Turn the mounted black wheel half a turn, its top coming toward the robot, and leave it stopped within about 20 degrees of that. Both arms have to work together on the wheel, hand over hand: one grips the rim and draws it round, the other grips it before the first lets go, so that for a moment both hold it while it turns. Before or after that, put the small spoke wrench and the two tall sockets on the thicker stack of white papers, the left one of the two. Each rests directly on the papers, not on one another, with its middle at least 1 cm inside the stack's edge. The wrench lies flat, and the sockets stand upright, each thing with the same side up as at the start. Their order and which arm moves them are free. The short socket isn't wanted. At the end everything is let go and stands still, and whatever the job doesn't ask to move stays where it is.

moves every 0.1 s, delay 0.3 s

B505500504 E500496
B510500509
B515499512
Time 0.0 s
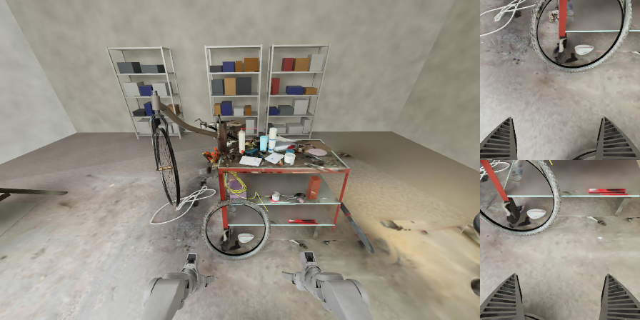C531 R568717351500586551600500500119e557613233 L455721350502588548600499498119e441613235 E500530

B519499515
B521499516
B521499516
B522499516
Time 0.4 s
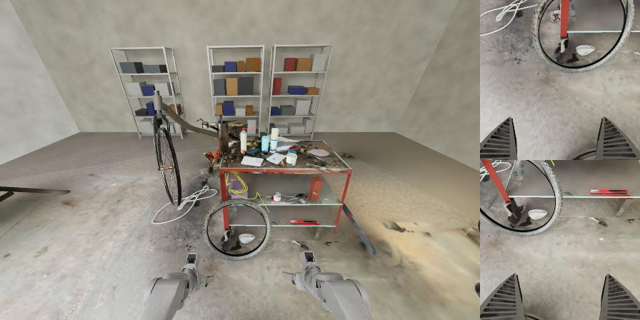C531 R567717352500586551600500500119e557613234 L455721350502588548600499498119e441613235 E500530

B522498516
B522498515
B522498515
B522498516
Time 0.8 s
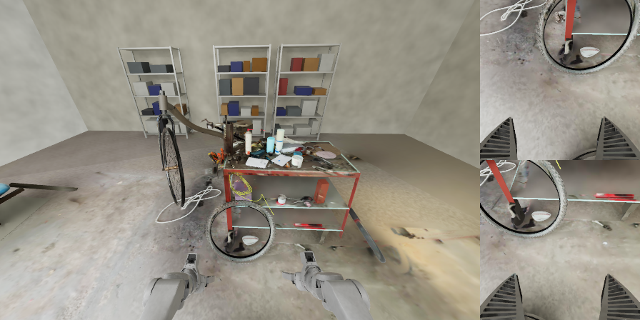C530 R564713351500586551600500500119e554609232 L452717348502588548600499499119e438609234 E500530

B521498516
B521498516
B521498516
B521498516
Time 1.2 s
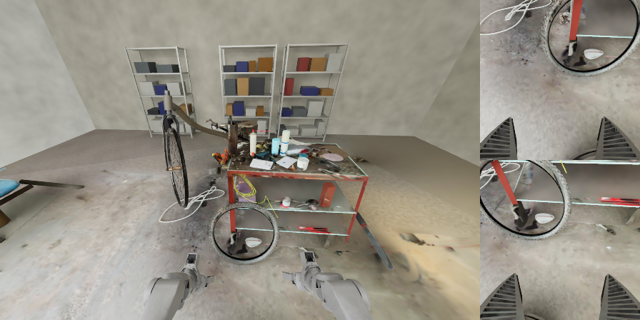C530 R565713349499586551600500501119e556608230 L453716346502588548600499499119e440608231 E500530

B522499516
B522499516
B522499516
B522499516
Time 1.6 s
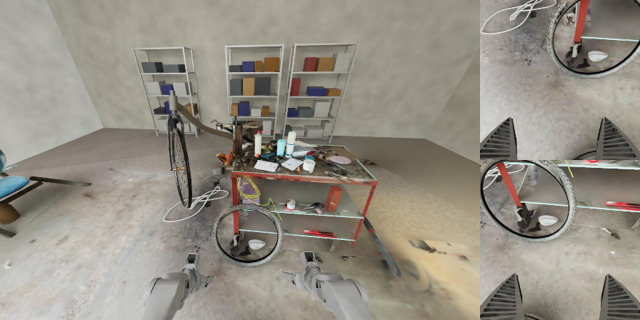C531 R563714348500586551600500500119e553610229 L451718346502588548600499498119e437610231 E500530

B522499515
B522500515
B522500516
B522500516
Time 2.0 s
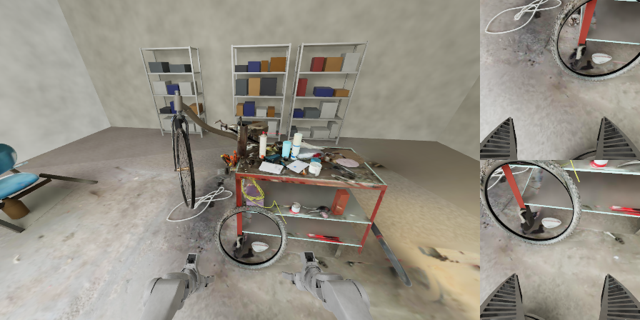C530 R565715350500586551600500500119e555611231 L453719348502588548600499498119e438611233 E500530

B522500516
B522500516
B522500516
B522500516
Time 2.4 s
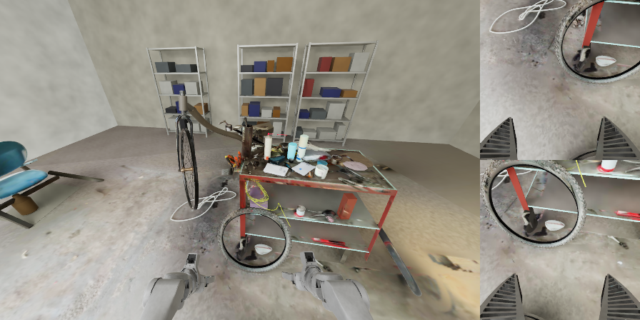C531 R560713350500586551600500500119e550609231 L448717347502588548600499498119e434609233 E500530

B522500516
B522500515
B522500515
B522500516
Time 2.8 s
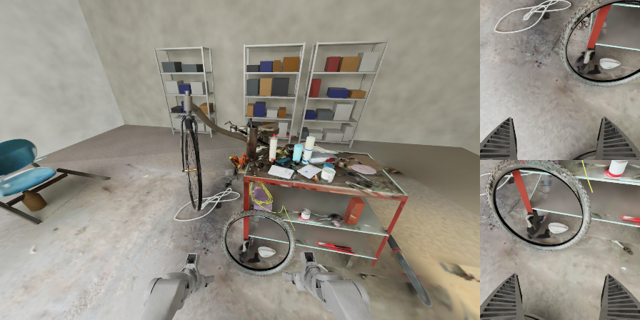C530 R564711350500586551600500500119e554607231 L451715348502588548600499499119e438607233 E500530

B522500516
B522500516
B522500516
B522500516
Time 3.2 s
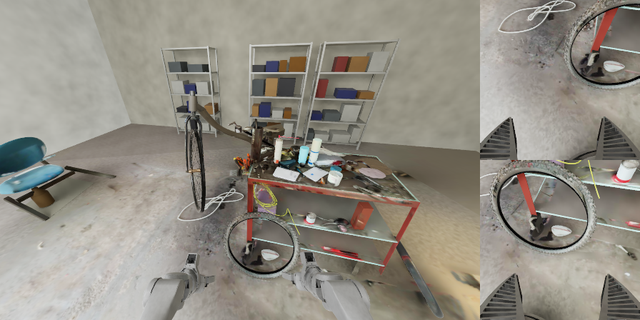C531 R564718348500586551600500500119e554614230 L452722346502588548600499498119e438613232 E500530

B522500516
B522500516
B522500516
B522500515
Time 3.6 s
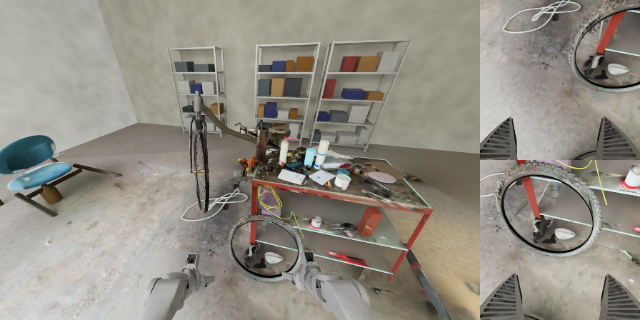C531 R563715350500586551600500501119e554611231 L451719347502588548600499499119e437611233 E500530

B522500515
B522500515
B522500516
B522500516
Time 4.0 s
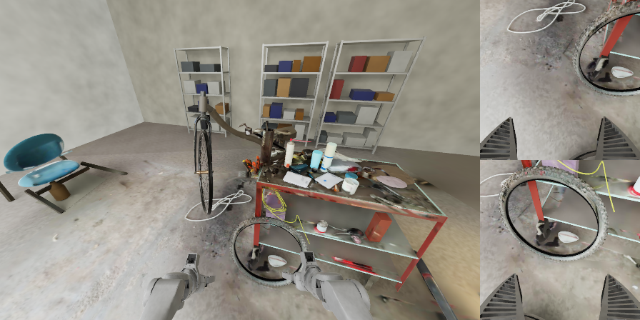C531 R565709348500586551600500499119e554604229 L452713346502588548600499498119e438604232 E500530

B522500516
B522500516
B522500516
B522500516
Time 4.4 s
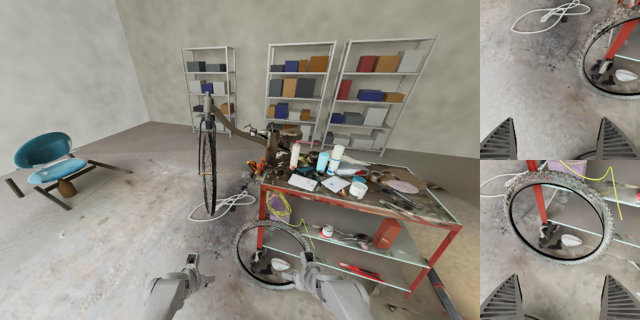C531 R566715350500586551600500500119e557611231 L454719347502588548600499499119e441611233 E500530

B522500516
B522500516
B522500516
B522500516
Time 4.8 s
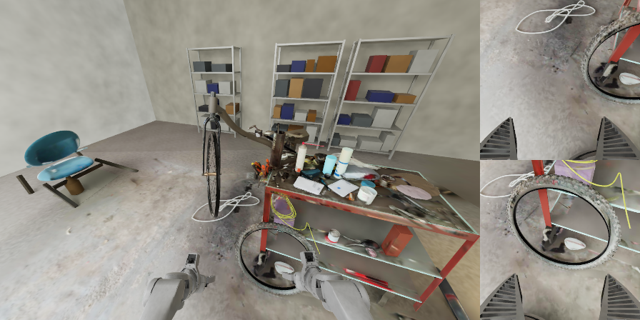C531 R566717351500586551600500500119e557613232 L454721348502588548600499499119e441613234 E500530

B522499516
B522499515
B522499515
B522500516
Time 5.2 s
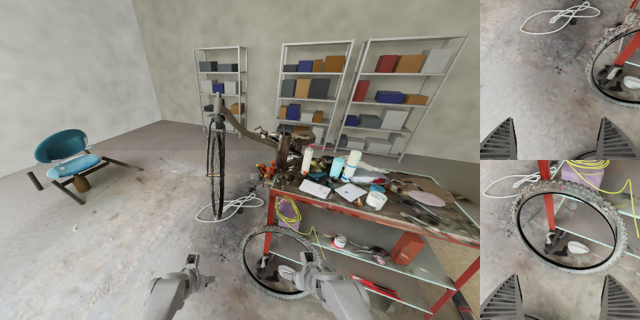C530 R564714349500586551600500501119e555610230 L452718346502588548600499499119e438610231 E500530

B522500516
B522500516
B522500516
B522500516
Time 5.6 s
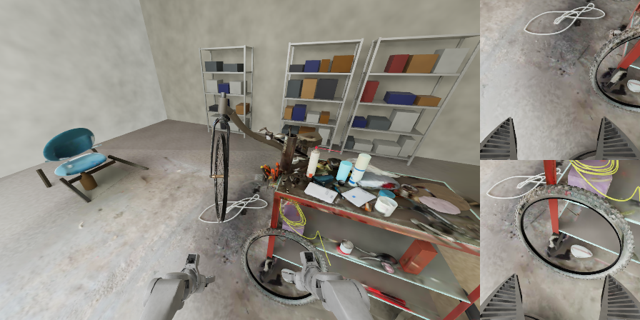C530 R566714344500586551600500500119e556609226 L453717343502588548600499498119e439609228 E500530

B522500516
B522499516
B522499515
B522499515
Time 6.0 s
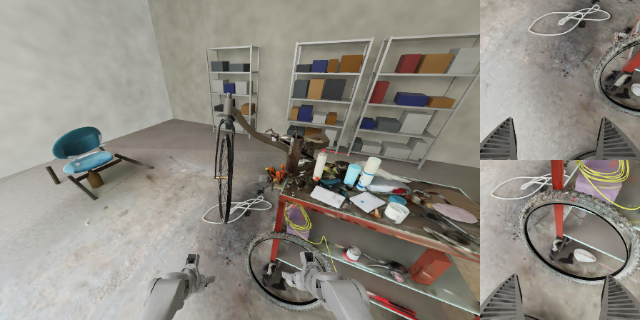C531 R565716350500586551600500501119e556611232 L452719347502588548600499499119e439611233 E500530

B522499516
B522500516
B523500516
B523500516
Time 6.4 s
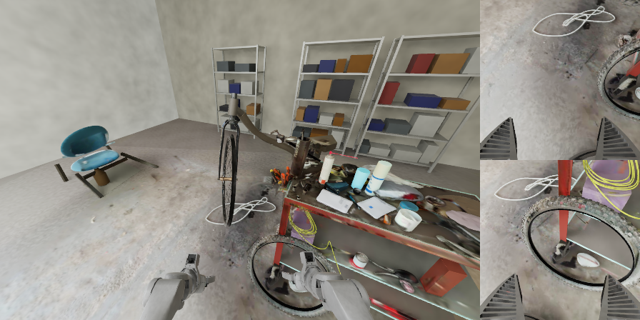C531 R560715347501586551600500498119e548611228 L448719347503588548600499496119e431611233 E500530

B523500516
B522499516
B517499511
B512500506
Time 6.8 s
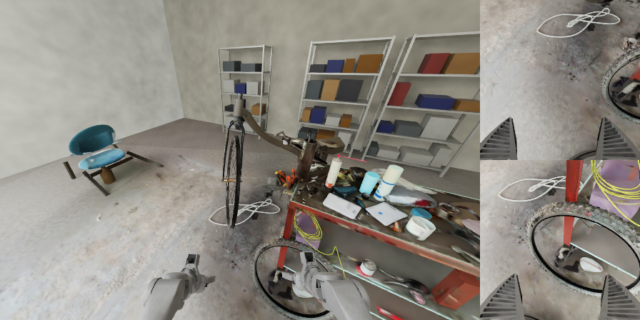C531 R563713350501586551600500498119e552609231 L451717349503588548600499497119e436608235 E500530

B507500503
hold
hold
hold
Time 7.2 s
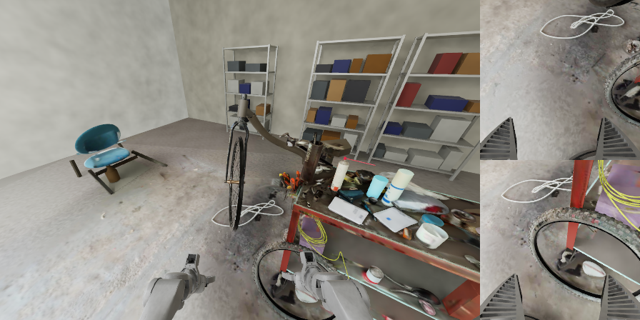C531 R564717348500586551600500499119e553612229 L452721347502588548600499498119e437612232 E500530

hold
R498491504502500501460 L501491503502500500460
R495482508504499501460 L503483507503501500460
R490464515507498503460 L506465513506501500460
R485452520509497505480 L509451517509502500480
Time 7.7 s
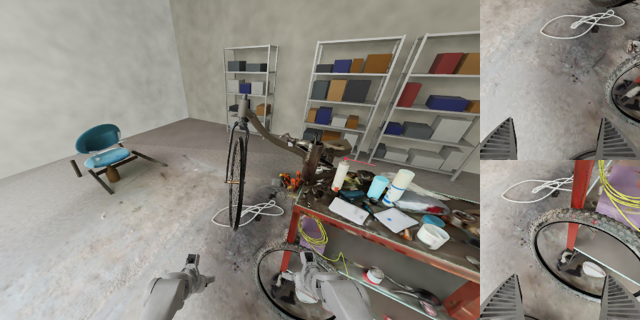C531 R564716348500586552600500499110e553612229 L452720347502588548600499498110e437612232 E500530

R483444523511497506488 L510442520511502500488
R484442524511497505500 L509441520510502501500
R485441524512497505500 L509440521510502501500
R485440525512497505500 L509439522511502501500
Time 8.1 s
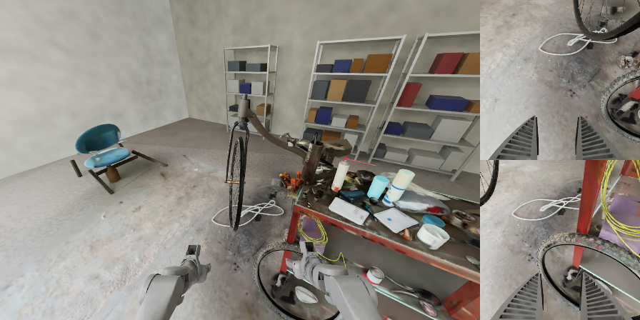C531 R560700357495579561600505503055e554612227 L455704354504582557600498496055e437612228 E500530

R485440526512497505500 L508439522511501501500
R484439527512497505500 L508440522511501500500
R485437529513497505500 L509439523511502500500
R485434531513497506500 L510438523511502501500
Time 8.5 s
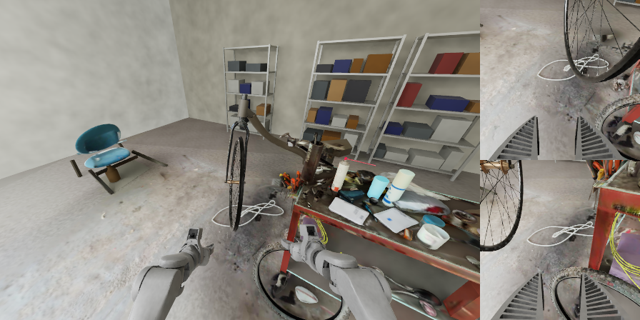C531 R553676367487567573599510508054e555612225 L459679363505572569600499493054e437612226 E500530

R485434531513497506500 L509437524512502501500
R484434531513497505500 L508437525512502500500
R485437529513497505500 L508436525512502501500
R485439528512497505500 L510436525512502501500
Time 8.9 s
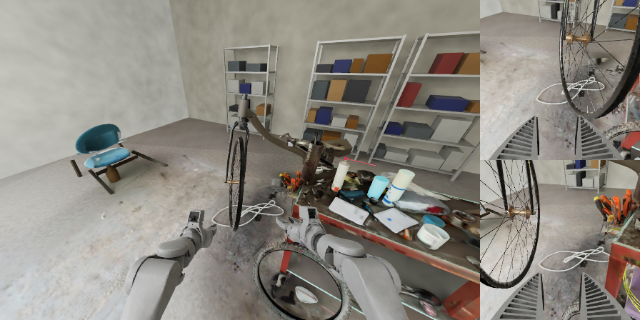C531 R547653378479553582598515515054e555612227 L464655372507561579600500490054e438612228 E500530

R489450523510498504500 L509440524511501500500
R491458519509498504500 L507443523510501500500
R494472513506499503500 L506453518508501501500
R496481509504499502500 L505462514507501501500
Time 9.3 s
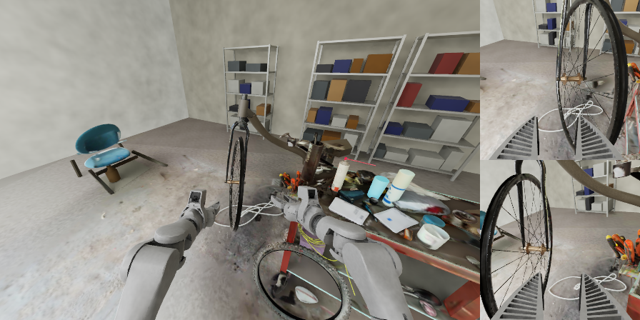C531 R541630389473539588596518521054e554613233 L468631382510547588599502488054e437612233 E500530

R498490505 L502475510505500500500
R499495502 L501483507503500500500
R500497501 L500490504
R500498501 L500495502
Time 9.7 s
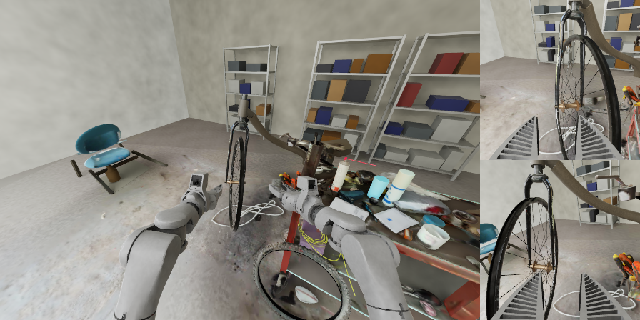C531 R539621393471531590595520524054e554613237 L471614388511538592599504486054e438613240 E500530

R500498501
R500498500
R500498500
R500498500
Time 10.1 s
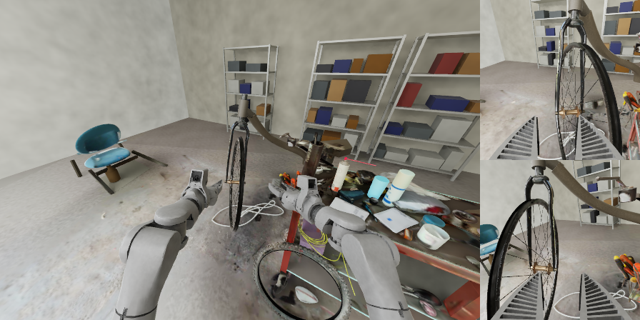C531 R539620393470531590595520524054e554613237 L471611390511536593599504486054e438613242 E500530

R500498500
R500498500
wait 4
R494495506500501499500
R488489511500502499500
R474477522499504499500
R465468532499506498500
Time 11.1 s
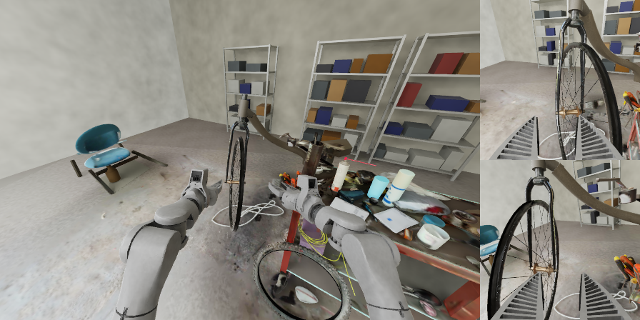C531 R539619394470530591595520524054e553613238 L471611390511536593599504486054e438613242 E500530

R458460538500507498500
R458459539500507498500
R456457539500507498500
R456457539500507498500
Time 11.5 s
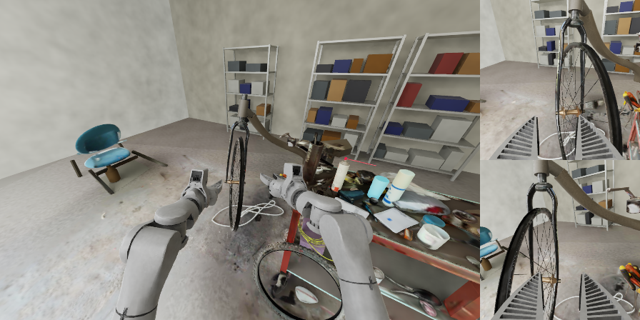C531 R528611403477532592597518518054e544610248 L471611390511536593599504486054e438613242 E500530

R458463542499506499500e473468547
R460470545498505499500e481465549
R474486548497502498500
R481500548495499499500
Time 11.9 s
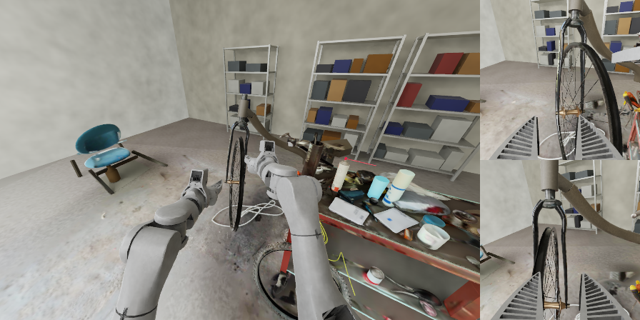C531 R512597418487533593598516508054e530600265 L471611390511536593599504486054e438613242 E500530

R492509543495499499500
R490506537496499499500e510475538
R494504525497499499500e513483529
R503500518
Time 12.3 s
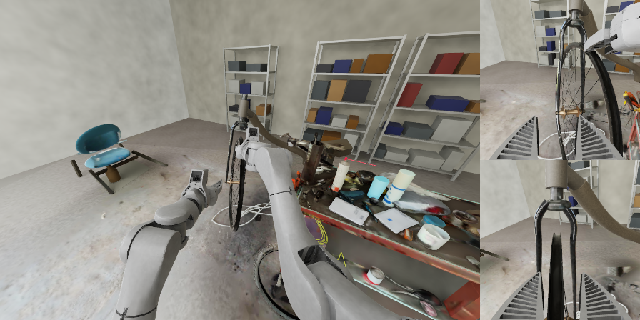C531 R504596436491540591599515504054e526588282 L471611390511536593599504486054e438613242 E500530

R500498509500500499495
R499498503500500500495
R499498501500500500494
R500499500500500500494
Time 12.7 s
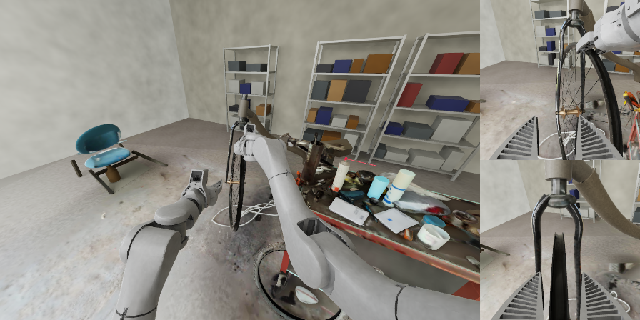C531 R502598445490543590599515504054e529582292 L471611390511536593599504486054e438613242 E500530

R500499500500500500494
R500499500500500499494
R500500500500500499494
R500500500500500500494
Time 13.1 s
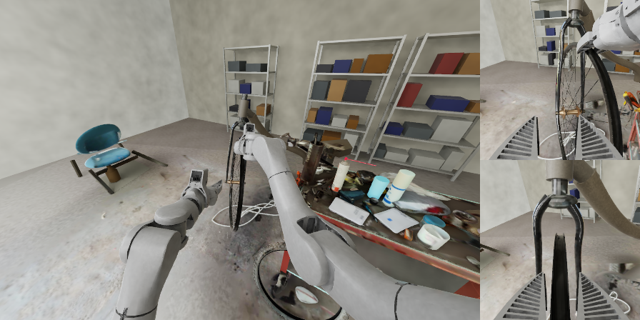C531 R502598446490543590599515504044e529581292 L471611390511536593599504486054e438613242 E500530

R500500500499500500494
R500500500500500499494
R499500500500500499494
R499501499500500499494
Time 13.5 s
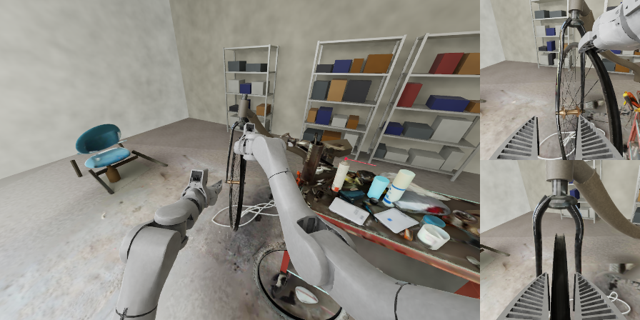C531 R502598446490543590599515504035e529581293 L471611390511536593599504486054e438613242 E500530

R499501499500500499494
R499500500500500499494
R499500500500500499495
R499500499500500499495
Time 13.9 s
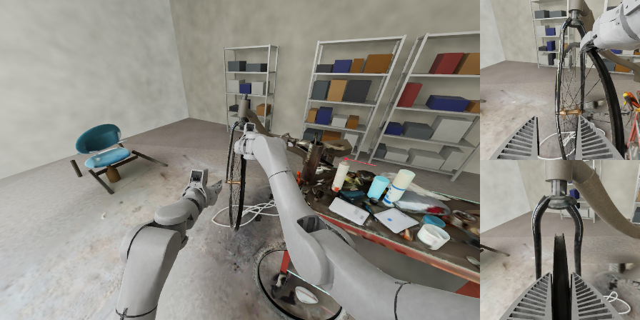C531 R502598446490543590599515504026e529581293 L471611390511536593599504486054e438613242 E500530

R499500499500500499507
hold
hold
hold
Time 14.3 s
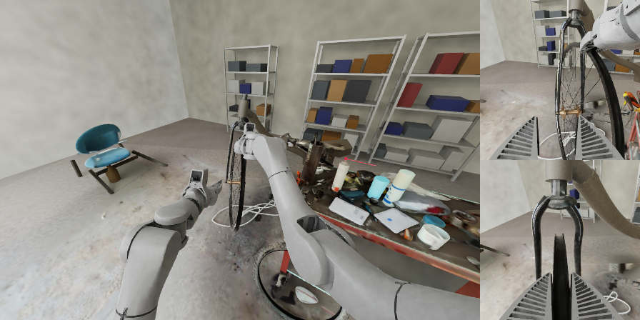C531 R502598446490543590599515504026e529581293 L471611390511536593599504486054e438613242 E500530

hold
R499502495
R500502491
R501505482
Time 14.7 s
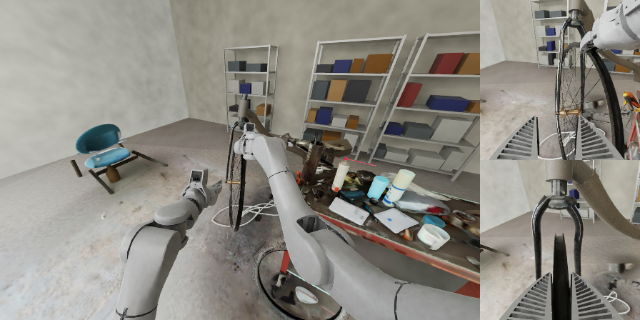C531 R502598446490543590599515504026e529581292 L471611390511536593599504486054e438613242 E500530

R501507476501500500500e512525483
R501511470502501501500e516531477
R505514468502501500500
R507517467502501500500
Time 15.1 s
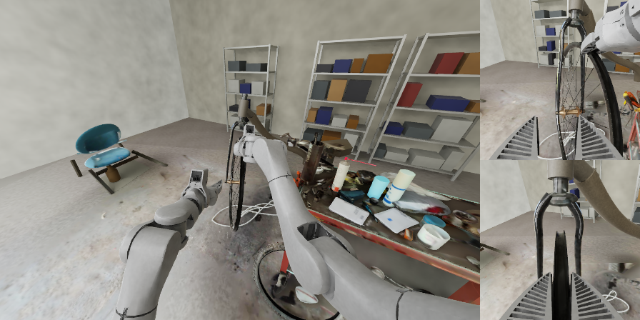C531 R501599441490543590599514505026e529585289 L471611390511536593599504486054e438613242 E500530

R503519466
R502522467502501500500
R502523468e517524467
R503525470501501501507e519522469
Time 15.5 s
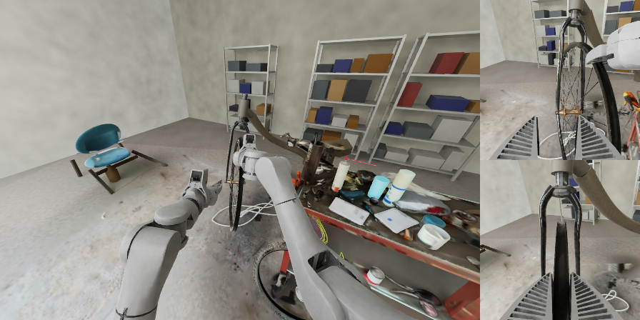C531 R501603428490540591599514505025e534596279 L471611390511536593599504486054e438613242 E500530

R504525472501501500500
R502526474
R501527475
R502526478
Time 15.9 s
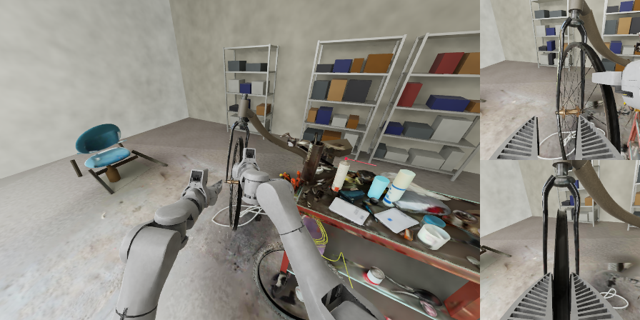C531 R501610417490538592599514505024e538604267 L471611390511536593599504486054e438613242 E500530

R502526479
R501526480
R501527480498500500500
R500527481
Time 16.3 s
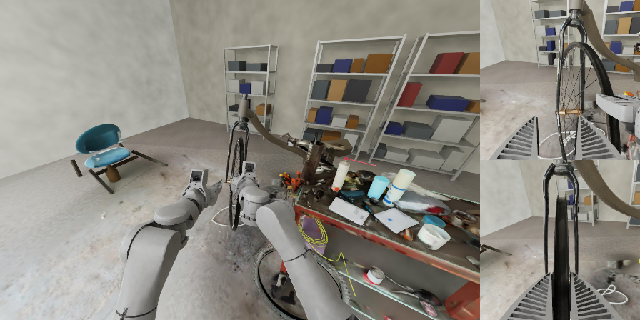C531 R500618408490537592599515504024e541608256 L471611390511536593599504486054e438613242 E500530

R499526482
R498526483
R499527484
R498528484 L505496506501499501500
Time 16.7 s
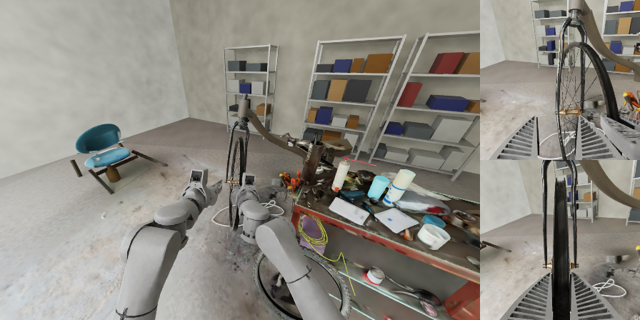C531 R500627401491539592599515504024e543610249 L471611390511536593599504486054e438613242 E500530

R498529485 L511492512
R498530486498499499500 L523484526501496502500
R499530487 L531476538501494503500e541495553
R499529488 L539469545502494502500
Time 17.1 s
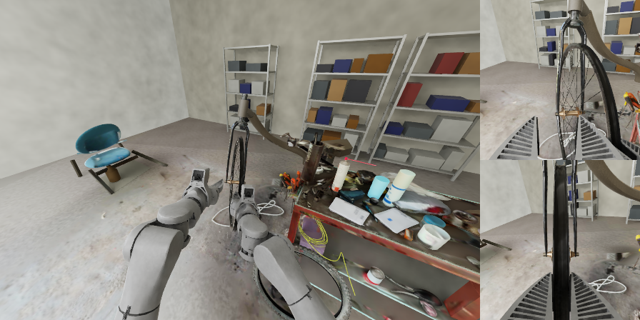C531 R498636395491538592599515504024e545611242 L473610391511536593599505487054e440613245 E500530

R498530488 L540467547502493502500
R498531489 L542467547502493502500
R497531490 L543466547502494502500
R497531491 L538471550501495502500e531465551
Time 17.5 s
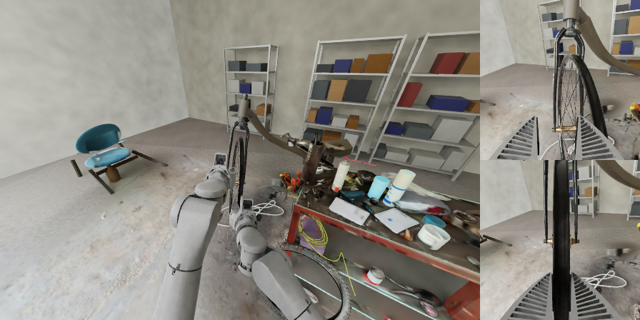C531 R497646391490540591599514505023e547612238 L485602405502535594599509495054e454610263 E500530

R497531492499500500500 L532478552500495501500e522460552
R497529494 L516493551498497500500
R497526495 L506504549496499500500
R497521496 L499509541495499500500
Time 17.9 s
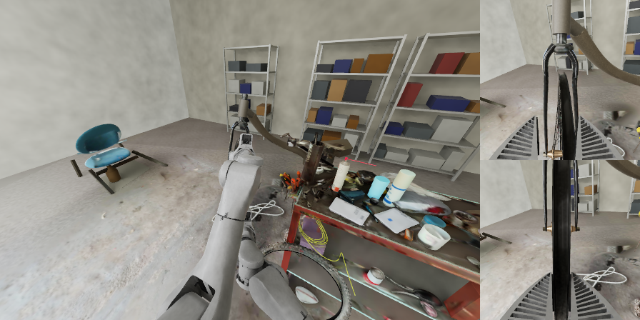C531 R496657388490540591599514504023e547612236 L500594423492535593599513504054e469598282 E500530

R497517498499500500500 L501507536496500499500e489469534
R497510500499500500507 L502503525497500499500e486477526
R498506501 L493500518
R499502501 L497498509500500500495
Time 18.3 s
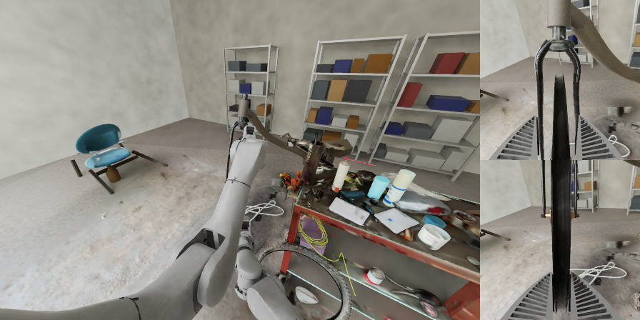C531 R495667386490541591599515504022e546612236 L502598440489541590599514506054e471586297 E500530

L498500504500500499495
L500500501500500499494
L500501501500500500494
L501501501500500500494
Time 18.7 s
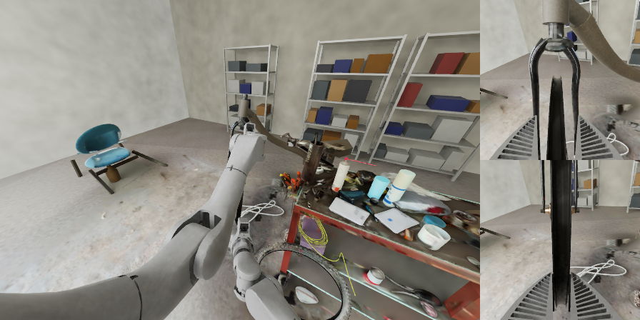C531 R495670386491542590599514504022e545611237 L501598446489543590599514506051e468580303 E500530

L500500501500500499494
L500499501500500499494
L500499501500500499494
L501500500500500499494
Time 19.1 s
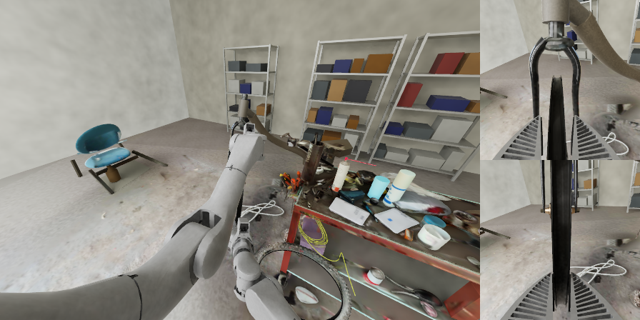C531 R495670386490542590599514504022e545611237 L501598446489544589599514506041e468580303 E500530

L501501500500500500494
L501501500500500500494
L501501500500500499494
L501500500500500499494
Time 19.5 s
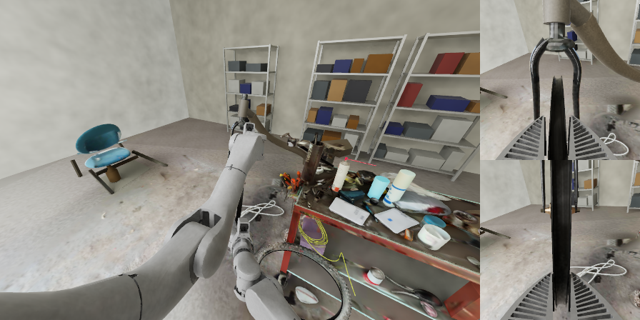C531 R495670386490542590599514504022e545611237 L501598446489543589599514506031e468580303 E500530

L501500500500500500494
L501500500500500500495
L500500500500500499495
L500500500500500499507
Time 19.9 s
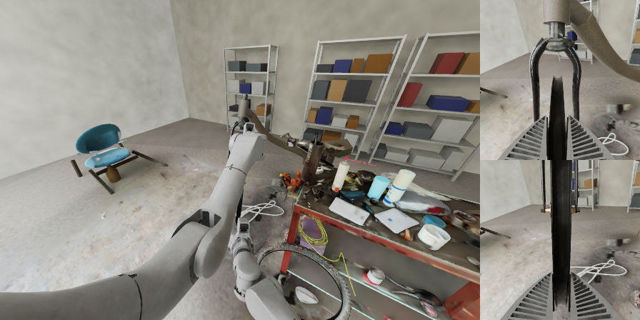C531 R495670386490542590599514504022e545611237 L501598446489544589599514506026e468580303 E500530

hold
hold
hold
R499506501 L501502493501500500500
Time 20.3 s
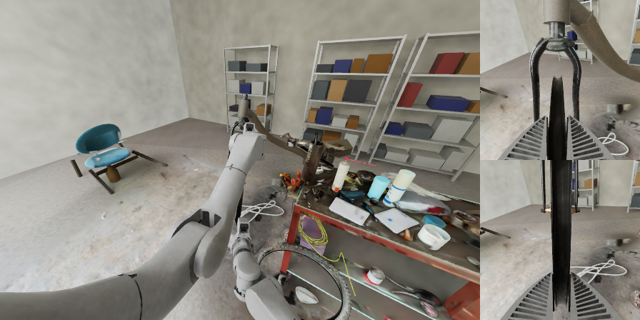C531 R495670386490542590599514504022e545611237 L501598446489544589599514506026e468580303 E500530

R498514501 L501503486
R496525502 L502507476502501500500
R494533503 L501510469e487527479
R494537505498499499500 L501514466502500500500e484528477
R492537506496499499500 L499516466502500501500
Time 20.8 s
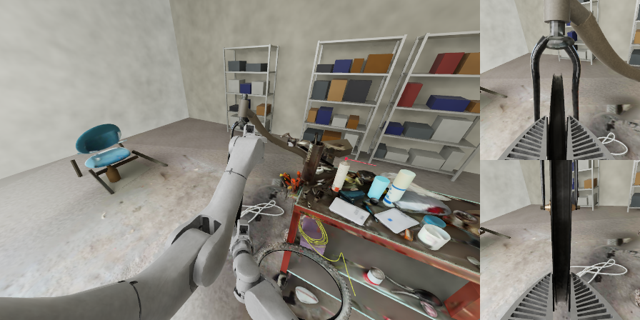C531 R494674386490542590599515504022e544611239 L501599442489543590599513506025e468584300 E500530

R493532506495499500500 L499516471
R495528506495499501500 L500516475501501500500
R496524506495499500534 L500515479
R497522506495500500534 L500514482
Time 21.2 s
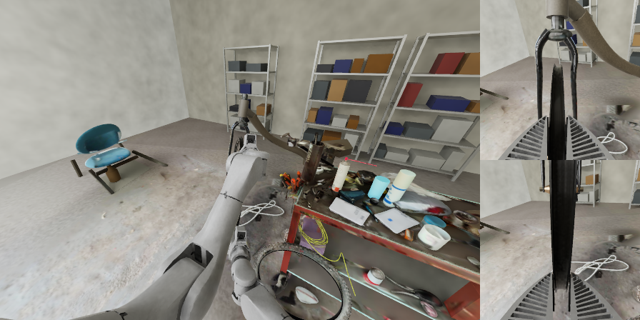C531 R492687388490544589599514505022e539609246 L501603430489540591599513506024e464594292 E500530

R499516506496501500521 L499512486501500500500e490510488
R500514505497501500500 L499511488501500500507e490508490
R501506493 L497512487
R504500482 L497514485501500500500
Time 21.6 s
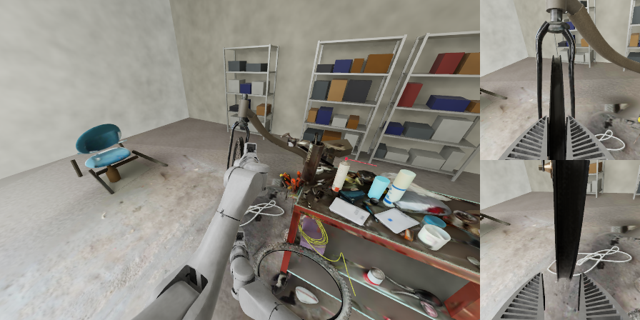C531 R490696390489549586599514505053e535607253 L502607422490539592599513505024e462599284 E500530

R517495461e535521452 L498517481
R528491446499500499500e547521436 L497520479
R550484456 L496522479
R564480471 L496523479
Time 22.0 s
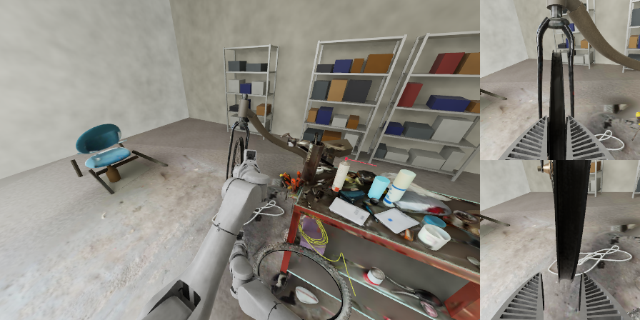C531 R490694389489549587599515504054e537607251 L501611416491537592599512505024e459603279 E500530

R572474483 L496524479
R569473484 L496525480
R568472489497501498500 L495525481
R567471493496503497500e530495483 L495525481499499501500e499507477
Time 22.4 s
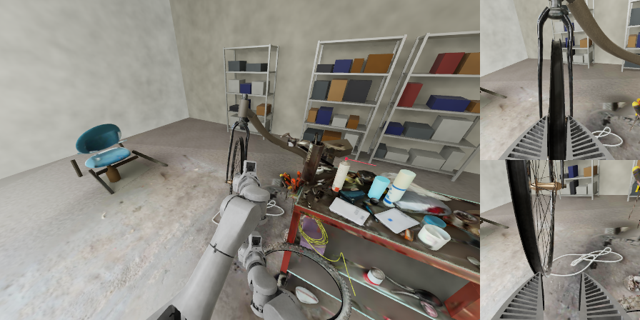C531 R508683377489548587599515504054e556613232 L501618409491537592599512505024e456607271 E500530

R565469501495505496500e519497494 L495526482e500507477
R561470504493506496500 L498527483
R561468511493508495500 L498527484
R560466516494509494500 L498528484498500500500
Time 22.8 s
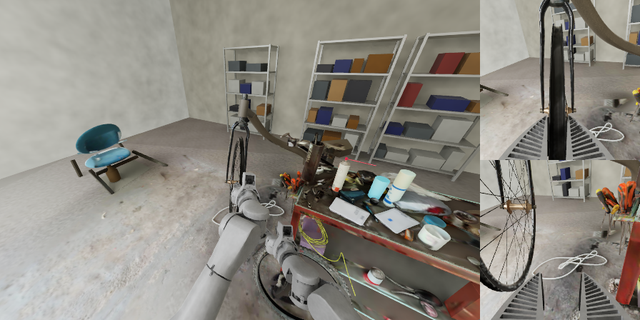C531 R536668377493550586599513500054e571612225 L499626402490537592599513506024e454610263 E500530

R555465519494508495500 L497529485
R551466519495507495500 L497529486
R542471516496506496500 L497530486
R533477513496505497500e487500533 L496530487e498503482
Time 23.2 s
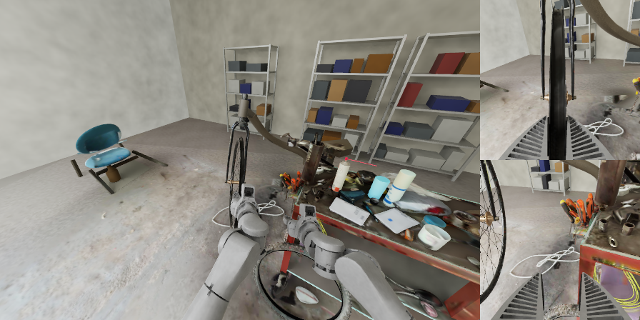C531 R561655381506557582599506488054e574613232 L498636396490538592599512506023e452612256 E500530

R521485508497503498500e488500523 L496530488e499502484
R513491505498502499500 L496532489
R508497501 L496531490498500501500
R504501499 L495531491
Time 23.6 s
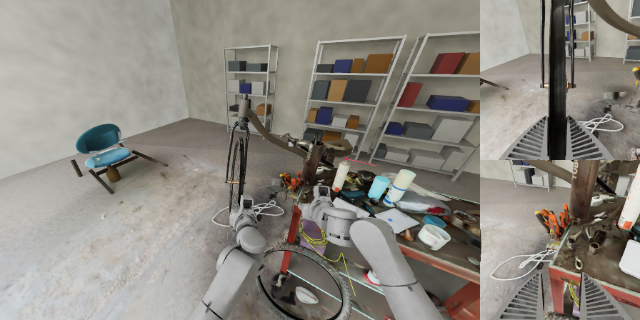C531 R576644387516561578598501480054e572613245 L497646392490538592599512506023e450613251 E500530

R502503497 L495531493
R502503497 L495532494
R502503497 L495532495
R502503497 L495531496
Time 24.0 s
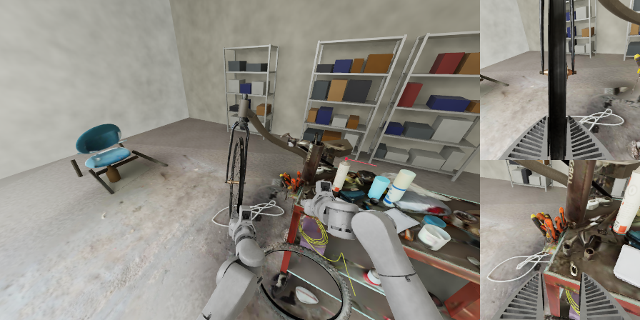C531 R579642389517561577598500478054e570613249 L496657388489540591599513506023e449613248 E500530

R502503497 L495532497499500500500
R501502498 L495532499
R501502498 L495532501
L495531502499500500500
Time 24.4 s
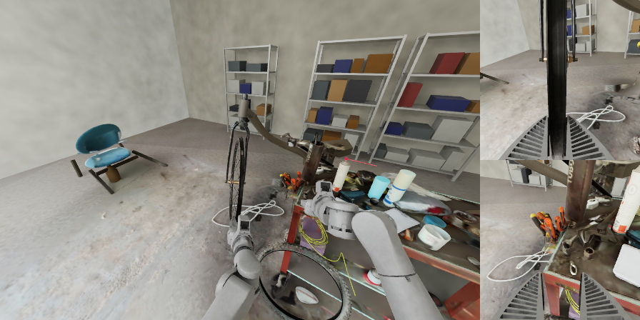C531 R579642388517562577598500478054e571613249 L494668387489540591599513506023e448613248 E500530

L495530503498500500500
L496529504498500500507
L496527505497500499500
L497525506496499499500
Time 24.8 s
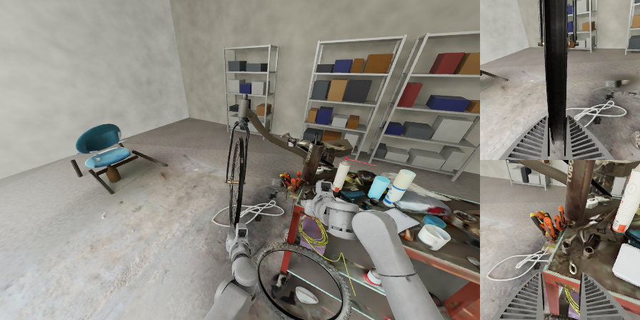C531 R579643388517562577598500478054e570613249 L492680387489541591599514506022e448613251 E500530

L497520505496499500500
L499516505497500500500
L499512503
L499508502498500499500
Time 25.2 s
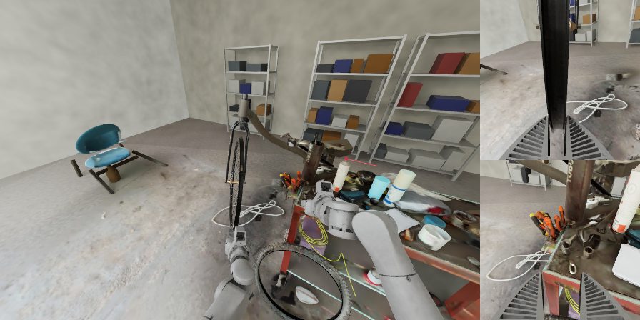C531 R579643388517562577598500478054e571613249 L490690389489545589599514506022e450612256 E500530

L499504501
L500503500
hold
hold
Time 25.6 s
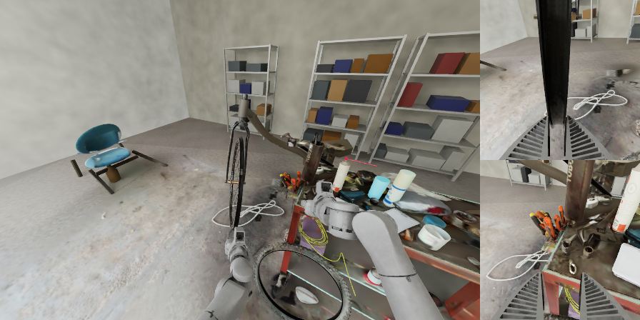C531 R579643388517562577598500478054e571613249 L490694390489547587599513506022e451612259 E500530

R508501507499501500495 L500501500500500500534
R515503513498502500495 L500501500500500500534
R529503526496504501494 L500501500500500500520
R539504535494506502494
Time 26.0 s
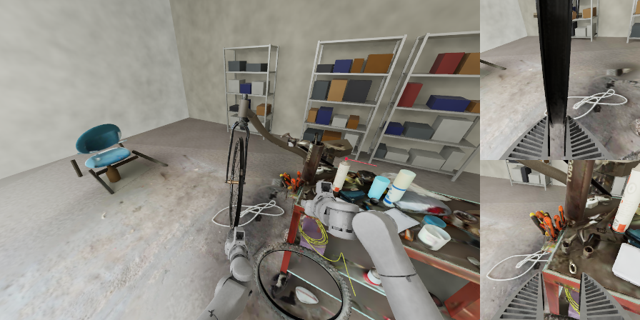C531 R580643388518562576598500478054e571612250 L490694390489548587599513506028e451612259 E500530

R537501536495506502495 L502495489
R529499532497504502500 L503491477
R519498523498502501500 L503492462
R514497515499502500500 L503491454
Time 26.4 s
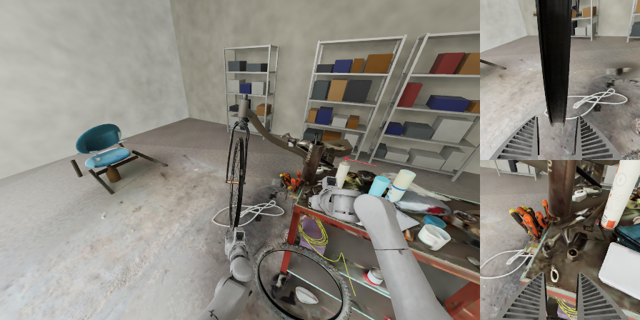C531 R592647396521568570596499472044e572610262 L490694390489547587599513506053e450612257 E500530

R507497509e509495509 L502494463
R503497505e510497503 L500498474
R502496504 L499499487
R500496503 L499501494
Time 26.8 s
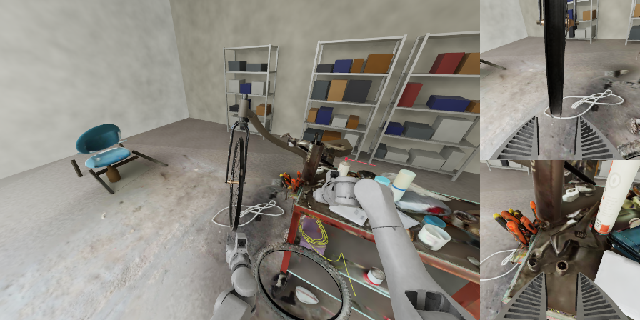C531 R599648403522571567595500469043e574606272 L492689378489547588599512506053e448613246 E500530

R499497503 L498501498
R498497503 L499501498
R498497503 L499501498
R498497503 L499502498
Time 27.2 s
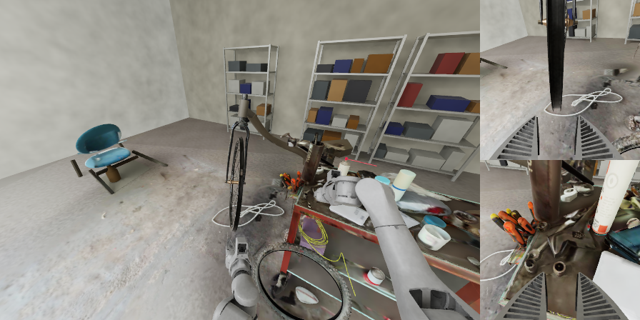C531 R600648403523571567595499468043e576605272 L492688373489548587599512506053e447614242 E500530

R498497503 L499502498
R498497503 L499501498
R498497503 L499501498
R499498502 L499501498
L499501498
L499501498
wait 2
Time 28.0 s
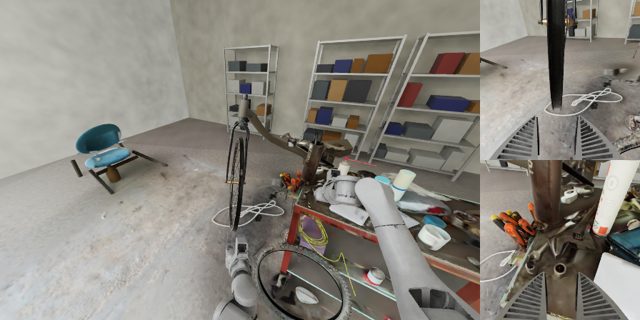C531 R600647404523571567595499468043e576605273 L492688373489548587599512506053e447614242 E500530

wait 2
R502507507
R503514514
R509522521
R511526525
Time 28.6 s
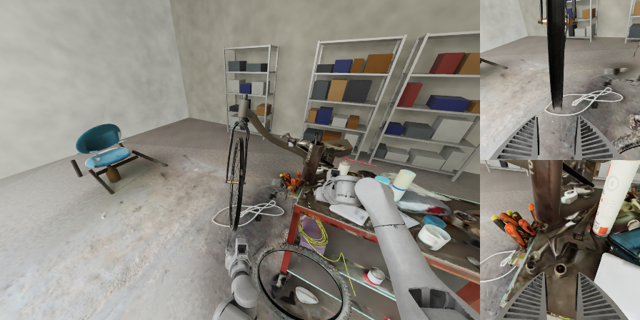C531 R600648404523571567595500468043e576605273 L492688373489548587599513506053e447614241 E500530

R512522521
R510515515
R507511510
R506508507
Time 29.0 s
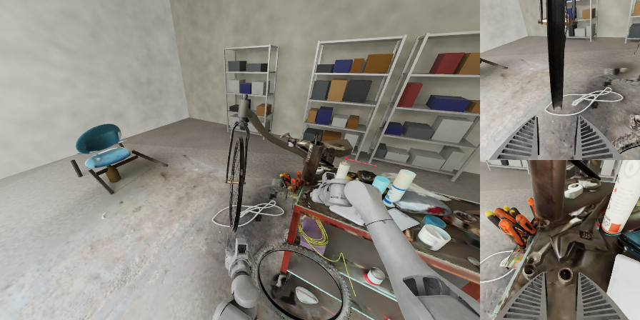C531 R601657412522571567595500469043e578603276 L492688373489548587599513506053e447614241 E500530

R505504504
R504500502
R502499501500500499495
R502500500500500499495
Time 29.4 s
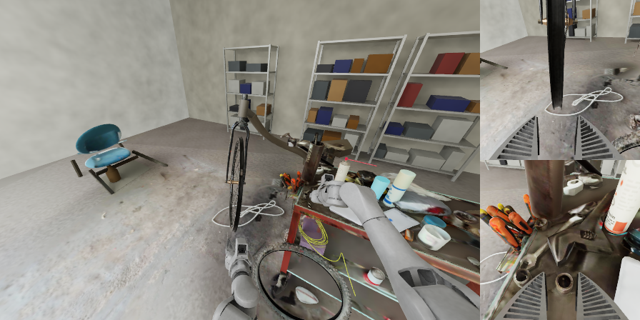C531 R603662416522571567595500468043e578602279 L492688373489548587599513506053e447614241 E500530

R502500500499500500492
R503500500499500500492
R502500499500500500492
R501501498500500499492
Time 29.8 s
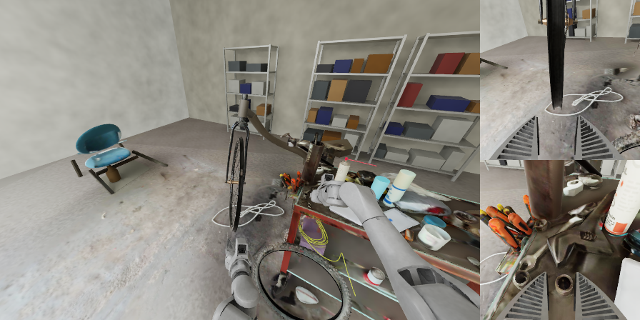C531 R603662416522571567595500468037e578602279 L492688373489548587599513506053e447614241 E500530

R502501498500500499492
R503503498499500500492
R502503498499500500492
R502503497499500500495
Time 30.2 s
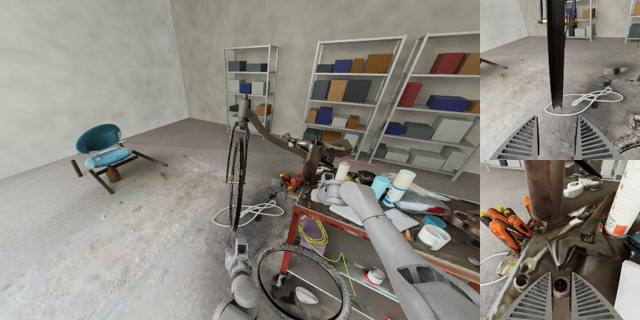C531 R603661417522570567595500468025e578601280 L492688373489548587599513506053e447614241 E500530

R503503497499500499495
R502495497499500499506
R502487497
R502476499
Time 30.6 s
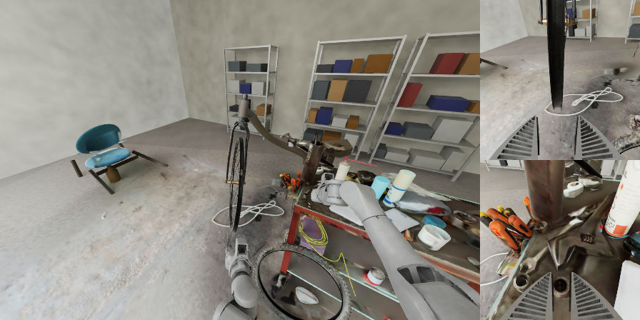C531 R603661417522570567595500468024e578601280 L492688373489548587599513506053e447614241 E500530

R501471500
R500477500
R500485500
R501493499
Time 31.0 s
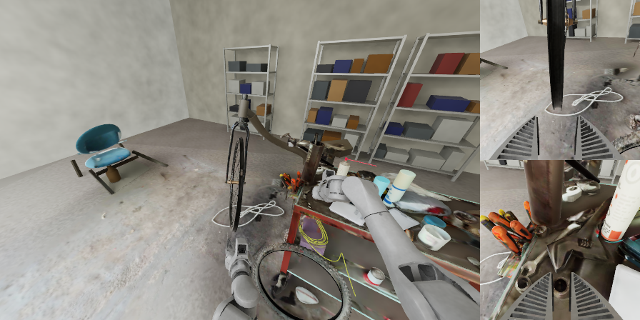C531 R603655416523571567595499468024e578601281 L492688373489548587599513506053e447614241 E500530

R502497499e505499499
Re505500498
R503499500
hold
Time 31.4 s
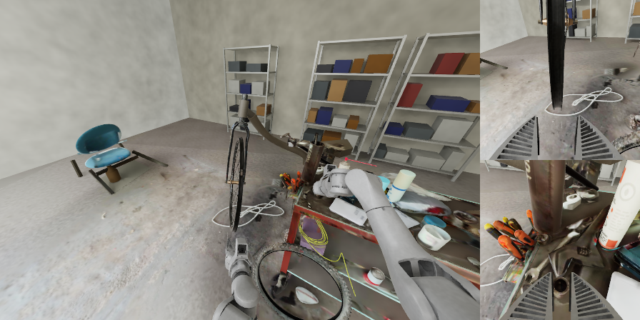C531 R603650416523571567595499469024e578600282 L492688373489548587599513506053e447614241 E500530

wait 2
R508500495
R516499491
R535500479
R548502468
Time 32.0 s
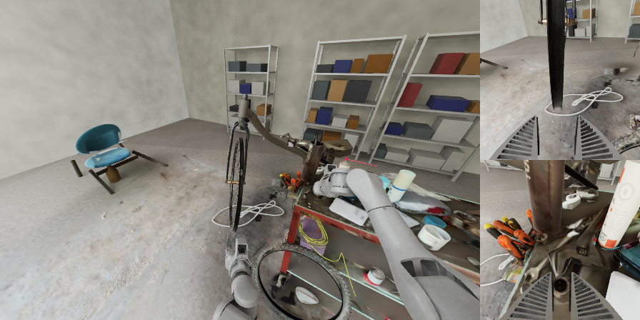C531 R603649416523571567595499469024e580599282 L492688373489548587599513506053e447614241 E500530

R558503461
R559503460
R559503460e543493463
R557504461e542490463
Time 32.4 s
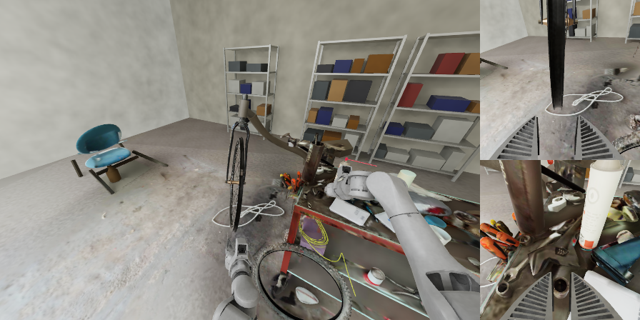C531 R617647409522570568595500468024e588600275 L492688373489548587599513506053e447614241 E500530

R548512469
R534522477
R519526486
R511522493
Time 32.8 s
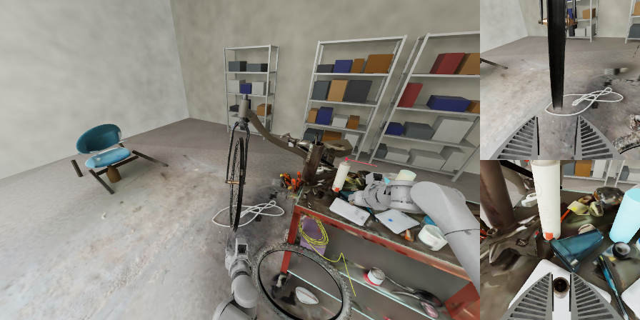C531 R638647396522570568595500469024e602598263 L492688373489548587599513506053e447614241 E500530

R503517496
R502514497
R502509497
R502505497
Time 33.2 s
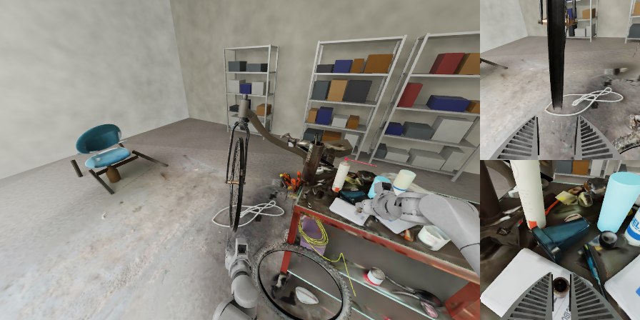C531 R644655392523571567595500468024e606597258 L492688373489548587599513506053e447614241 E500530

R501503497500500500519
R501502497500500500519
R502502497500500500513
R502501498
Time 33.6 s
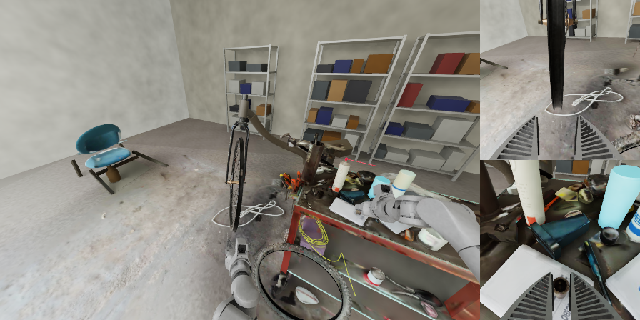C531 R644657392522571567595500468026e605598257 L492688373489548587599513506053e447614241 E500530

R503501498
R503501498
R503501498
R503501498
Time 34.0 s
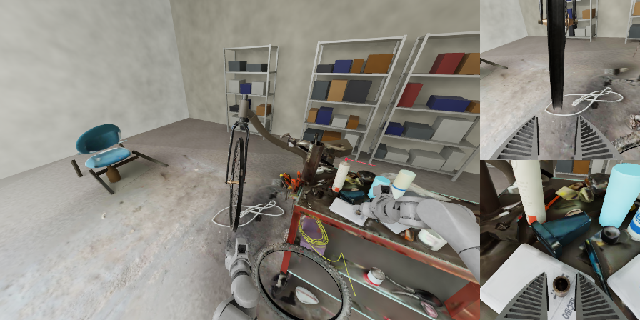C531 R644658392522571567595500469041e605598257 L492688373489548587599513506053e447614241 E500530

R503501498
R503501498
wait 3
R499490496
R498480492
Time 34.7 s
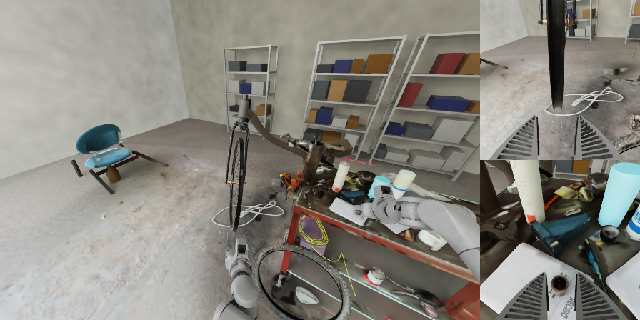C531 R644658391522571567595500469041e605598257 L492688373489548587599513506053e447614241 E500530

R476475495
R459474500
R440483514
R432491525
R423498530
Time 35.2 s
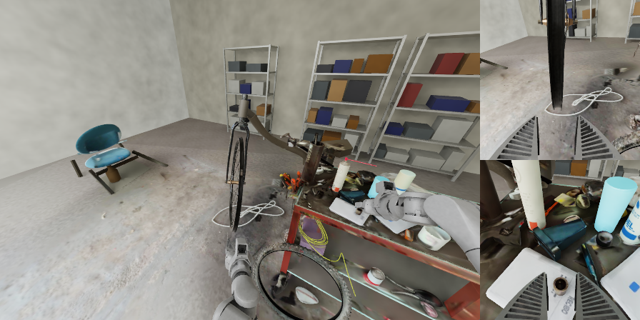C531 R641650389524570567595499468041e604599257 L492688373489548587599513506053e447614241 E500530

R425495532e463506530
R428494531e464502529
R434493530
R444494526
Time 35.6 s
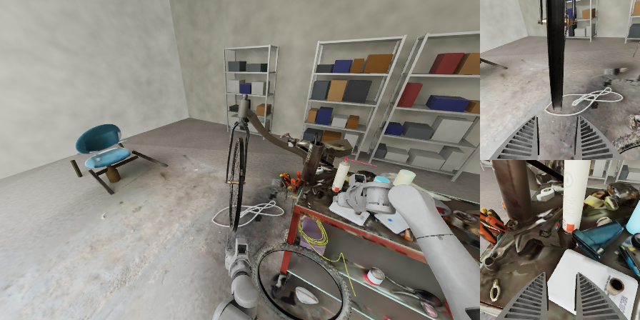C531 R616648397524571566595498468041e591603266 L492688373489548587599513506053e447614241 E500530

R455494522
R470495515
R480495510e479498510
R491496505e485499506
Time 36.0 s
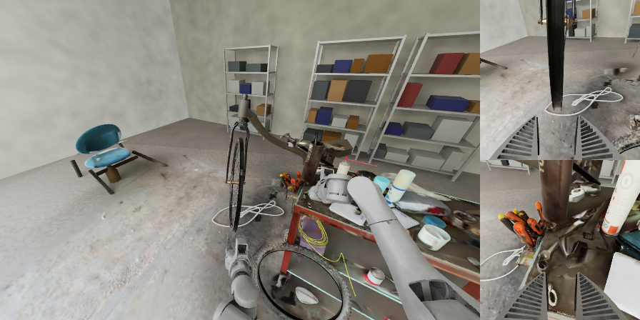C531 R593648407523571567595499468041e578604274 L492688373489548587599513506053e447614241 E500530

R492498502
R498498502
R499497502
R499497501
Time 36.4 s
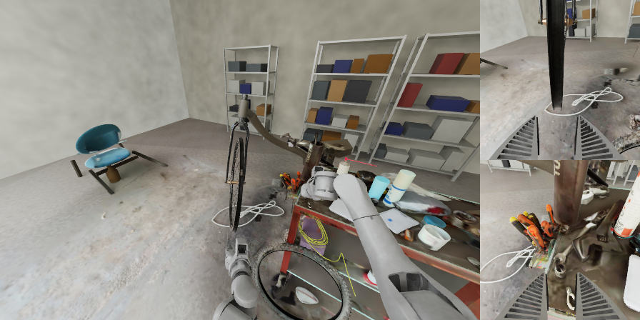C531 R586647410523571567595500468041e572604277 L492688373489548587599513506053e447614241 E500530

R499498501
R500498501
R500498501
R500498501
R500498501
R499498501
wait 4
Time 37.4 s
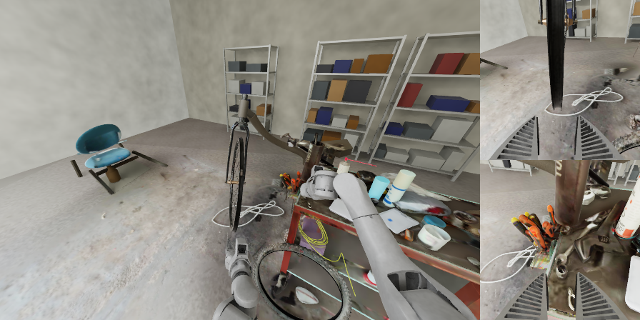C531 R586647411522571567595500468041e571603278 L492688373489548587599513506053e447614241 E500530

R502507506
R504515512
R507522520500500499500
R510527524
R509522521
R507515516e495494510
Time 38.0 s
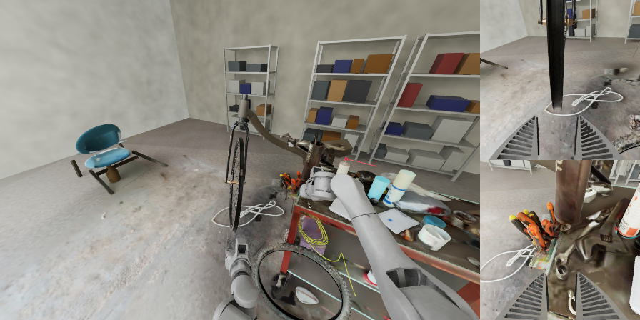C531 R587652413522571567595499469041e572603279 L492688373489548587599513506053e447614241 E500530

R504510511e494496508
R499508508
R500503506
R499499504
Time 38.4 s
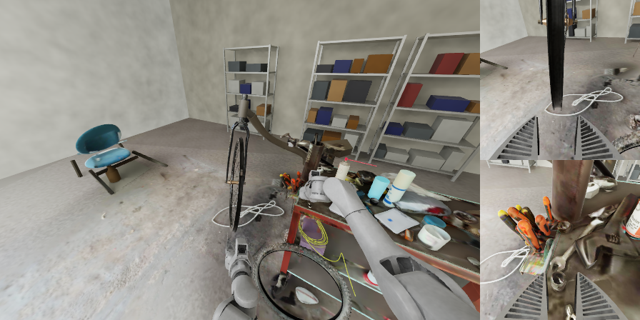C531 R590660420523571566595498469041e572600283 L492688373489548587599513506053e447614241 E500530

R498498502500500500495
R498499501500500500495
R498500501500500500492
R499500500500500500492
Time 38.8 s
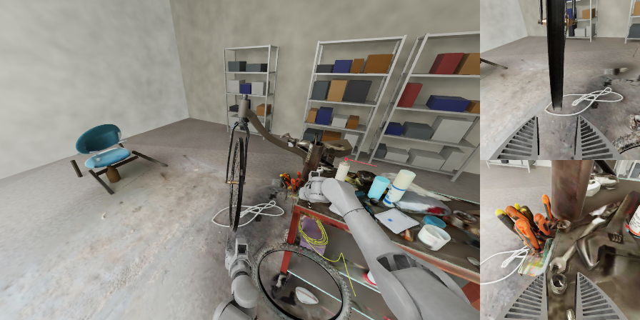C531 R590662422523571567595499468040e572600284 L492688373489548587599513506053e447614241 E500530

R499500500500500500492
R499500500500500500492
R499500500500500500492
R499500500500500500492
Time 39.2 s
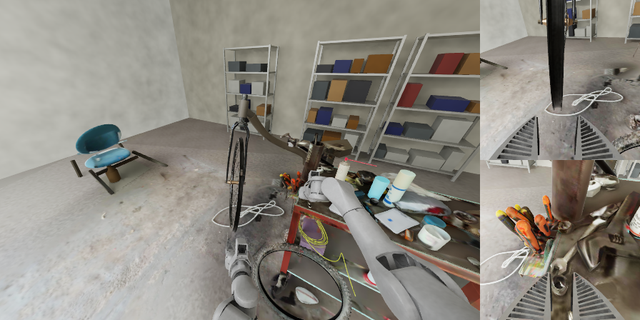C531 R590662422523571566595499468028e571599285 L492688373489548587599513506053e447614241 E500530

R499500500500500500492
R499500500500500500495
R499500500500500500495
R499492500500500500506
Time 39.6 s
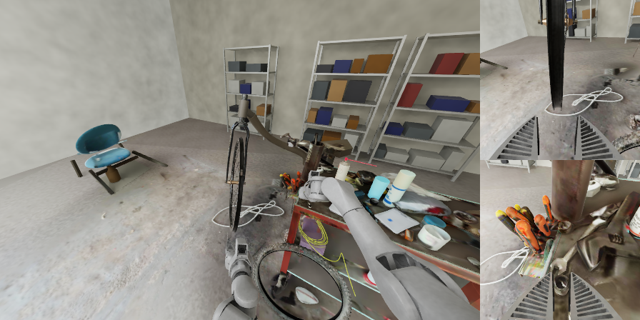C531 R590662422523571566595499468022e571599285 L492688373489548587599513506053e447614241 E500530

R499484500
R498475501
R499470501
R499476501
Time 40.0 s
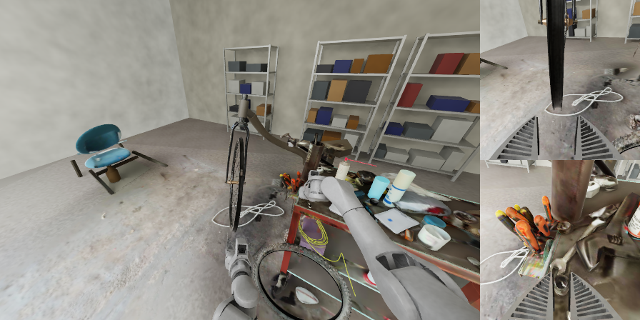C531 R590660422524571566595498468022e571599285 L492688373489548587599513506053e447614241 E500530

R499484501
R500493501
R500497501
hold
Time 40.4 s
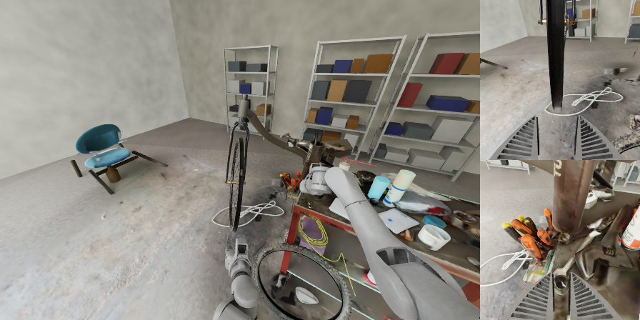C531 R590651422524571566595498468022e571598287 L492688373489548587599513506053e447614241 E500530

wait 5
R508500494
R515499489
R533501475
R546502464
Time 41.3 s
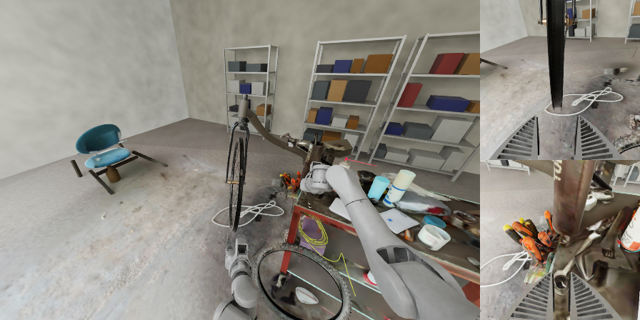C531 R590649422523571567595498468022e572598286 L492688373489548587599513506053e447614241 E500530

R555503457
R556504456
R555504456
R554504456499499500500
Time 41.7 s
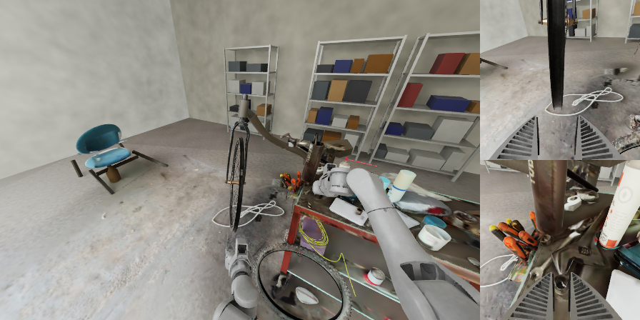C531 R604647413523570567595500468022e580601279 L492688373489548587599513506053e447614241 E500530

R542514464e537498460
R532524472e529497465
R519526485
R507525492
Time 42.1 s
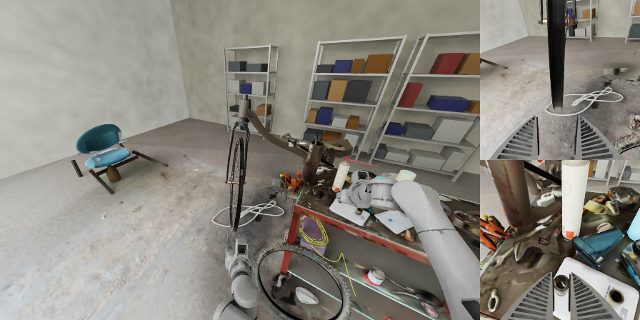C531 R624647398522570568595501469022e593602266 L492688373489548587599513506053e447614241 E500530

R502519497
R502514498
R502508499
R501505499
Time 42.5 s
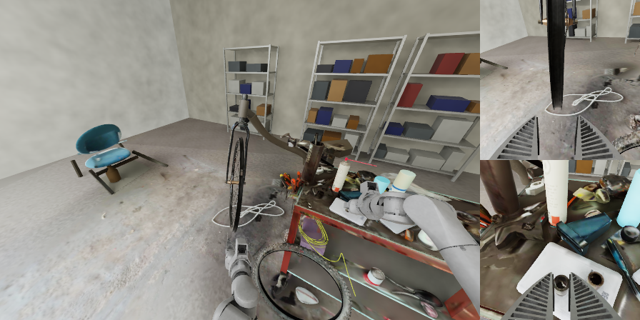C531 R630655392522571567595501469022e599601258 L492688373489548587599513506053e447614241 E500530

R501503499500500499519
R501502499500500499519
R501502499500500499513
R501502499
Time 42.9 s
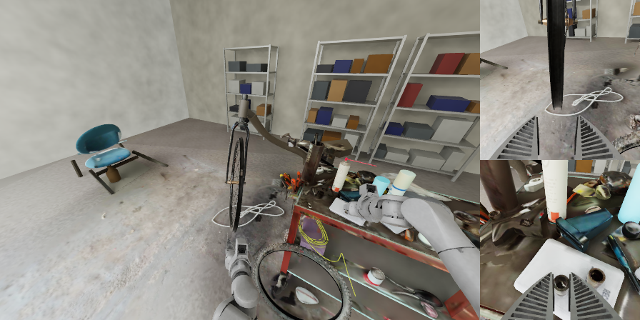C531 R630657392522571567595501469024e599602258 L492688373489548587599513506053e447614241 E500530

R501502499
R501502499
R501502499
R500502499
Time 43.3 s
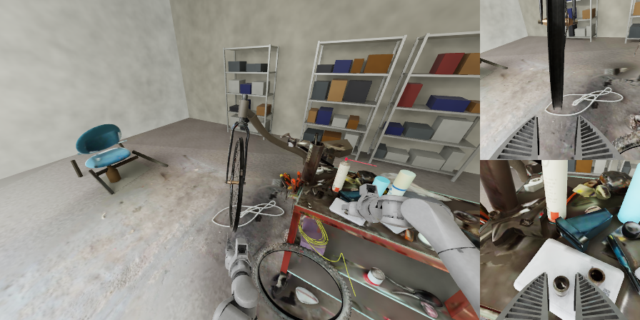C531 R630657392522571567595501469039e599602257 L492688373489548587599513506053e447614241 E500530

hold
hold
hold
hold
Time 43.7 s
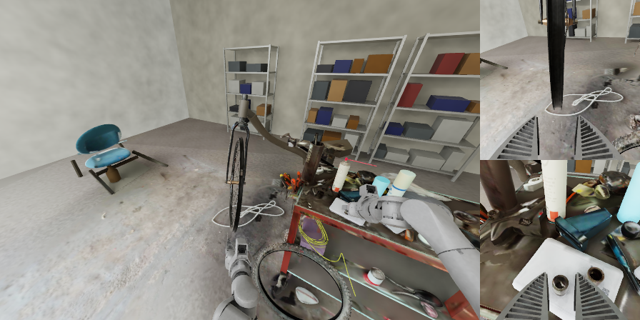C531 R630658392522571567595500469039e599602257 L492688373489548587599513506054e447614241 E500530

R499492497
R498484494
R484475491500498500500
R469472490499495501500
R450484499499491501500
R440498508500488500500e500500502
R437503512500488500500e502498503
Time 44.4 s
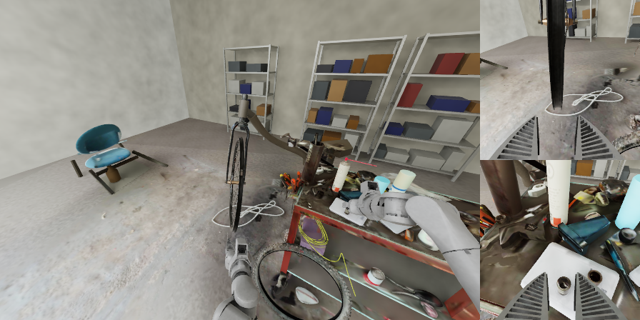C531 R626650390522570568596499470039e599602256 L492688373489548587599513506054e447614241 E500530

R447498513501490500500
R458496513502492500500
R464496512501493501500
R477496509501496501500
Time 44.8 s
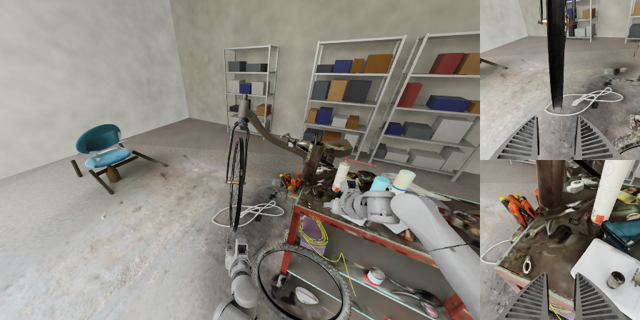C531 R604651391511572569599499485039e598603257 L492688373489548587599513506054e447614241 E500530

R486496506501497500500
R493498503e505496502
R498497503e506496502
R502496503
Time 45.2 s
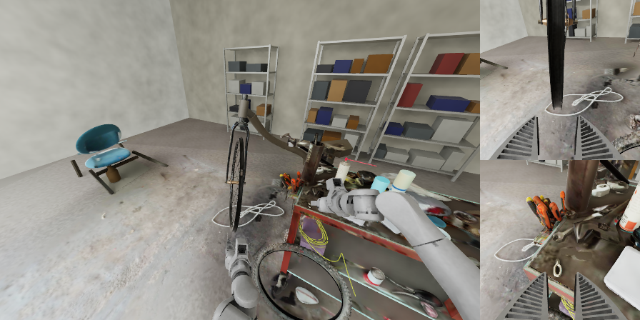C531 R591651395505571570600500494039e597603259 L492688373489548587599513506054e447614241 E500530

R500497502
R499498502
R499498502
R499498501
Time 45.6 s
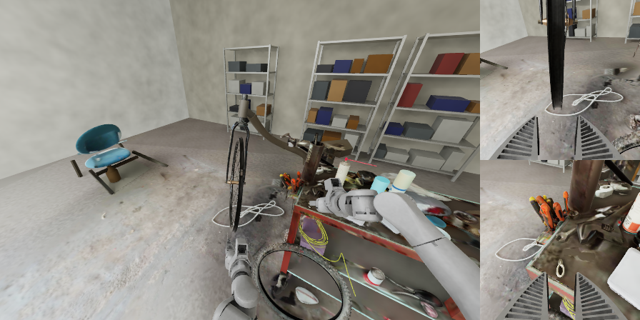C531 R590651395504571571600499495039e598602259 L492688373489548587599513506054e447614241 E500530

R499497502
R499497502
R499497501
R499498501
R499498501
R499498501
R499498501
R499498501
R500498501
R500498501
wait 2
R501505509
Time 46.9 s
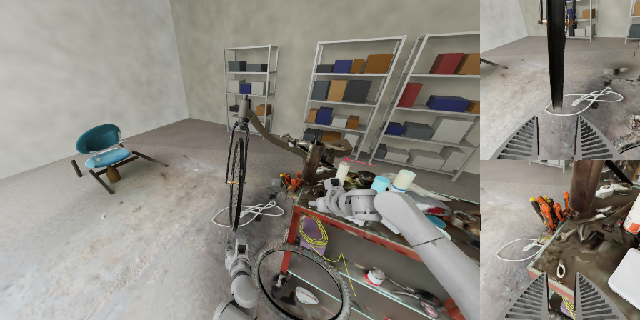C531 R590650395504571571600499495039e598602260 L492688373489548587599513506054e447614241 E500530

R501512517
R502519528500501500500
R503522535
R503520528
R503516518
R502512508
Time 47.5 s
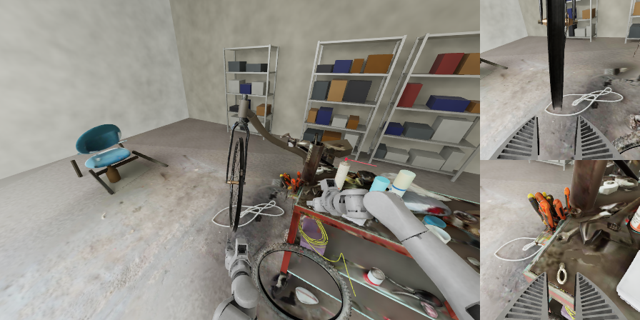C531 R590657402504571570600499495039e597601264 L492688373489548587599513506054e447614241 E500530

R501507503
R500504501
R500505501
R500504500
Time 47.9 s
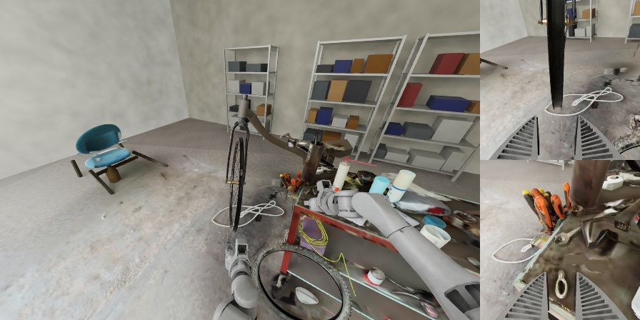C531 R590663408504571570600500494039e594601268 L492688373489548587599513506054e447614241 E500530

R500503499
R500503499500501500495
R500503499500501500495
R501502499500500500492
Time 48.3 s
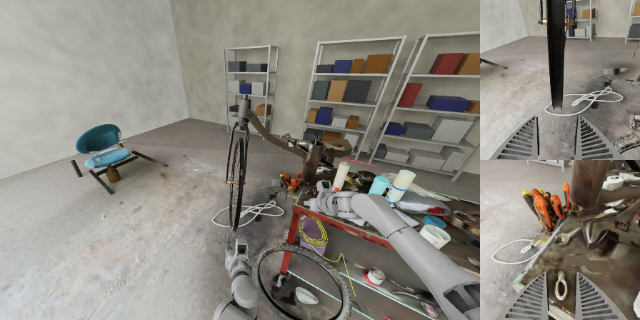C531 R590664409504571571600500494039e594601268 L492688373489548587599513506054e447614241 E500530

R502502498499500499492
R502502498499500499492
R502502498500500500492
R500502499500500500492
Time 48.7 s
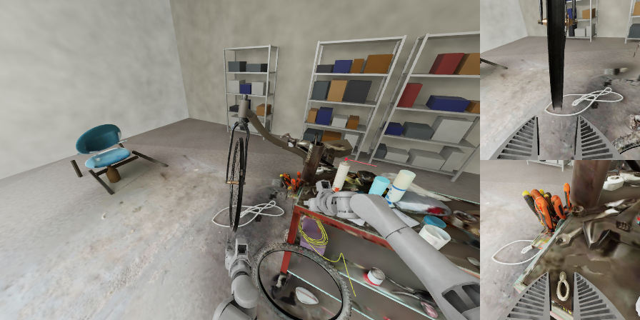C531 R590664409504570571600500494030e594601268 L492688373489548587599513506054e447614241 E500530

R500502499500500500492
R501502499500500500492
R501502499500500500494
R501502499499500499495
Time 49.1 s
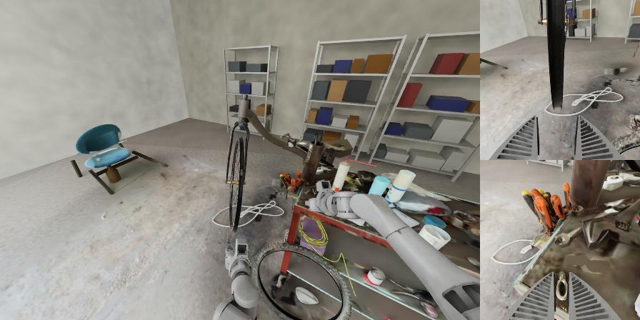C531 R590664409505570571600500493017e594601268 L492688373489548587599513506054e447614241 E500530

R501502499499500499495
R502494498500500500506
R501486498
R502478498
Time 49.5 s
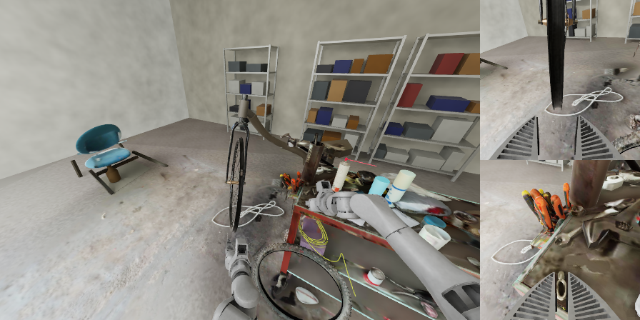C531 R590664409505571571600500493014e594601268 L492688373489547587599513506054e447614241 E500530

R501475497
R501479499
R501485501
R501493500
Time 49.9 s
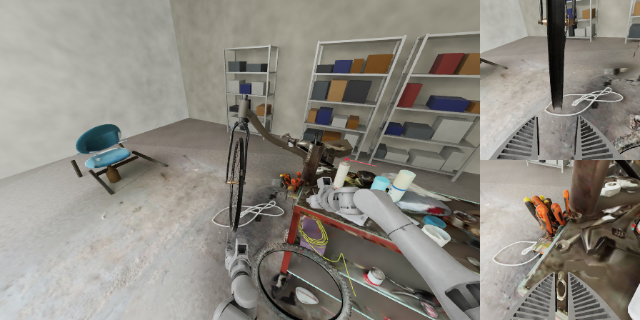C531 R590658408504570571600500493014e594601269 L492688373489548587599513506054e447614241 E500530

R501497500
hold
hold
hold
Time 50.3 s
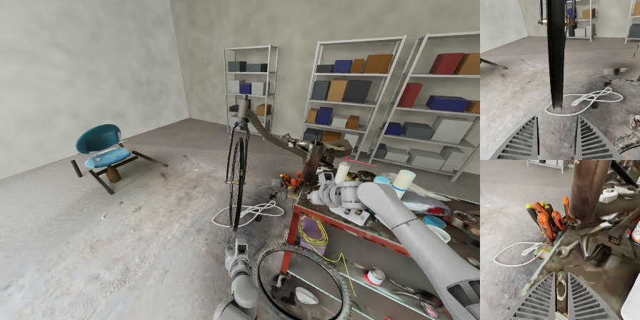C531 R590653408505570571600500493014e595600270 L492688373489548587599513506054e447614241 E500530

hold
R511499500
R521498500
R544497499
R562497498
R574497497
R577498496
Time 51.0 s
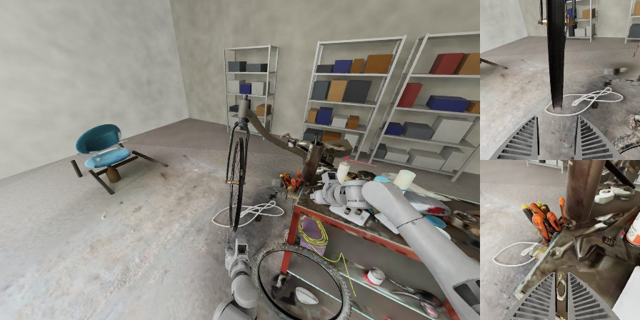C531 R595652408504571571600501494014e598598270 L492688373489548587599513506054e447614241 E500530

R565506497
R553513498
R527519499
R512521500
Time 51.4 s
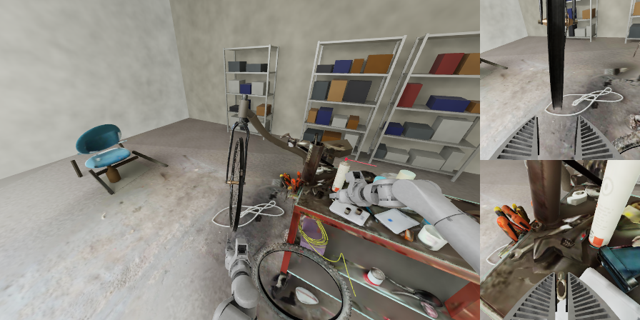C531 R620651407503571571600501494014e609591268 L492688373489548587599513506054e447614241 E500530

R502517501
R500513501
R500506501
R499503501
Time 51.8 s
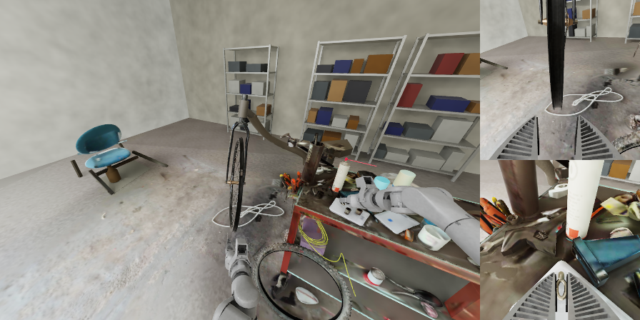C531 R631658406505571570600500493014e611589267 L492688373489548587599513506054e447614241 E500530

R499501501500499499522
R500501500500499499522
R500501500500500499515
hold
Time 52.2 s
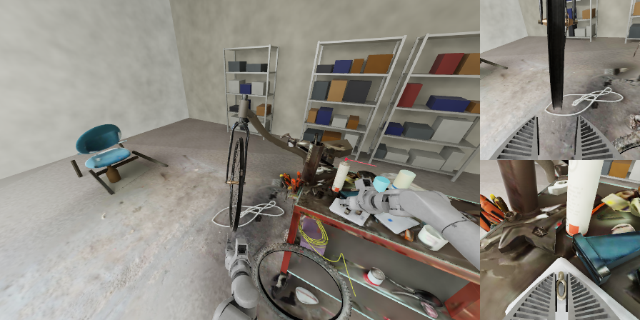C531 R631660407505571571600501493018e610590267 L492688373489548587599513506054e447614241 E500530

hold
hold
hold
hold
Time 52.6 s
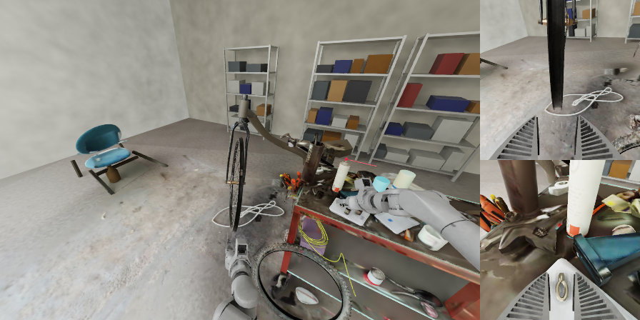C531 R631660407505571571600500493034e610590267 L492688373489548587599513506054e447614241 E500530

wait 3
R500494495
R500487491
R500476481502500500500
R499469473
R498476470501499500500
R497482474
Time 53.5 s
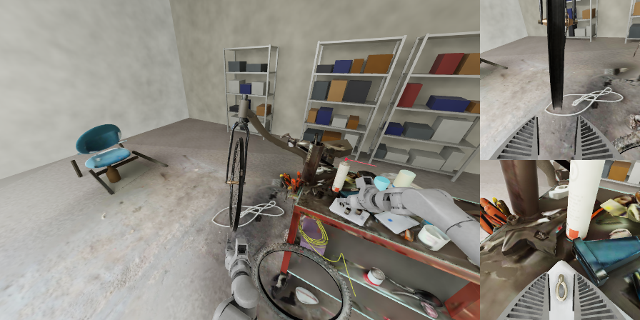C531 R631655406505569572600499493034e612590265 L492688373489548587599513506054e447614241 E500530

R497491481500500500500
R498494487
R498500492
R499501496
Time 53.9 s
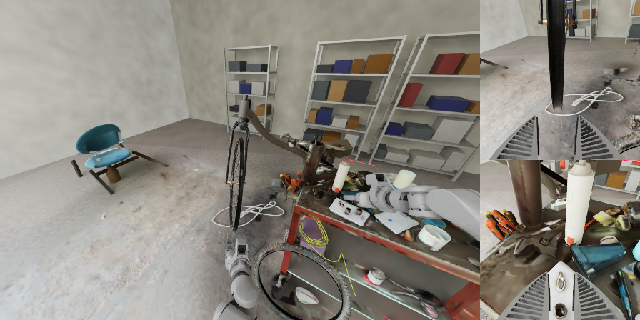C531 R630644397506567574600499493034e617588255 L492688373489548587599513506054e447614241 E500530

R500501498
hold
hold
hold
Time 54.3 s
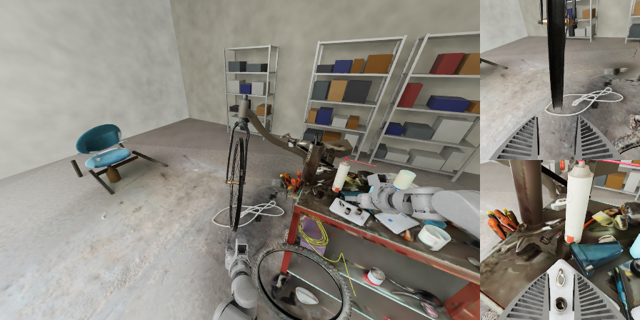C531 R630643395506567574600499493034e617588252 L492688373489548587599513506054e447614241 E500530

hold
hold
hold
hold
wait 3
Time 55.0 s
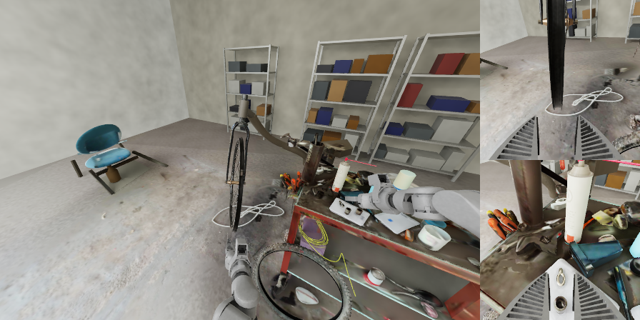C531 R630643395506567574600499493034e617588252 L492688373489548587599513506054e447614241 E500530

hold
hold
hold
hold
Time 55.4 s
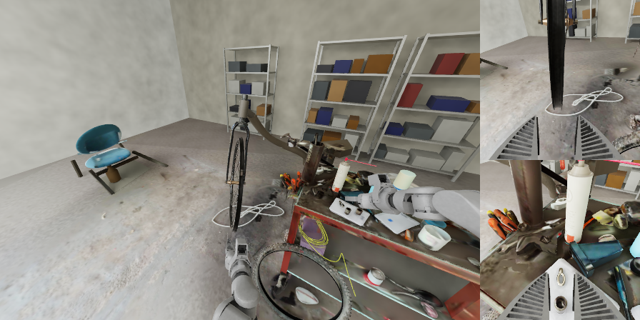C531 R630643395506567574600499493034e617588252 L492688373489548587599513506054e447614241 E500530

hold
hold
hold
hold
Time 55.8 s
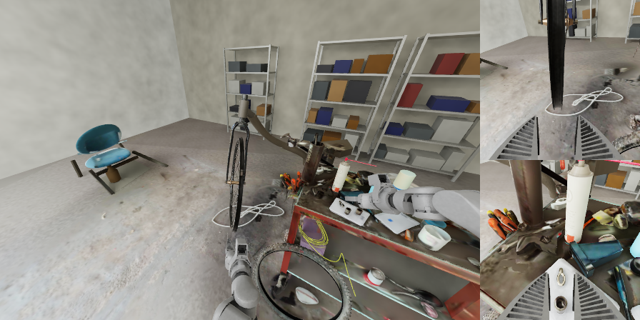C531 R630643395506567574600499493034e617588252 L492688373489548587599513506054e447614241 E500530

done
